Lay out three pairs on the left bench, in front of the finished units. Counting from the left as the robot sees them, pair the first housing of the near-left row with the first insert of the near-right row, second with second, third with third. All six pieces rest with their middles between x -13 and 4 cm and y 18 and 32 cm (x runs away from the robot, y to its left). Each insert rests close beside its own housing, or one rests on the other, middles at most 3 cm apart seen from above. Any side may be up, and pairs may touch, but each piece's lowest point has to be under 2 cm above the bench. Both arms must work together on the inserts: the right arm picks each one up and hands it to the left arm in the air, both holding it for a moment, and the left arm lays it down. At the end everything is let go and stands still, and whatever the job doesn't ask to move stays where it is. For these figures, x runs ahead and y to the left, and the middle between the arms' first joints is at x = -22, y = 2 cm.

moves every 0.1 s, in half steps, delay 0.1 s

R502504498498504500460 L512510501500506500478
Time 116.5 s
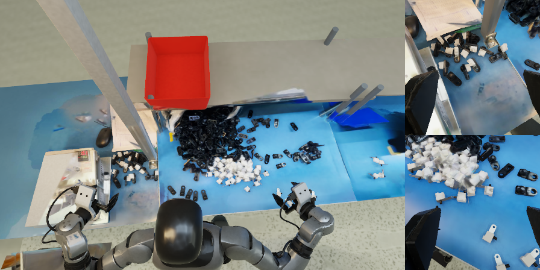C568 R568735293456559567586507550080e558720229 L414715289529560575594497467080e406712226

R502510496496508498460 L524520502500514500478
R505522490492518495460 L557546508502534502489
R507530487487526493478e488490469 L585566512502550504500
R511540483483536491491e485490465 L613588514504566504500e513530489
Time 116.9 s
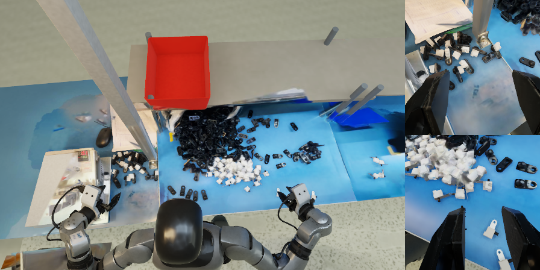C568 R570739291465564568591507540025e557721227 L421722290540558571588496453059e407715225

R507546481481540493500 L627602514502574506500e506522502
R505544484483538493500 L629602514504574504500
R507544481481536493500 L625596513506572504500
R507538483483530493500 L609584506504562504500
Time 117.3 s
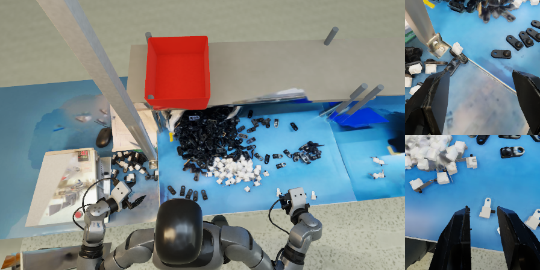C568 R572747288484573567598505517024e554721223 L441739293565558549561499420059e407720228

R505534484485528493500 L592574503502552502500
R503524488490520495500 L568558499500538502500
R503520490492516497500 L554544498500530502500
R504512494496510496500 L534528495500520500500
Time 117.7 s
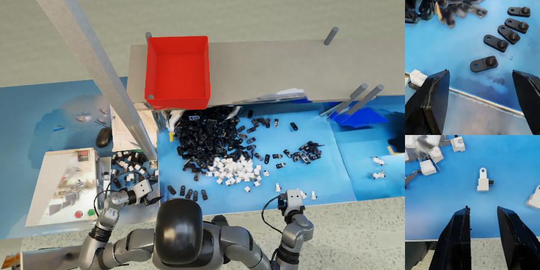C568 R572751286494577564600504504024e553723223 L453748294574558533540501408059e405722236

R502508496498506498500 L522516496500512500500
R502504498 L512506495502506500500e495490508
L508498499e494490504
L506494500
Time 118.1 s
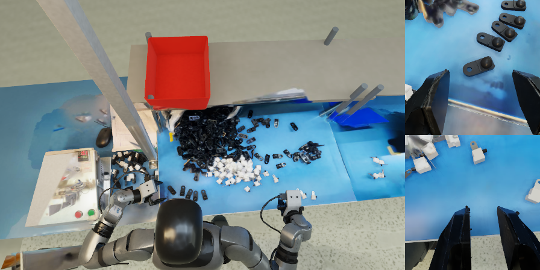C568 R572752285497578563600503501024e552724223 L455752294576559528535500406059e405722239

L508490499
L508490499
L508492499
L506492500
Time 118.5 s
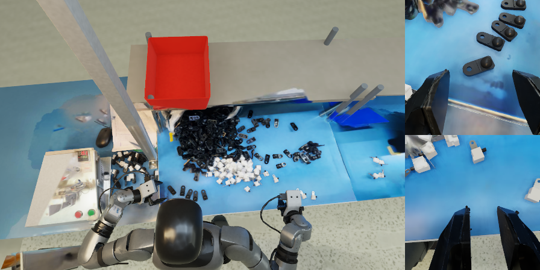C568 R573752285497578563600503501024e552724223 L456752294576558528535500406059e404721239

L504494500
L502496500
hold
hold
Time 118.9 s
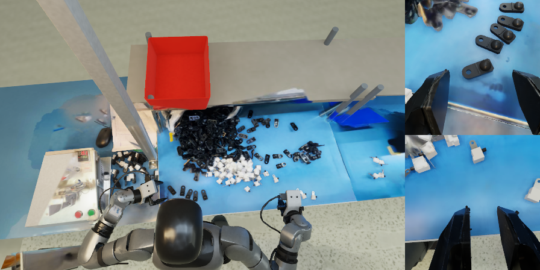C568 R573752285497578563600503501024e553724224 L456751294576558528534501406059e404721240

hold
R499502516498490500500 L504504502498498502500
R498504532498482500500 L506510504498496502500
R500510556498468500500 L512526505496490502500
R497514570498460500500 L517538507494484504500
R498528574498458500500 L518544505495486508500
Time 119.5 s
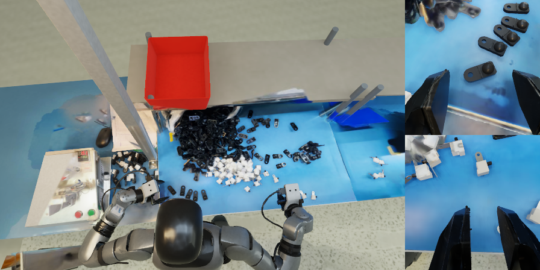C568 R572753295488578561598502518024e557722229 L458754295574559532539502408059e405723241

R497540568496460502500 L514546503493490511500
R499552544496472502500 L510542499493494511500
R500556524496484500500 L506536498493496511500
R499542508498494500500 L502526496495498508500
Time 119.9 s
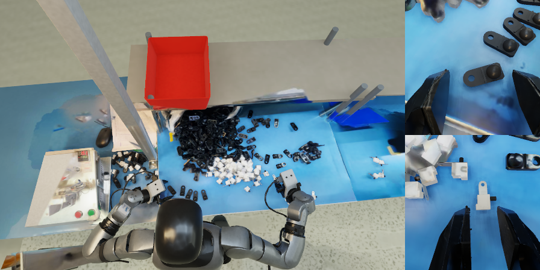C568 R572760304476579557594503535024e561721238 L461759296570563534543501410059e405725244

R500524506 L502518496496500504500
R502508504 L502510496
R502502506 L500506500e496494504
L500504500e496494504
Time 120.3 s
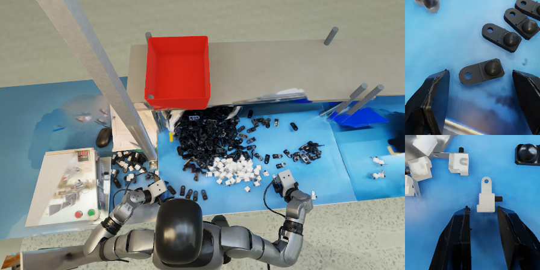C568 R571764305475579556593503537024e560723239 L461762296568565533543501410059e406726245

hold
hold
hold
hold
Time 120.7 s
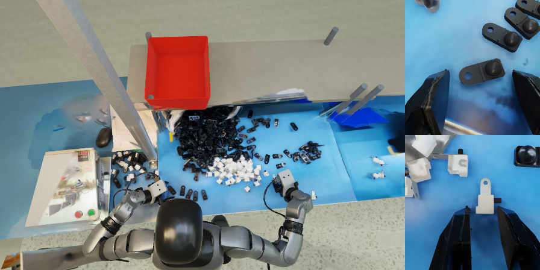C568 R571764305475579556593503537024e560723240 L461762296568565533543501410059e405725245

hold
hold
hold
R500500498500500500483 L498500500500500502474
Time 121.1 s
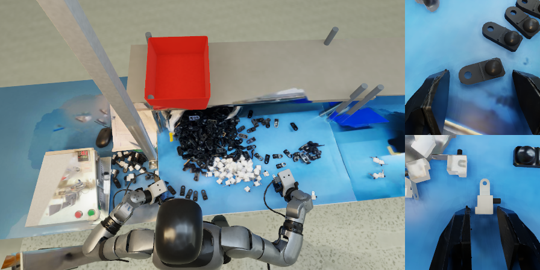C568 R572764305475579556593503537024e560723240 L461762296568566533543501410059e405725245

R500500498500500500483 L498500500500500502474
R496500498500500502492 L500500500500500500486
R496500498500500502494 L502500500500500500488
R496500498500500502494 L502500500500500500488
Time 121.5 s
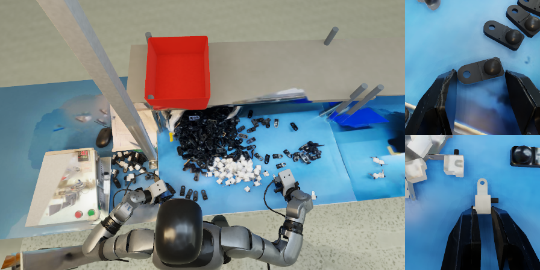C568 R572764306476579557593502536013e560723240 L461762296567566533543501410045e405725245

R498500498500498500494 L502500500500500500488
R498486498 L502492498500500498490
R498472500 L502484498502500496490
R484438503506492500490 L496464498505498492490
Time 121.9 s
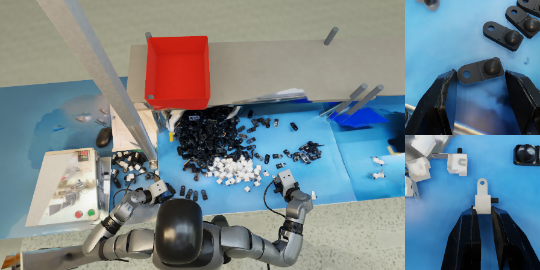C568 R571764304475580554593504536013e560723239 L461761296568565533543501410045e405724244

R467404511514484497490 L490450497507498489490
R415412510530462494490 L465448485504498496490
R372436510542446493490 L442452472502498504490
R346454510550434492490 L419466464499498514490
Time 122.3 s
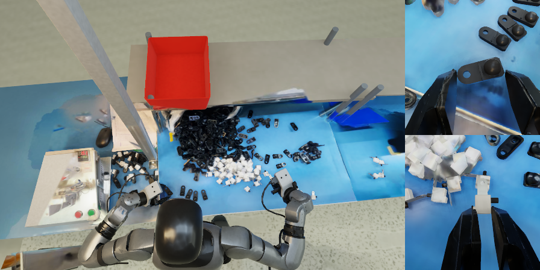C568 R559753304465574558585499552013e560722235 L455756291569565533546497411045e405719237

R340456512552430492490 L407474463500498520490
R338464508551428490490 L399484463498498526490e515458437
R338470504549428490490 L397490462496498528490e518462444
R336470502549428490490 L403494465496498526490
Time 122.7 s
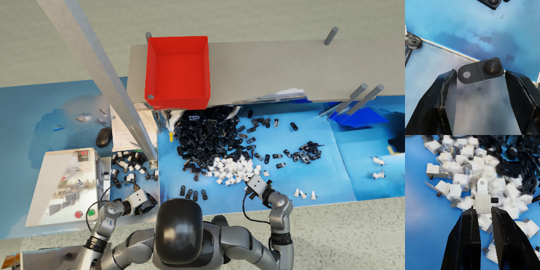C568 R531747305443559557557478579013e556727233 L440753282561574530546498411045e407712225

R334472501550430492490 L411498467496496524490
R343476496546434495490 L425512470494494523490
R355480493542438495490 L438524473491490519490
R379484493534448495490 L457534483493488515490
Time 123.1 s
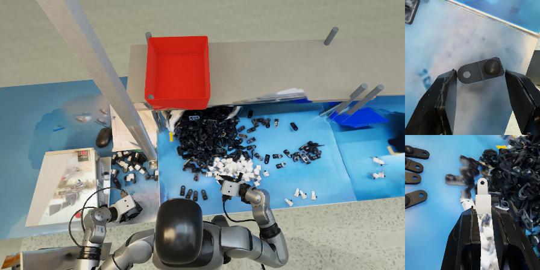C568 R504742307424547545522453586013e555731242 L428754277550581530549502413045e409709220

R395488492528456496490 L473538488495488510490
R421492492520468498490 L485536491495490508490
R439494493516476499490 L489530493494490506490
R464496497510484499490 L490520495496492504490
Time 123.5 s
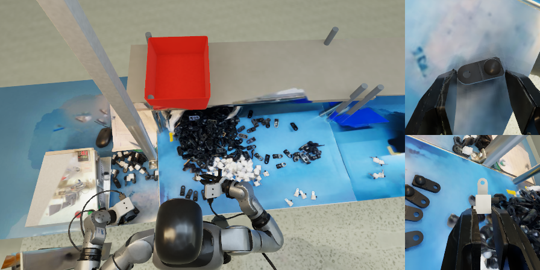C568 R489741306417544534503442582013e554734251 L426759276545584530553502415045e410709219

R476494500508490499490 L492512497
R486494501506494502490 L494506496
R490494501506496502490 L492504497
R494492500506498502490 L492504497
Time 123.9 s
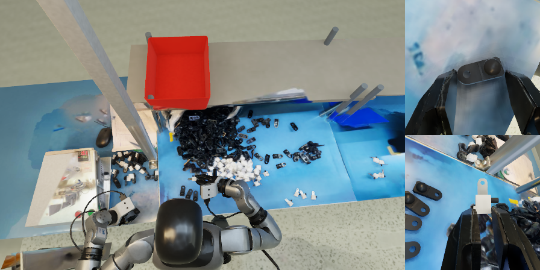C568 R486741306416544531499441581013e553735254 L426760276545584530554502416045e410710219

R494492500506498502490 L492504497
R494490500506498502490 L494504496
R494490500504498502490 L496502496
R494492498
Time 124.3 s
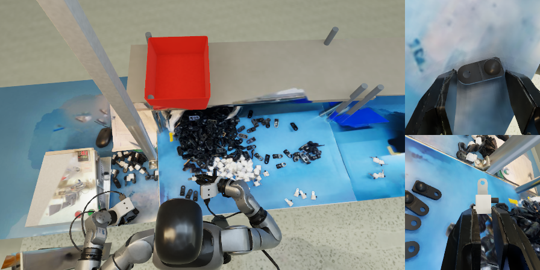C568 R486741306416544532499440580013e553735254 L425761275544585530554502416045e410710219

R496494498
hold
hold
hold
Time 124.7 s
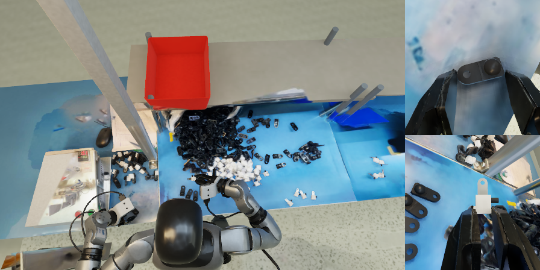C568 R486740306415543532499439580013e553735254 L425761275544585530555501416045e410709219

hold
hold
L500500500500500500514
L500500500500500500507
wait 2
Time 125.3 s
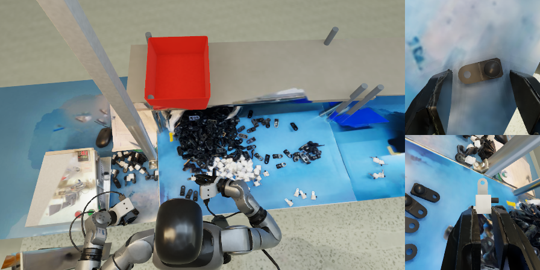C568 R486740306415543532499439580013e553735254 L425761275544585530555501416052e410709218

hold
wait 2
L500486500502500494500
L500472500503500486500
L523442508503496464500
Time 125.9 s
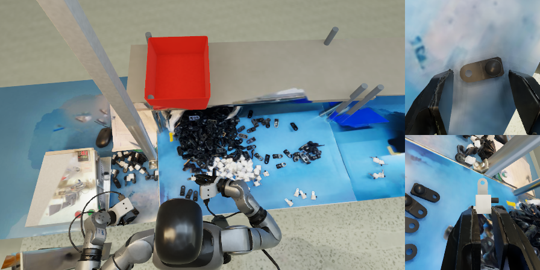C568 R486740306415543532499439580013e553735254 L424759275546583531555501416051e410710219

L542418519504492446500
L587424540497484428500
L622440553490478421500
L649456555482478415500
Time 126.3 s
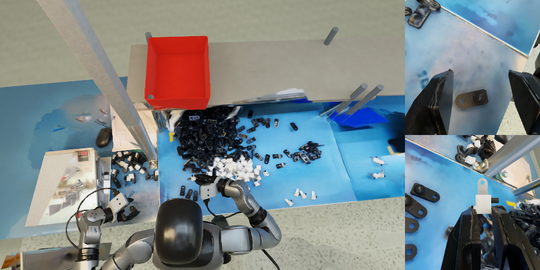C568 R486740306415543532499439580013e553735254 L436746282570561537558481421051e409714222

L656464548476478416500
L648470541474482420500
L641474534474486426500
L618480527477488436500
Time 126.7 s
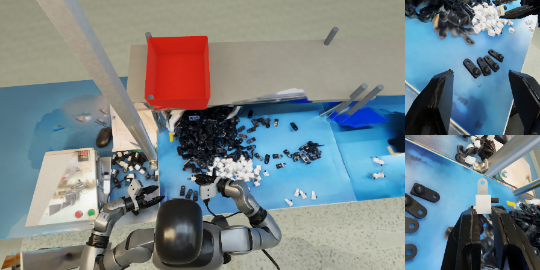C568 R486740306415543532499439580013e553735254 L459740293585527545552448432051e409725231

L604482520482492445500
L579486512487494459500
L563490509490498471500
L540494503493500483500
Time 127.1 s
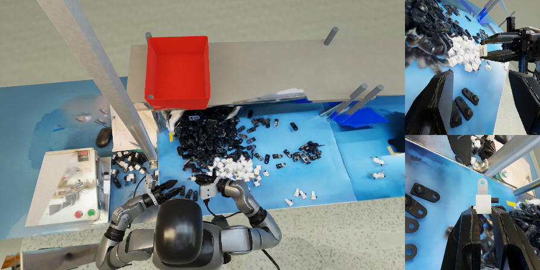C568 R486740306415543532499439580013e553735254 L473738298587507549540431440051e414736236

L528494498495502488500
L518494495498504494500
L514492495500504496500
L510492493
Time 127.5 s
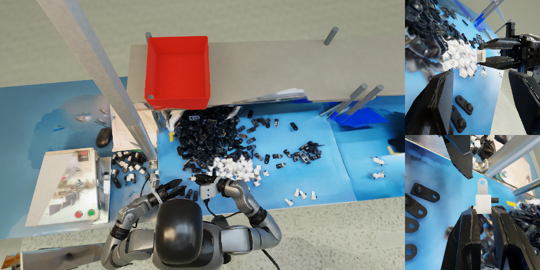C568 R486740306415543532499439580013e553735254 L475738299586505550538428442051e416738237

L510492493
L510492493502504496500
L510492493502504496500
L508492493
L508494495
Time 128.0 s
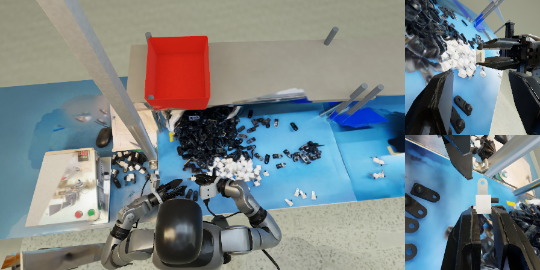C568 R486740306415543532499439580013e553735254 L476738298587504550537428442051e416738237

L504494498
hold
hold
hold
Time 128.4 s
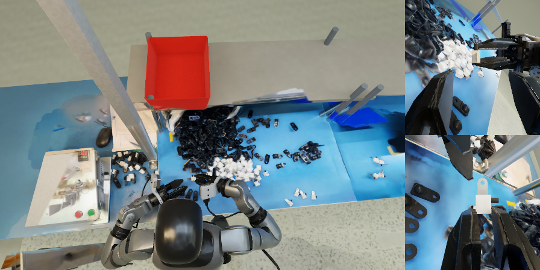C568 R486740306415543532499439580013e553735254 L477737298587503549536428441051e416738237

hold
L511502507500500500476
L519504515500500500476
L532510522498500500488
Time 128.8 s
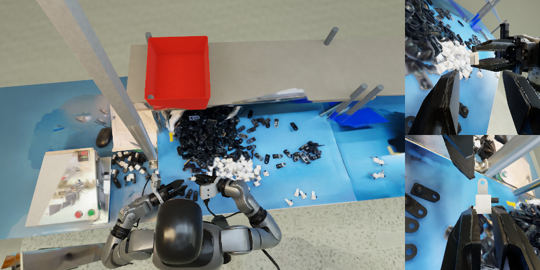C568 R486740306415543532499439580013e553735254 L478736299588501548534428439029e417740239

L536520525
L530518520
L519518513496500504500
L508514505
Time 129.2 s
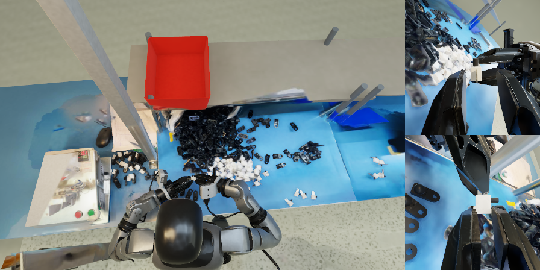C568 R486740306415543532499439580013e553735254 L483737302588502548534428440028e420743244

L504510504
L500508502
L500506502
L500506502
L500506502
L500506502
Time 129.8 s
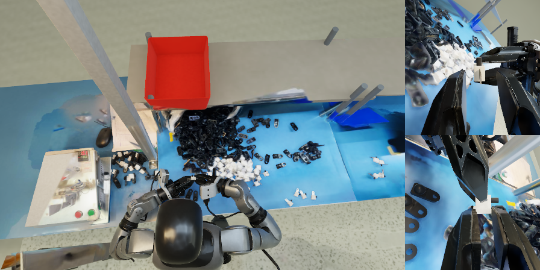C568 R486740306415543532499439580013e553735254 L484738303588503548535428440028e420743244

hold
hold
hold
hold
L500500500500500500473
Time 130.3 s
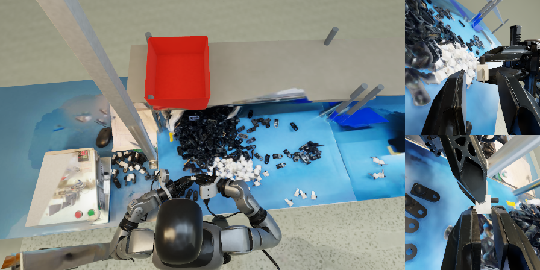C568 R486740306415543532499439580013e553735254 L484739303588503548535428441028e420744244

L500500500500500500473
L500500500500500500487
L498502502498498502492
L498500502498498502492
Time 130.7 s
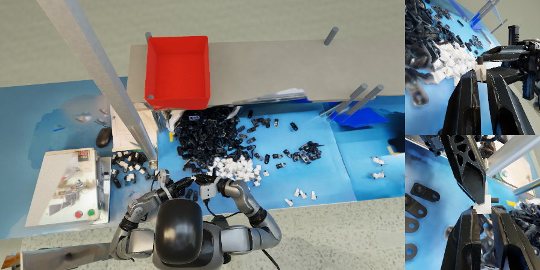C568 R486740306416543532499440580013e553735254 L484738303588503548535428440009e420744244

L500500500500500500492
hold
hold
hold
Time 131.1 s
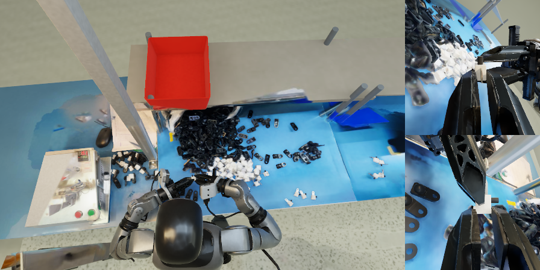C568 R486740306416543532499439580013e553735254 L484738303588503548535428441009e420744245

hold
R500500500502498500514
R500500500500498500511
R500500500500500500507
R502504504
R502504502
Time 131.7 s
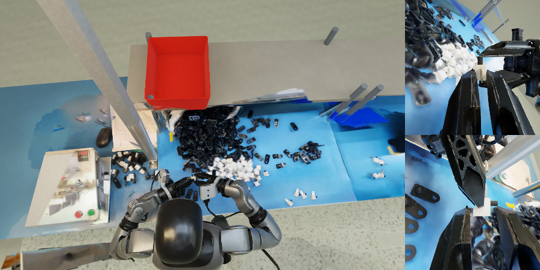C568 R486740306415543532499439579023e553735254 L484739303587504548536428441009e420743245

hold
R512496497 L492500495498502504492
R523490492 L481500491499502508492
R555484482498506504500 L458502477500506520492
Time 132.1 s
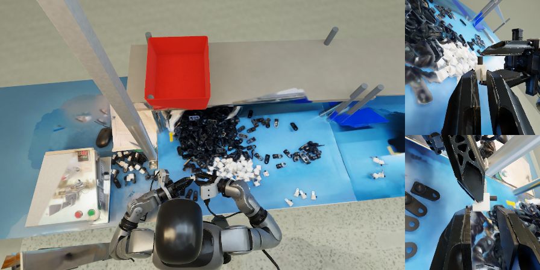C568 R488740305416544532499440580023e554734250 L482739303587507548538428441009e417741244

R578480472496510506500 L441500466500510530492
R612488468497522514500 L418500454499514542492
R630494468498530520500 L402498447500516548492
R646502471498538522500 L389498444502518554492
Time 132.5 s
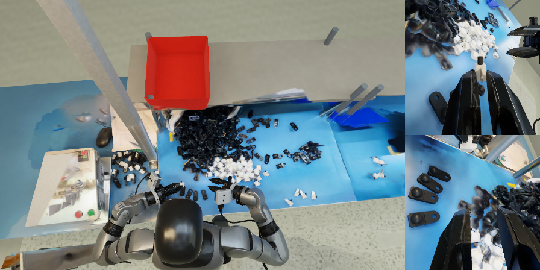C568 R506741299418541540514446583023e555729236 L468742294586531541551437441009e409729238

R648504473500538520500 L384494449504518556492
R650508471493540519500 L380496453507518562492
R652512466489542519500 L374500455507518564492
R654514464473544510500 L370506454507518566492
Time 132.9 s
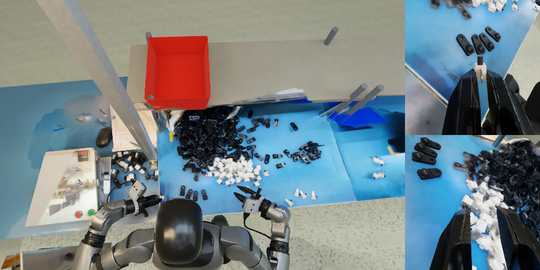C568 R532744293425534557539453579023e551725223 L449743283576558529560455434009e406713229

R656516462458546501500 L366508454505516568492
R656518462441544492500 L370510454505514568492
R656516464435546489500 L374508457507516566492
R644514467437544489500 L399526469506512558492
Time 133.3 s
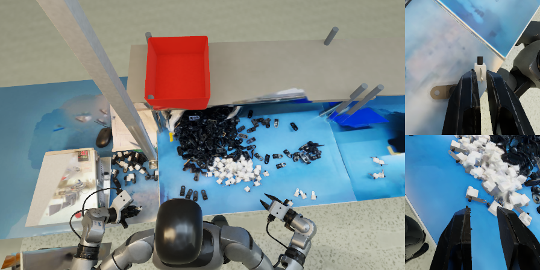C568 R555748287440552560556474579023e554718221 L432745274556580524565476428009e408707221

R634514468443544490500e537432533 L420546480506510552492
R612512471453538491500e531442536 L453558493505504538492
R594510475460532495500 L476560502504502526492
R571508479472526496500 L492550505503500516492
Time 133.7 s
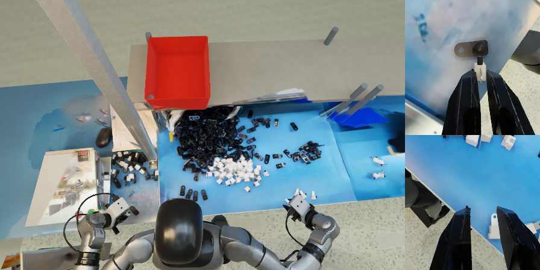C568 R578751282458577548572496570023e561707228 L421754271534591524564497423009e411705217

R557506482478522498500 L494540502501498512492
R537504483486514497500 L494524500501498508492e496490506
R527504488490510497500 L492514499500498506492e496486504
R515502489494506498500e503484508 L492506499
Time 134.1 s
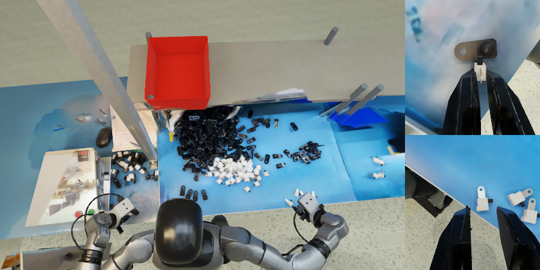C568 R584752280462581544577501563023e563705232 L422759271530592525563500423009e410705218

R512498493e503484508 L490502501
R508496497 L488502499
R508496499 L490502499
R508496499 L490502499
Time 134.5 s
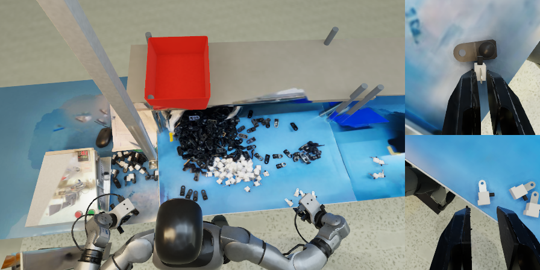C568 R585753279462582543577503563023e564703232 L422759271530592526564501423009e410704218

R506494500 L492502499
R506496498 L494500498
R504496500 L496500500
R502498502
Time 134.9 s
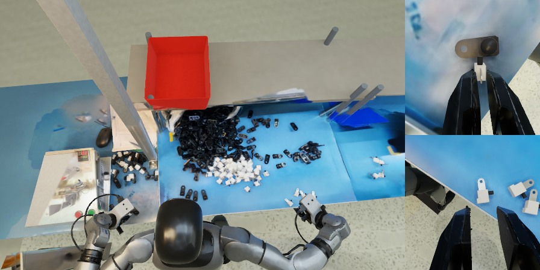C568 R585752279463582543578503562023e564703232 L421760271529592525564501423009e410704218

hold
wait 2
L500500500500500502540
L500500500500500500540
L500500500500500500539
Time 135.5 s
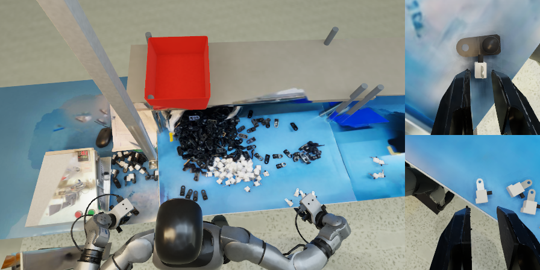C568 R586752279463582543578502562023e564703232 L421760271528593525565501424039e410704218

L502500500500502500519
L502500500500502500506
hold
hold
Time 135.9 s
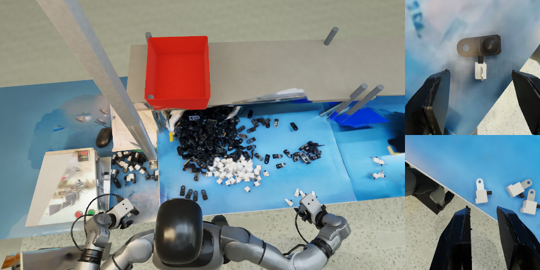C568 R586752279463582543578502562023e564703232 L421760271528592526565501424058e411704217

hold
L500486500504500496500
R500502500 L500470500509500489500
R498508502500496500500 L515438509522504472500
R496514504 L527416516531506458500
R496522502498492500500 L575438542534520449500
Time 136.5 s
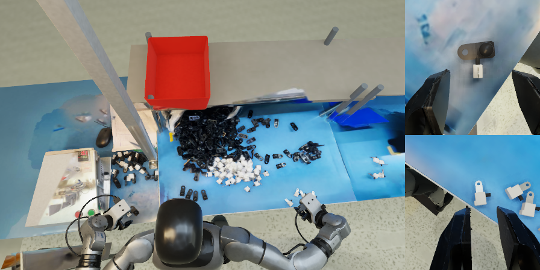C568 R585752280462581544578502563023e564704233 L423751272541585534563501423058e412707216

R496526500496492500500 L617470561532532445500
R498532498496492500500e503510520 L645498565526540444500
R496536494496492500500e503510518 L651510563522540444500
R496532496498494500500 L651516559518540444500
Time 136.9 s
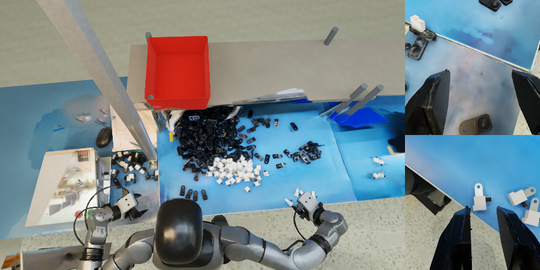C568 R585756281460582542575502566023e564706236 L441747283568563537546502411058e410714222

R494528500500494500500 L649522557514540445500e483576620
R496526498 L632536542504542468500e497570625
R498526494 L612554526496544494500
R499522492 L571564505488536523500
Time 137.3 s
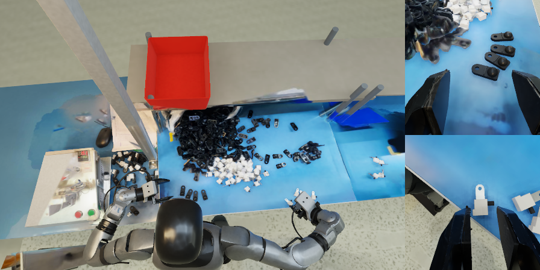C568 R584760283459581542573502568023e565708238 L465749296590538523522505403058e406727242

R500520494 L539568491485526537500
R498516496 L515558485487516539500
R498514494 L511544489492512531500
R498512494 L508526493497508518500
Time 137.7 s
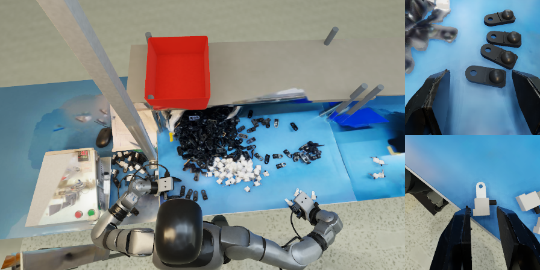C568 R584762283459581542573502568023e564710238 L472760296582557506507501400058e409730256

R498510496e503496510 L506512496499504510500
R498506496e503494510 L506502498
R498504496 L506498500
R500502498 L504498500
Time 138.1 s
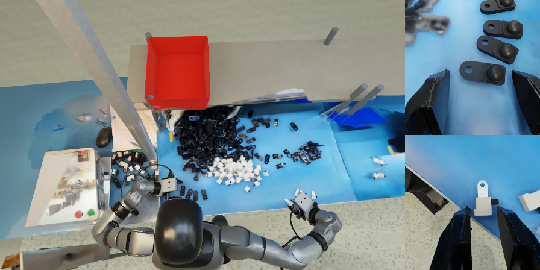C568 R583763282459581541573502568023e565709239 L472762295579561505505501400058e409730258

R500502498
R500502496
hold
hold
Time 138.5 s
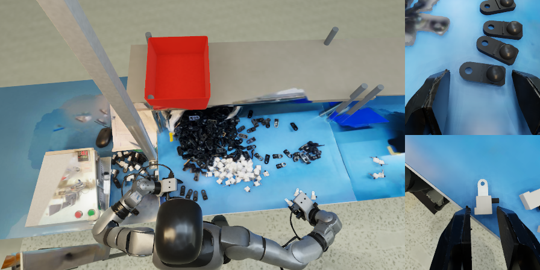C568 R584764282459582541573502568023e565709239 L472762295579561504505500400058e409730258

hold
hold
R500500500500498500483 L502498500502502500474
R500500500500498500483 L502498500502502500474
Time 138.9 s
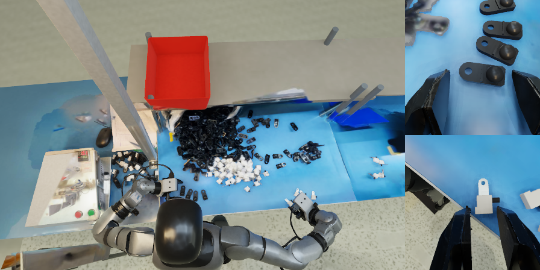C568 R584764282459582541573502569014e565709239 L473762295579561504505501400046e409730258

R500500500498498500493 L500498502502500500487
R500502500498500500494 L500498502500500500489
R502502500498500500494 L500498502500500500489
R502502500500500500494 L500498500500500500489
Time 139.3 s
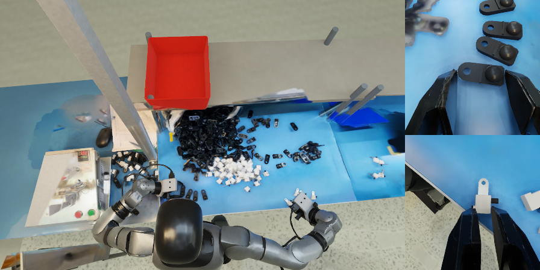C568 R583763282458581540572502569013e565709239 L472762296579562504505501400044e409730259

R502488498 L500494500
R500474498504500500490 L500488500502500496490
R481438507514496503490 L498470500501498492490
R462410523527490506490 L496456500501498490490
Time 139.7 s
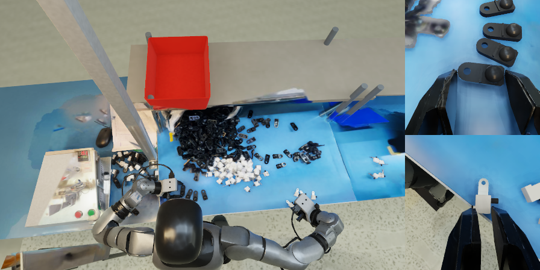C568 R584760279459582539572503569013e564706237 L472760295580560505505501400044e408729257

R409420543539476515490 L473450494500490494490
R368440562552466520490 L449452490498482498490
R344458562556458524490 L425466486496472506490
R342466554552458522490 L413474489499466510490
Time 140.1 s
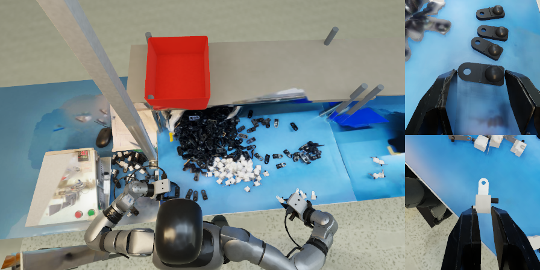C568 R565750286444567549560492580013e563701231 L464755292579561510515497401044e405722250

R341472548550458520490 L407480491501464514490
R339478540546456519490 L404478499505464518490
R338480534541458511490 L406478503507466519490
R338482528536462499490 L406484499505466520490
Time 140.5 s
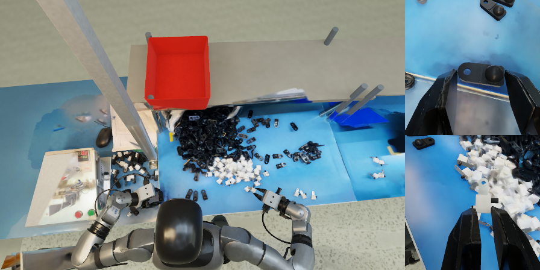C568 R537746296426546548540472587013e563706232 L448753288569568524537496407044e404714236

R335484524531464490490 L413494496502468520490
R335484524531466484490e510528553 L421504494500468520490
R349486519529470484490e507534570 L442516496497470516490
R361490515525474484490 L456528495495470512490
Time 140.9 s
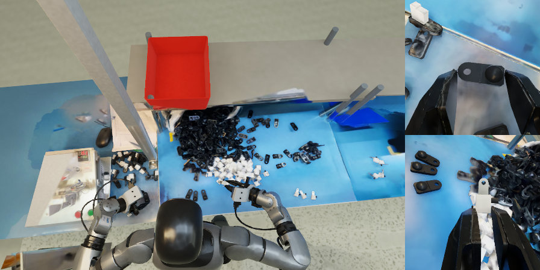C568 R509741303420543541518451585013e564711241 L436754287556575536554500416044e406714227

R384498509519478485490 L472532498495474510490
R402502503513480487490 L484536495494478506490
R428506499507486491490 L492532495494484504490
R444504498506488494490 L493526492494488504490
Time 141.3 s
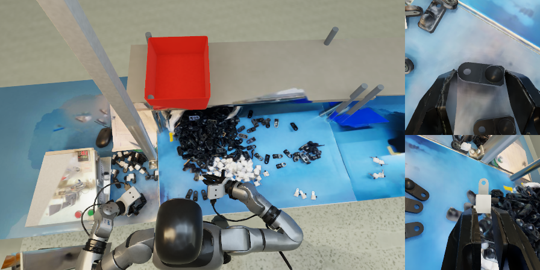C568 R492739306418545537504441581013e564717254 L433758287548577542564502423044e407715225

R465504495504492496490 L496518494496492502490
R477498494504494498490 L496512494496494502490
R486496495504496500490 L496508496e496488500
R488490497506496502490 L496506496e496486502
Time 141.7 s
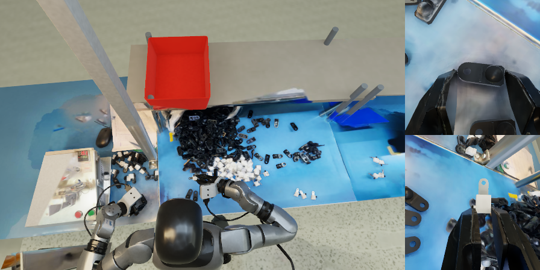C568 R487741306419547535500441581013e562720259 L433760287545578543567502426044e408715225

R490490497506496502490 L498504496
R490488497506496502490 L496504496
R490488495504496502490 L496504496
R490488497504496502490 L498502498
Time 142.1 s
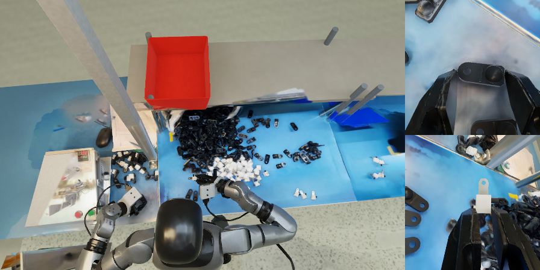C568 R487741306419547535499440580013e561720260 L433761287545579542567502426044e407714225

R494492496
R496496498
R498496498
hold
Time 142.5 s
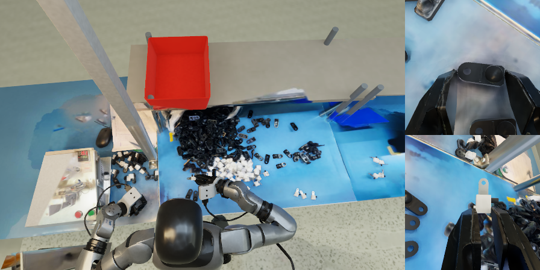C568 R486740306418546534499439579013e561720260 L433761287545579542567501426044e407714225

hold
hold
hold
L500500500500500500514
L500500500500500500507
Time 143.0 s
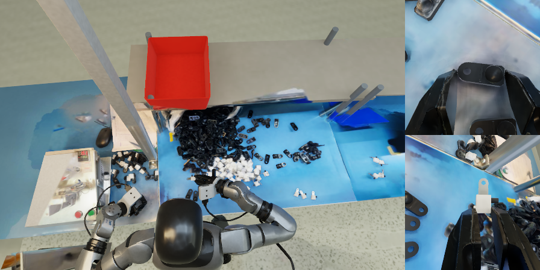C568 R486740305418546534499439579013e561720260 L433761287545579542567501426046e407714225

hold
hold
hold
hold
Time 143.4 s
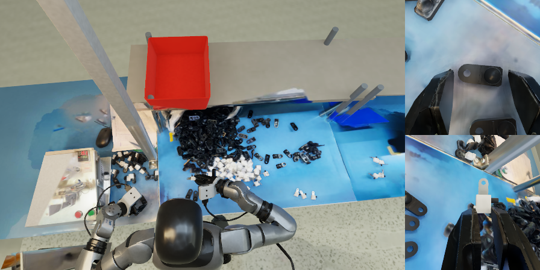C568 R486740306418546534499439579013e561720260 L433761287545579542567501426051e407714224

hold
L500488500506500494500
L500474500511500487500
L516444505518498467500
L533422510520498450500
L580422524507496429500
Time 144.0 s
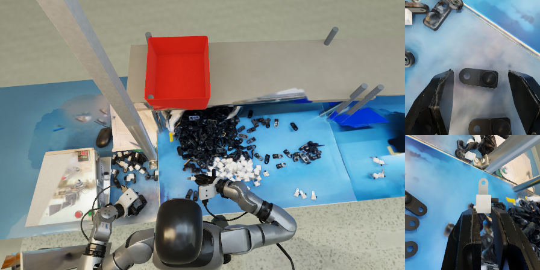C568 R486740306418546534499439579013e561720260 L435753287556567549569496428051e409716223

L619434533490496417500
L647452533475498410500
L656464524467498406500
L650470521465500414500
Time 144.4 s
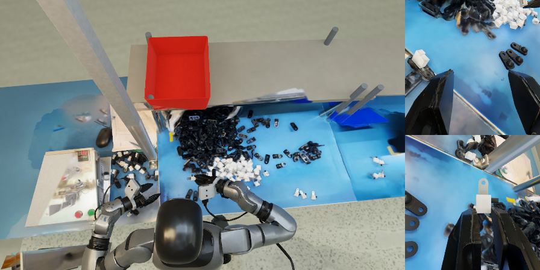C568 R486740306418546534499439579013e561720260 L456742296580533550560460431051e410726230

L640476518466500422500
L617486515474502444500
L601492514481504459500
L575498512490504479500
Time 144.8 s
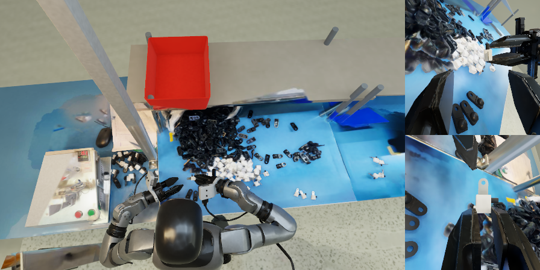C568 R486740306418546534499439579013e561720260 L476738301587508549540431440051e416739240

L561500511495504488500
L540502505498504496500
L526500500
L516498497
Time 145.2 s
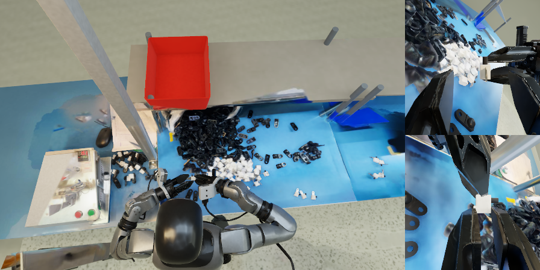C568 R486740306418546534499439579013e561720260 L482739304587506548537428442051e420744245

L514492495
L512492495
L512490493
L512490493504506498500
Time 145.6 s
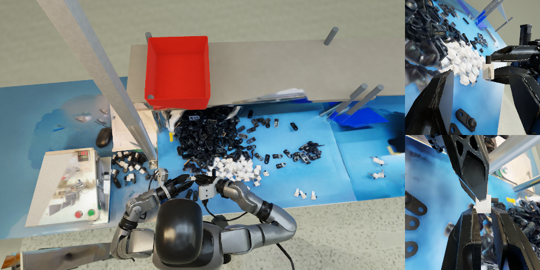C568 R486740306418546534499439579013e561720260 L482740304587507548538428442051e420744245

L512490493504506498500
L510492493
L506494496
L504496498
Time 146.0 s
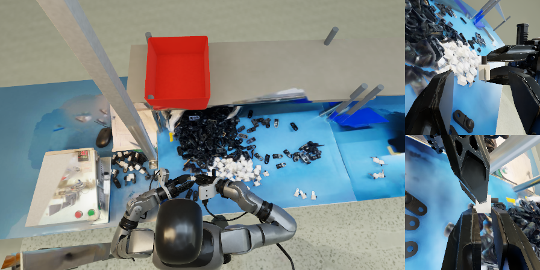C568 R486740306418546534499439579013e561720260 L484739303588506547536428441051e421744245

hold
hold
hold
hold
L500500500500500500460
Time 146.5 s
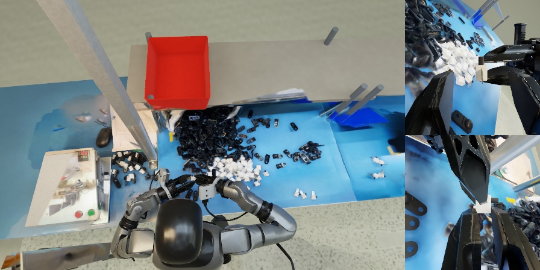C568 R486740306418546534499439579013e561720260 L484739303588505546536428440051e421744246

L500500500500500500460
L500500500500500500465
L500500500500500500484
L498500500498498500492
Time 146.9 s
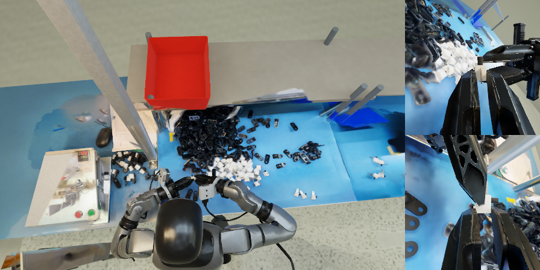C568 R486740306418546534499439579013e561720260 L484739303589505546535428440009e421744246

L498500500498498500492
L500500500500498500492
hold
hold
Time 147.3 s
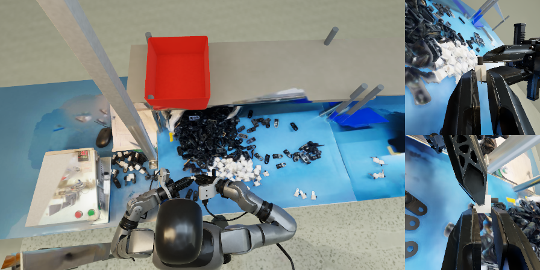C568 R486740305418546534499439579013e561720260 L484739303588505547536428441009e421744245

hold
hold
R500500500500500500514
R500500500500500500512
R500500500500500500508
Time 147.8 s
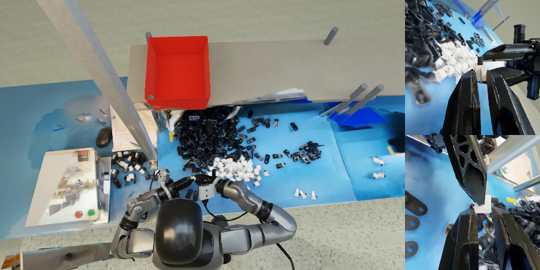C568 R486740305418546534499439579019e561720260 L484739303588505547536428440009e421744245

hold
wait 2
R512494495 L492500497498502504492
R523488490 L484502495499504508492
R561482479492512503500 L461504487499508518492
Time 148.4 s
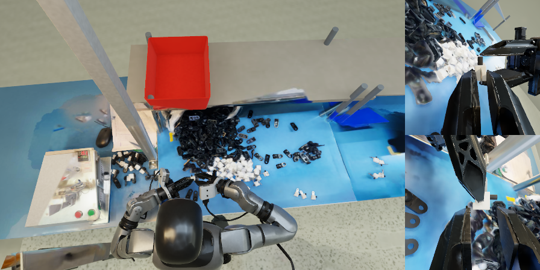C568 R488740305419547535499439579024e562717255 L483739303588507546537429440009e418742245

R588478473484524507500 L444506480502510526492
R616484475475548510500 L420506470503512538492
R627482488473564514500 L403504467505514546492
R642490497471576510500 L391504466506518554492
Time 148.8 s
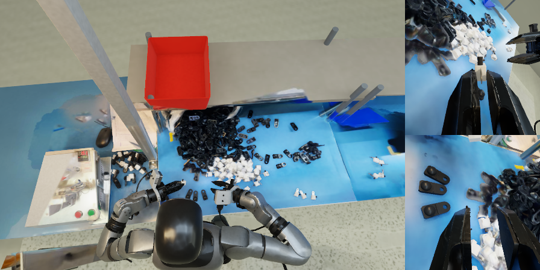C568 R509742298428553546525458587024e564707237 L470742297588528539548439437009e410732242

R646496495467576509500 L385502469508518556492
R654512488461578509500 L379504469510518557492
R657520482457580511500 L376502473512516559492
R657524478463586513500 L374504475513516563492
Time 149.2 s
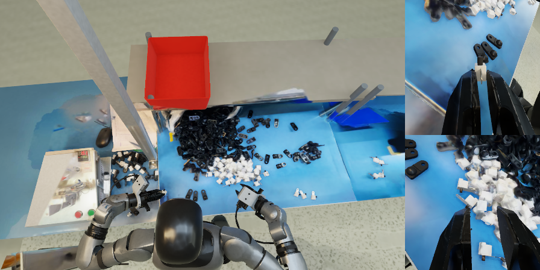C568 R532742296448560561561476576024e558703221 L454744289581552529555454430009e404718236

R657524476471590514500 L372504478513516563492
R657526476479594514500 L378508481513516561492
R656528472479596514500 L387512484514514559492
R646528471479592512500 L415532494514510553492
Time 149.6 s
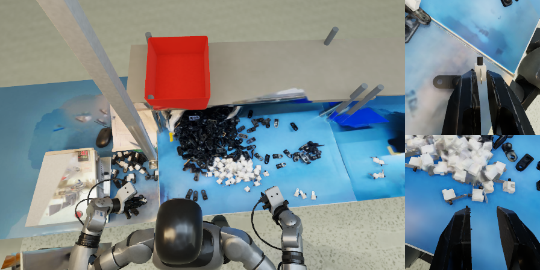C568 R558746292478567571593492536024e555702216 L435746282562575522557476422009e404710230

R638524470481586511500 L440548503512506547492
R616520473485572509500 L471554510509502535492
R602518474485562509500 L485552509506498526492
R578514476486548507500 L493540509503498518492
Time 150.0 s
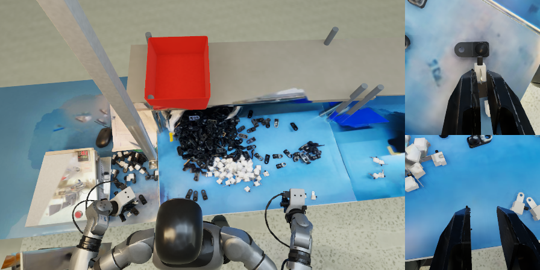C568 R580751288508573567599500487024e557703218 L428755282542587525557496418009e405709227

R563510479490538505500 L492532507503498514492
R543506481494526502500 L490520507503498510492
R529504486496516500500 L488512505501496508492
R519502487496508500500 L488504507502498506492
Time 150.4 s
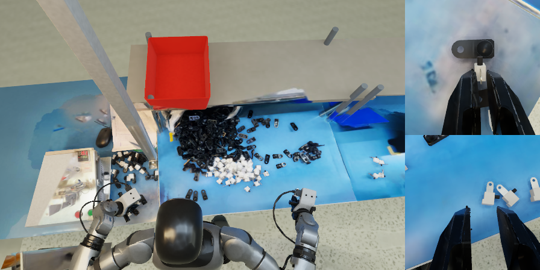C568 R587752287517576563596502472024e558703221 L429760282539589525557499418009e405709228

R513500491496506500500 L486500505500498506492
R511500491 L486500505
R509500491 L486500505500496504492
R511500491 L486500505502496504492
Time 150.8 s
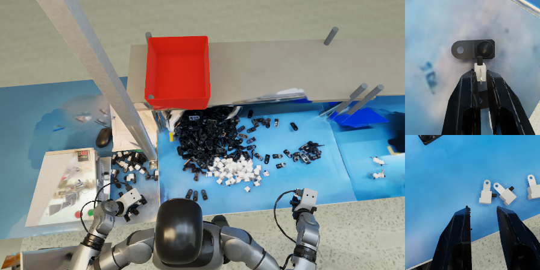C568 R587752286517577562596503471024e558703221 L429760282538589525557499418009e405709229

R508500493 L488500505
R506500494 L490498505
R504500496 L494500502
hold
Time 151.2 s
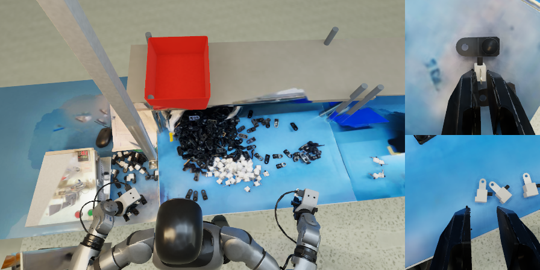C568 R589752286518577561595502469024e558703221 L427760283537589526558501418009e405709229

hold
hold
hold
L500500500500500500540
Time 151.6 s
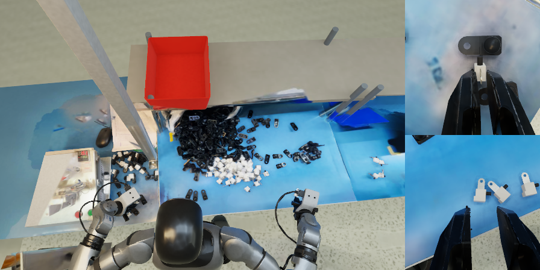C568 R589752285518577561595502469024e558703221 L427760283536589527558501418009e405709229

L500500500500500500540
L500500500500500500540
L500500500500500500519
L500500500500500500506
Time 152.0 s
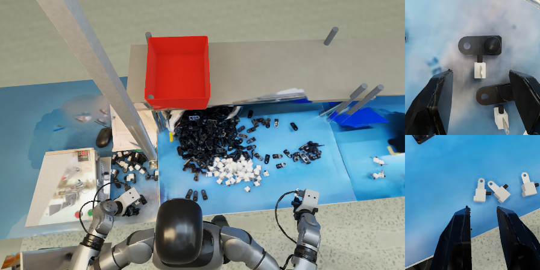C568 R589752285518577561595502469024e558703221 L427760283536589527558501418055e405709228

hold
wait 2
R500502502 L500490500504500494500
L500478500509500487500
R500508506500502500500 L504450502522502470500
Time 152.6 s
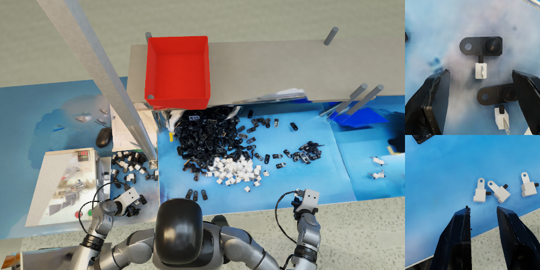C568 R589752285519577561595502469024e558703221 L427758283539587529559501419058e406711226

R499512510500504500500 L510430505533506457500
R501518512498506500500 L555434516534522447500
R499522514498508502500 L602450522530540446500
R501526514496508502500 L642478523518554452500
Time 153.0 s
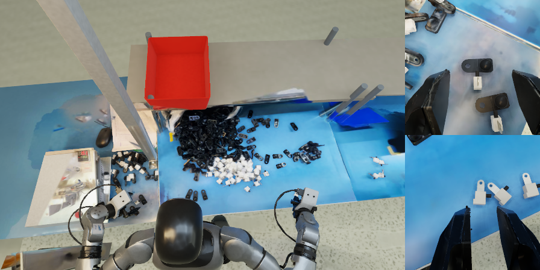C568 R589754287521577560594501466024e559705223 L434748285564566539551502414058e408716225

R501530512496508502500 L656500520509558459500
R501530510496506502500 L662514518503560464500
R499528508496506502500 L663520512499560464500
R499522508 L647534503494556478500
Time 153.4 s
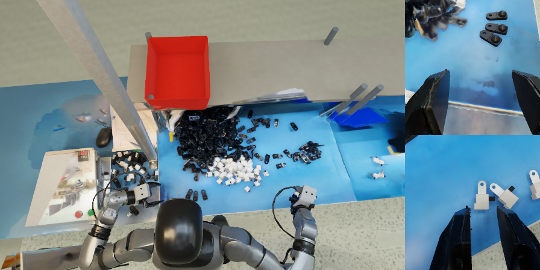C568 R590759289523579557592502461024e560707225 L461747293587546517517505401058e407724241

R498520506 L632548496494554494500
R498516506 L585564484491542519500
R500514506 L547570480493532535500
R502510504 L517562481495520536500
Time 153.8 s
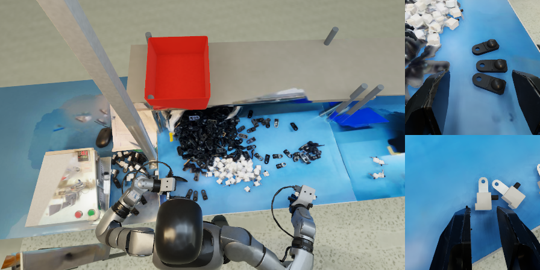C568 R590762289523579556592503460024e561709226 L477754294588547496493505400058e411733259

R502508504 L511548487498514530500
R500504504 L505530490500508520500
R500502504 L506514494501506512500
L506502496
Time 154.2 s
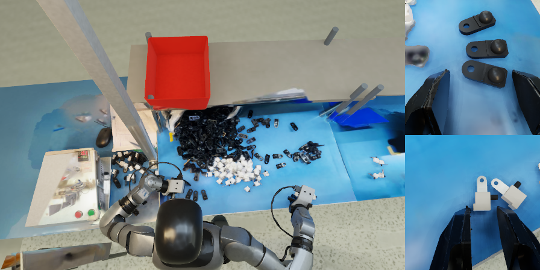C568 R590764289523580556591502459024e561710227 L479762292578561489485501401058e413733264

R500500504 L506498496
R498500504 L504498496
L502498496
L502498496
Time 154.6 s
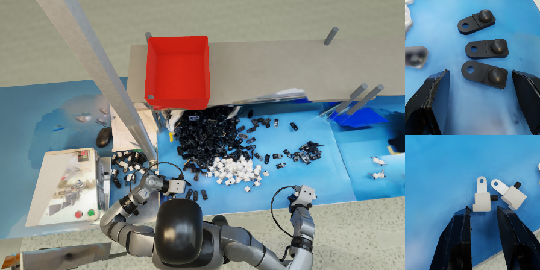C568 R590764289523579556591502460024e561710227 L479762292578562489485501401058e413733265

L502498496
hold
hold
hold
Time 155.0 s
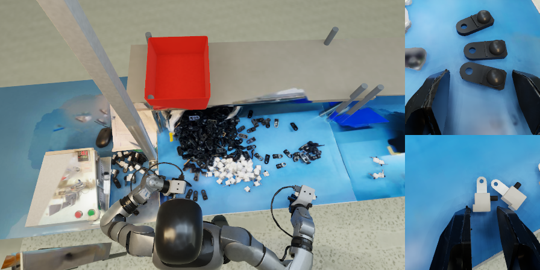C568 R590764290524579556592501460024e561710227 L479762292578562488484501401058e413733265

hold
R500500500500500500483 L500498502500500500474
R500500500500500500483 L500498502500500500474
R500500500500500500493 L500498502500500498486
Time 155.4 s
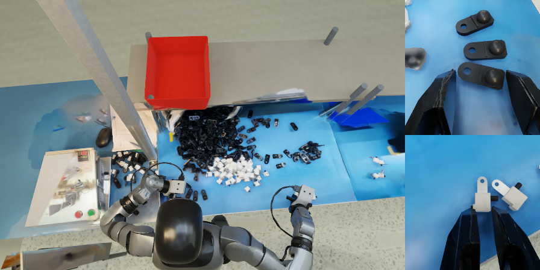C568 R590764290523579556592502460013e561710227 L479762292577562488484501401046e413733265

R500500500500500500494 L500498500500500498488
R500500500500500500494 L500498500500500498488
R500500500500500500494 L500500502500500500488
R500484500502500500490 L500492502500500496490
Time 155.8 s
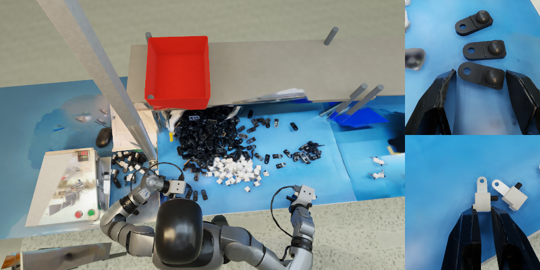C568 R590764290523579556592502460013e561710227 L479762292577562488484501401046e413733265

R500470500504500500490 L500486502500500494490
R476436506516488499490 L498466500499498488490
R453412512524474496490 L494454500497494482490
R401424521531446488490 L468450502497478486490
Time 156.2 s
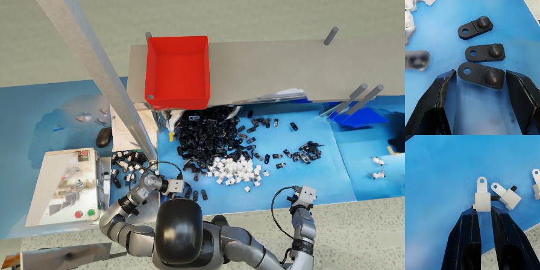C568 R587756289521576562594503466013e558708223 L478758292581558488486500401046e411731262

R364444532537426481490 L446452508497464492490
R344466532536414475490 L427466514498450504490
R336476530534410473490 L421476518501444510490
R333482525534408473490 L415484520501442516490
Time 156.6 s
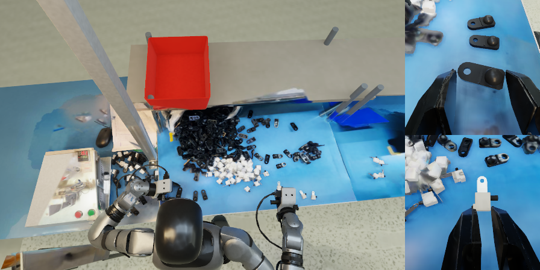C568 R563748296494558581599494512013e554709216 L466754292581559508513495401046e406726252

R331484521534408475490 L413486523501440518490
R329484519532408476490 L414486525501442518490
R328488513530410476490 L414490525502444520490
R330488509530410476490 L421494522501448518490
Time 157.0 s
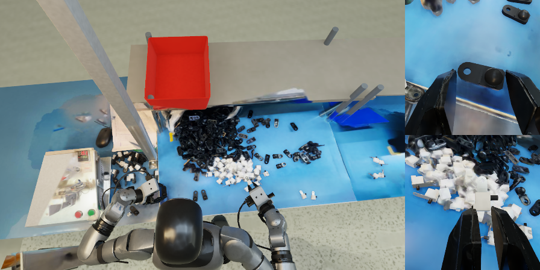C568 R534744302457545578575471559013e555713220 L452753294566567533547496412046e404721241

R332490505530410478490 L429500517499452516490
R340494502527416480490 L443514512497460514490
R350498499523422480490 L454524507495464512490
R375504495515436483490 L470534502493472511490
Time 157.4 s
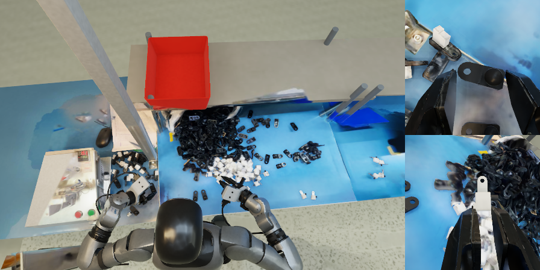C568 R508740306429539559536449578013e561718235 L443754297552572546566500425046e405721237

R397512492509446485490 L482538497493478509490e502500496
R425518488503460488490 L492536497494488506490e500496498
R443518492501470490490 L496530494494492502490
R467516492497482492490 L496520498496494502490
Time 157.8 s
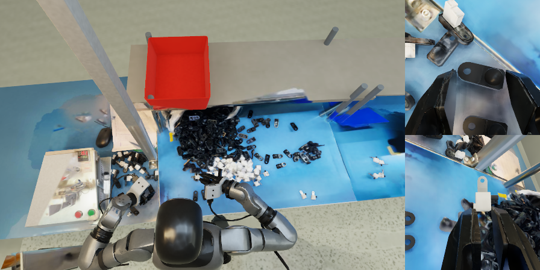C568 R488738306416540536504438578013e561723254 L441760297543576549575501433046e405721236

R480510496498490496490 L494512498
R492508497 L496508498
R496504498 L496508496
L496508496
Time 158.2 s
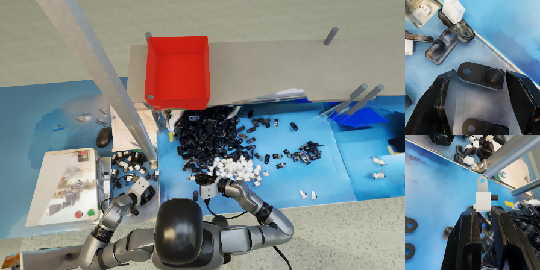C568 R486740306415542532500438579013e560724258 L441760297542576549575501434046e405722236

L496506498
R496500498 L496504498
R496500498 L496502498
hold
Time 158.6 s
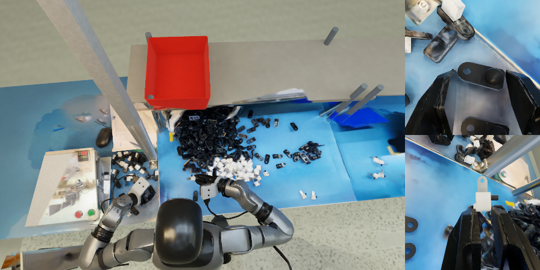C568 R486740306415542532499439579013e560724258 L441761297542576549576500435046e405722236

hold
hold
hold
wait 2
L500500500500500500514
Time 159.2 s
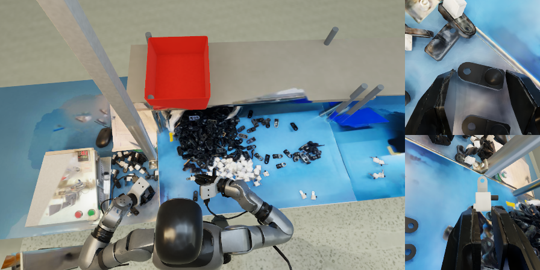C568 R486740306415542532499439579013e560724258 L440761297542577549576501435046e405722236

L500500500500500500506
hold
hold
hold
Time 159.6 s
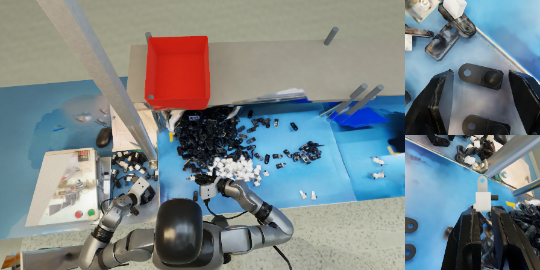C568 R486740306415542532499439579013e560724258 L440761297542577549576501435051e405722236

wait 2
L500488500506500494500
L500476502509500487500
L512448505518498469500
L523426506525498454500
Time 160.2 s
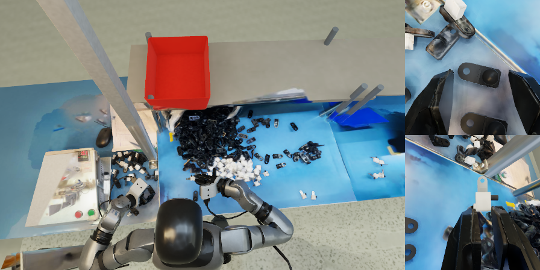C568 R486740306415542532499439579013e560724258 L441758297547571553577497436051e407723233

L561424507513500433500
L593430507500504422500
L619444503485508413500e513546533
L628460494475510410500e524554532
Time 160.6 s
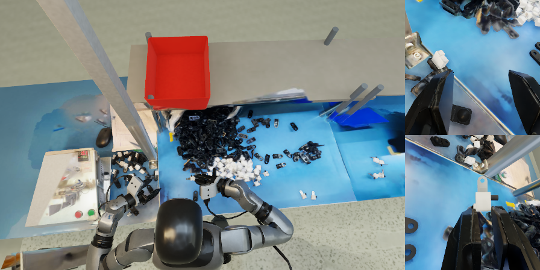C568 R486740306415542532499439579013e560724258 L453745299571541557570469435051e411730232

L626466495476510416500
L620470497478510421500
L606478500482510441500
L597486507487510457500
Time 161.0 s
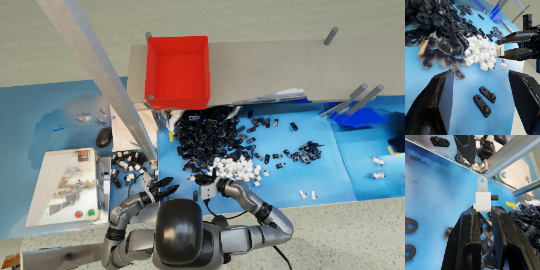C568 R486740306415542532499439579013e560724258 L470740301584513552548437438051e417739237

L577492506490508477500
L561498505495506488500
L538500501498506496500
L528498498498506498500
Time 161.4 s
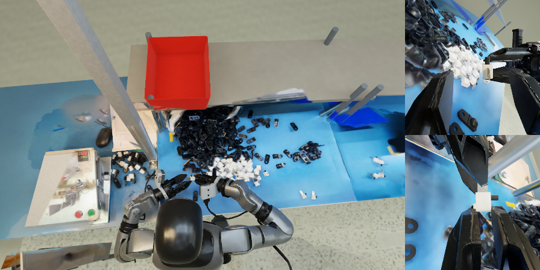C568 R486740306415542532499439579013e560724258 L481739304586503550537429441051e424746242

L518498495
L515496491500506498500
L513494489500506496500
L513492491500506496500
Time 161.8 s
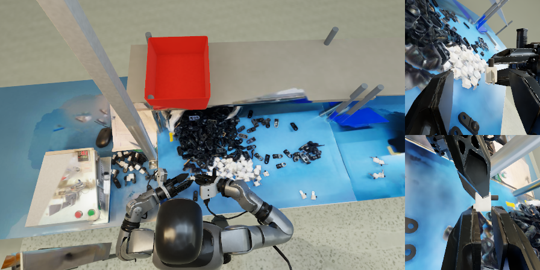C568 R486740306415542532499439579013e560724258 L482740305586504551538429441051e424746243

L513492491500506496500
L511492489500506496500
L509494491
L508494493
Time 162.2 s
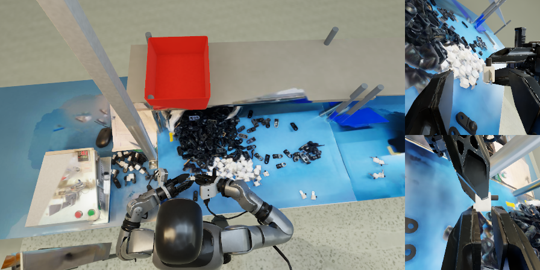C568 R486740306415542532499439579013e560724258 L483739304587504549537428441051e424746244

L506494496
L502496498
hold
hold
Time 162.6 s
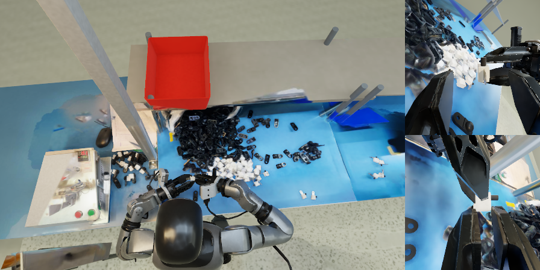C568 R486740306415542532499439579013e560724258 L483739303588503548535428440051e424746244

hold
L500500500500500500460
L500500500500500500460
L500500500500500500464
L500500500500500500484
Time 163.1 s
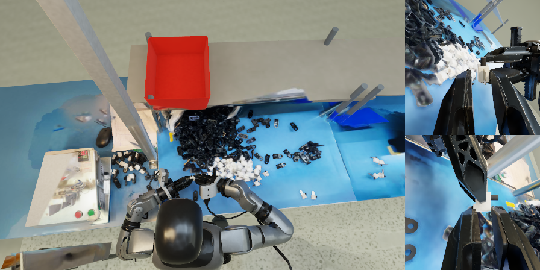C568 R486740306415542532499439579013e560724258 L483738303588502548534428440009e424746244

L498502502500498502492
L498502502500498502492
L498502502500498502492
hold
hold
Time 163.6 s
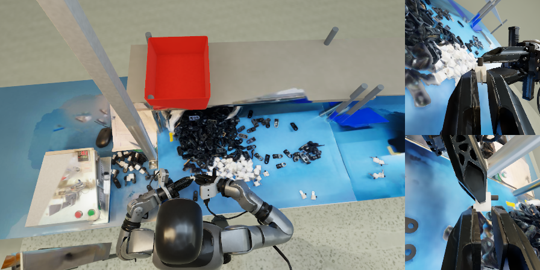C568 R486740306415542532499439579013e560724258 L483738303588502548535428440009e424746244

hold
hold
R500500500500500500514
R500500500500500500512
R500500500500500500508
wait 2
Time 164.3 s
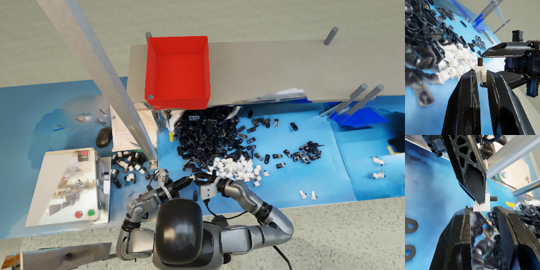C568 R486740306415542532499439579024e560724258 L483739304587504549537428440009e424746244

hold
R510496497 L488500497500502506492
R519492493 L473502494501504514492
R545482485490506503500 L439508485503510534492
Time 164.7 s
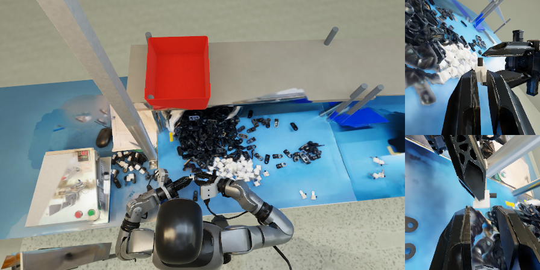C568 R487740305416543532499439579024e561722255 L481739303587507548539430440009e421743244

R563472479482514505500 L412510477504516550492
R577468482467528511500 L379512471505520568492
R581464488457540513500 L361510470506522576492
R580466494451546516500 L349510471506522582492
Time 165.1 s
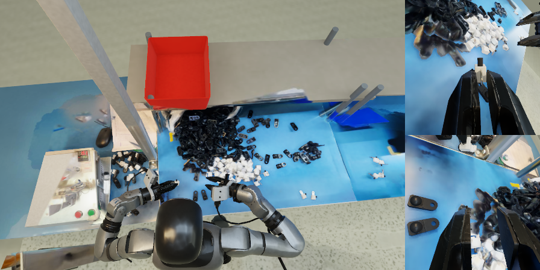C568 R501738301419547536514456589024e564714245 L462743297584541537554449433009e409729243

R578470498451548514500 L342510478510520585492
R570474499457544511500 L355518487512516581492
R564480497459540511500 L371524496516514577492
R552486498465532509500 L419540510517512565492
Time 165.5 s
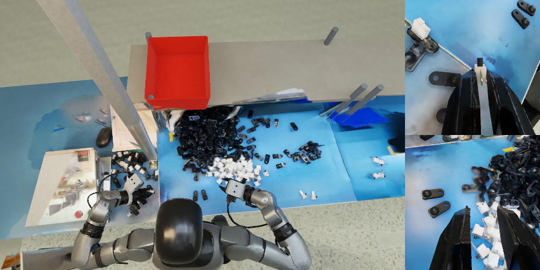C568 R514734299427553543541484590024e564707236 L439748291560575527562478424009e403714239

R546490499469528508500 L453556520514508553492
R540494501476522506500 L481554519509502537492
R532496502480518505500 L491550513506498526492
R522498502488514503500e500480496 L493532509503498516492
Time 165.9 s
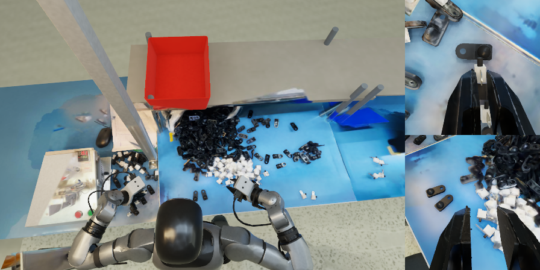C568 R519733298430556544552498585024e564705233 L436757292542586530561497421009e402711240

R516500501490510503500e500482496 L490520507501498512492
R510498503496506502500 L489508509503498508492
R508496505 L489502509502498506492
R508500505 L488498507502498504492
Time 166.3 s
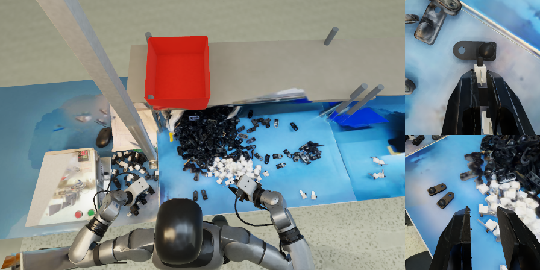C568 R520733298430557543554502584024e564703233 L436760292540587529561498420009e402712241

R508500505 L489498509504496504492
R506500504 L487498511504496506492
L487496511504498506492
L489496509
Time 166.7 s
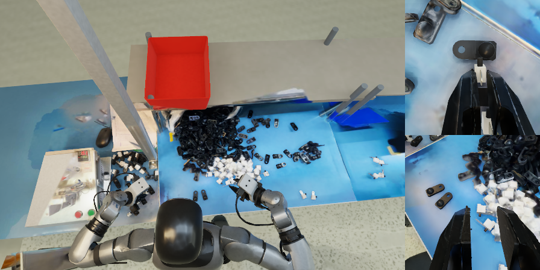C568 R521733298431557544555502583024e564703233 L436760292539587529561499421009e402712241

L492498507
L496500502
hold
hold
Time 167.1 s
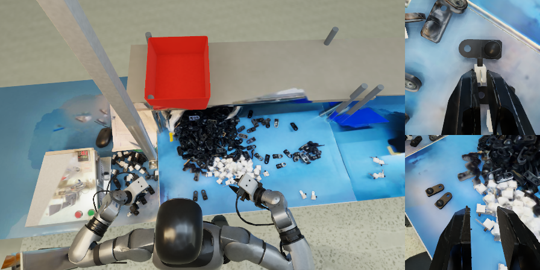C568 R521733298431557544555502583024e564703233 L435760293538587530561500421009e402711242

L498500500500500500540
L498500500500500500540
L500500500500500500540
L502500500500500500526
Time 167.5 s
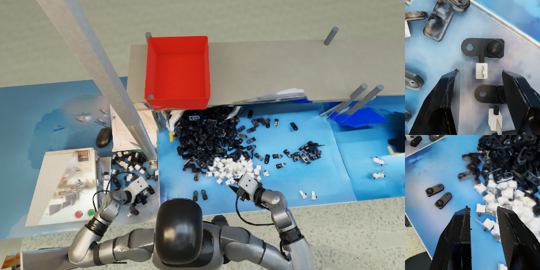C568 R521733298431557544555502583024e564703233 L435760293537588531562501421053e402711241

L502500500500500498512
hold
hold
hold
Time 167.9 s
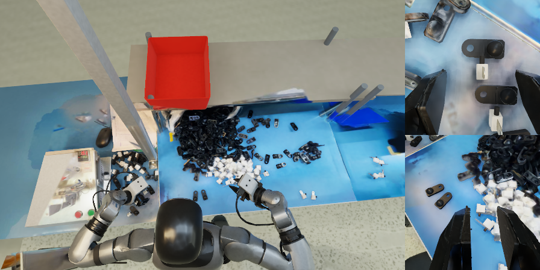C568 R521733298431557544555502583024e564703233 L435760293538587531562501421065e402711241

hold
L500486498504500494500
L502470498509500487500
L494430498524498476500
L492396495536500467500
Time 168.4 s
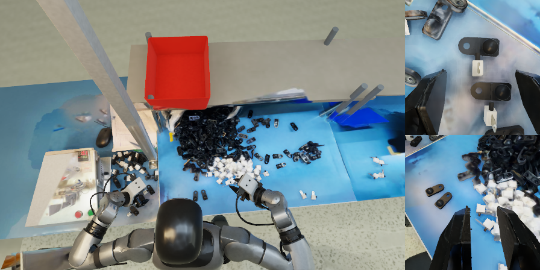C568 R521733298431557544555502583024e564703233 L435756292545583534563497422065e404713235

L474396476534498473500
L463410459529498484500
L464438455519498493500
L469458460514498497500
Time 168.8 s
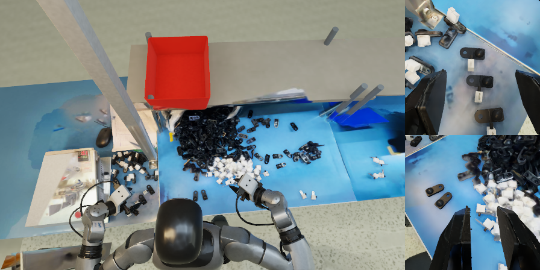C568 R521733298431557544555502583024e564703233 L430741285556567548566500425065e410716221

L480476475508500499500
L485486485e511484481
L493494492e503484492
L498498496
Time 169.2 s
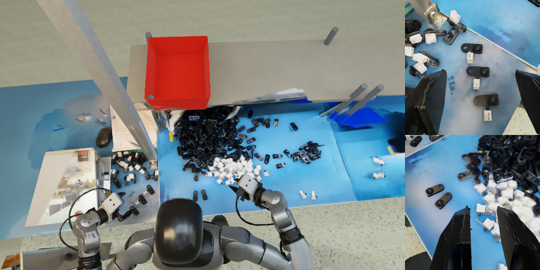C568 R521733298431557544555502583024e564703233 L427738281556566550565502424065e413716217

hold
hold
hold
hold
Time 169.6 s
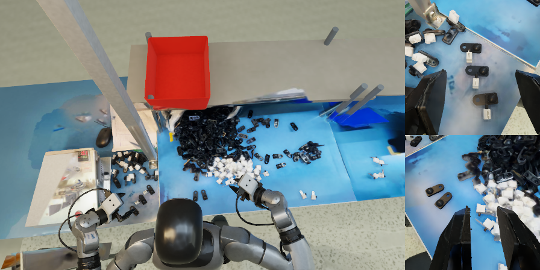C568 R521733298431557544555502583024e564703233 L427737281556566550565503424065e413715216

hold
hold
hold
hold
hold
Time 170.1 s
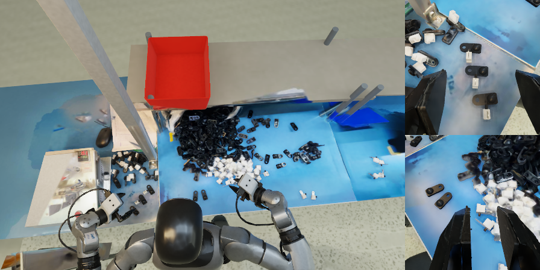C568 R521733298431557544555502583024e564703233 L427738281556566550565502424065e413715216

hold
hold
hold
hold
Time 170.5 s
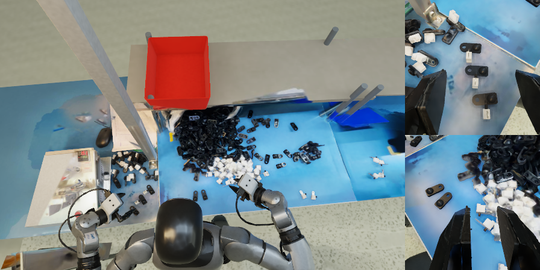C568 R521733298431557544555502583024e564703233 L427738281556566550565502424065e413715216

done
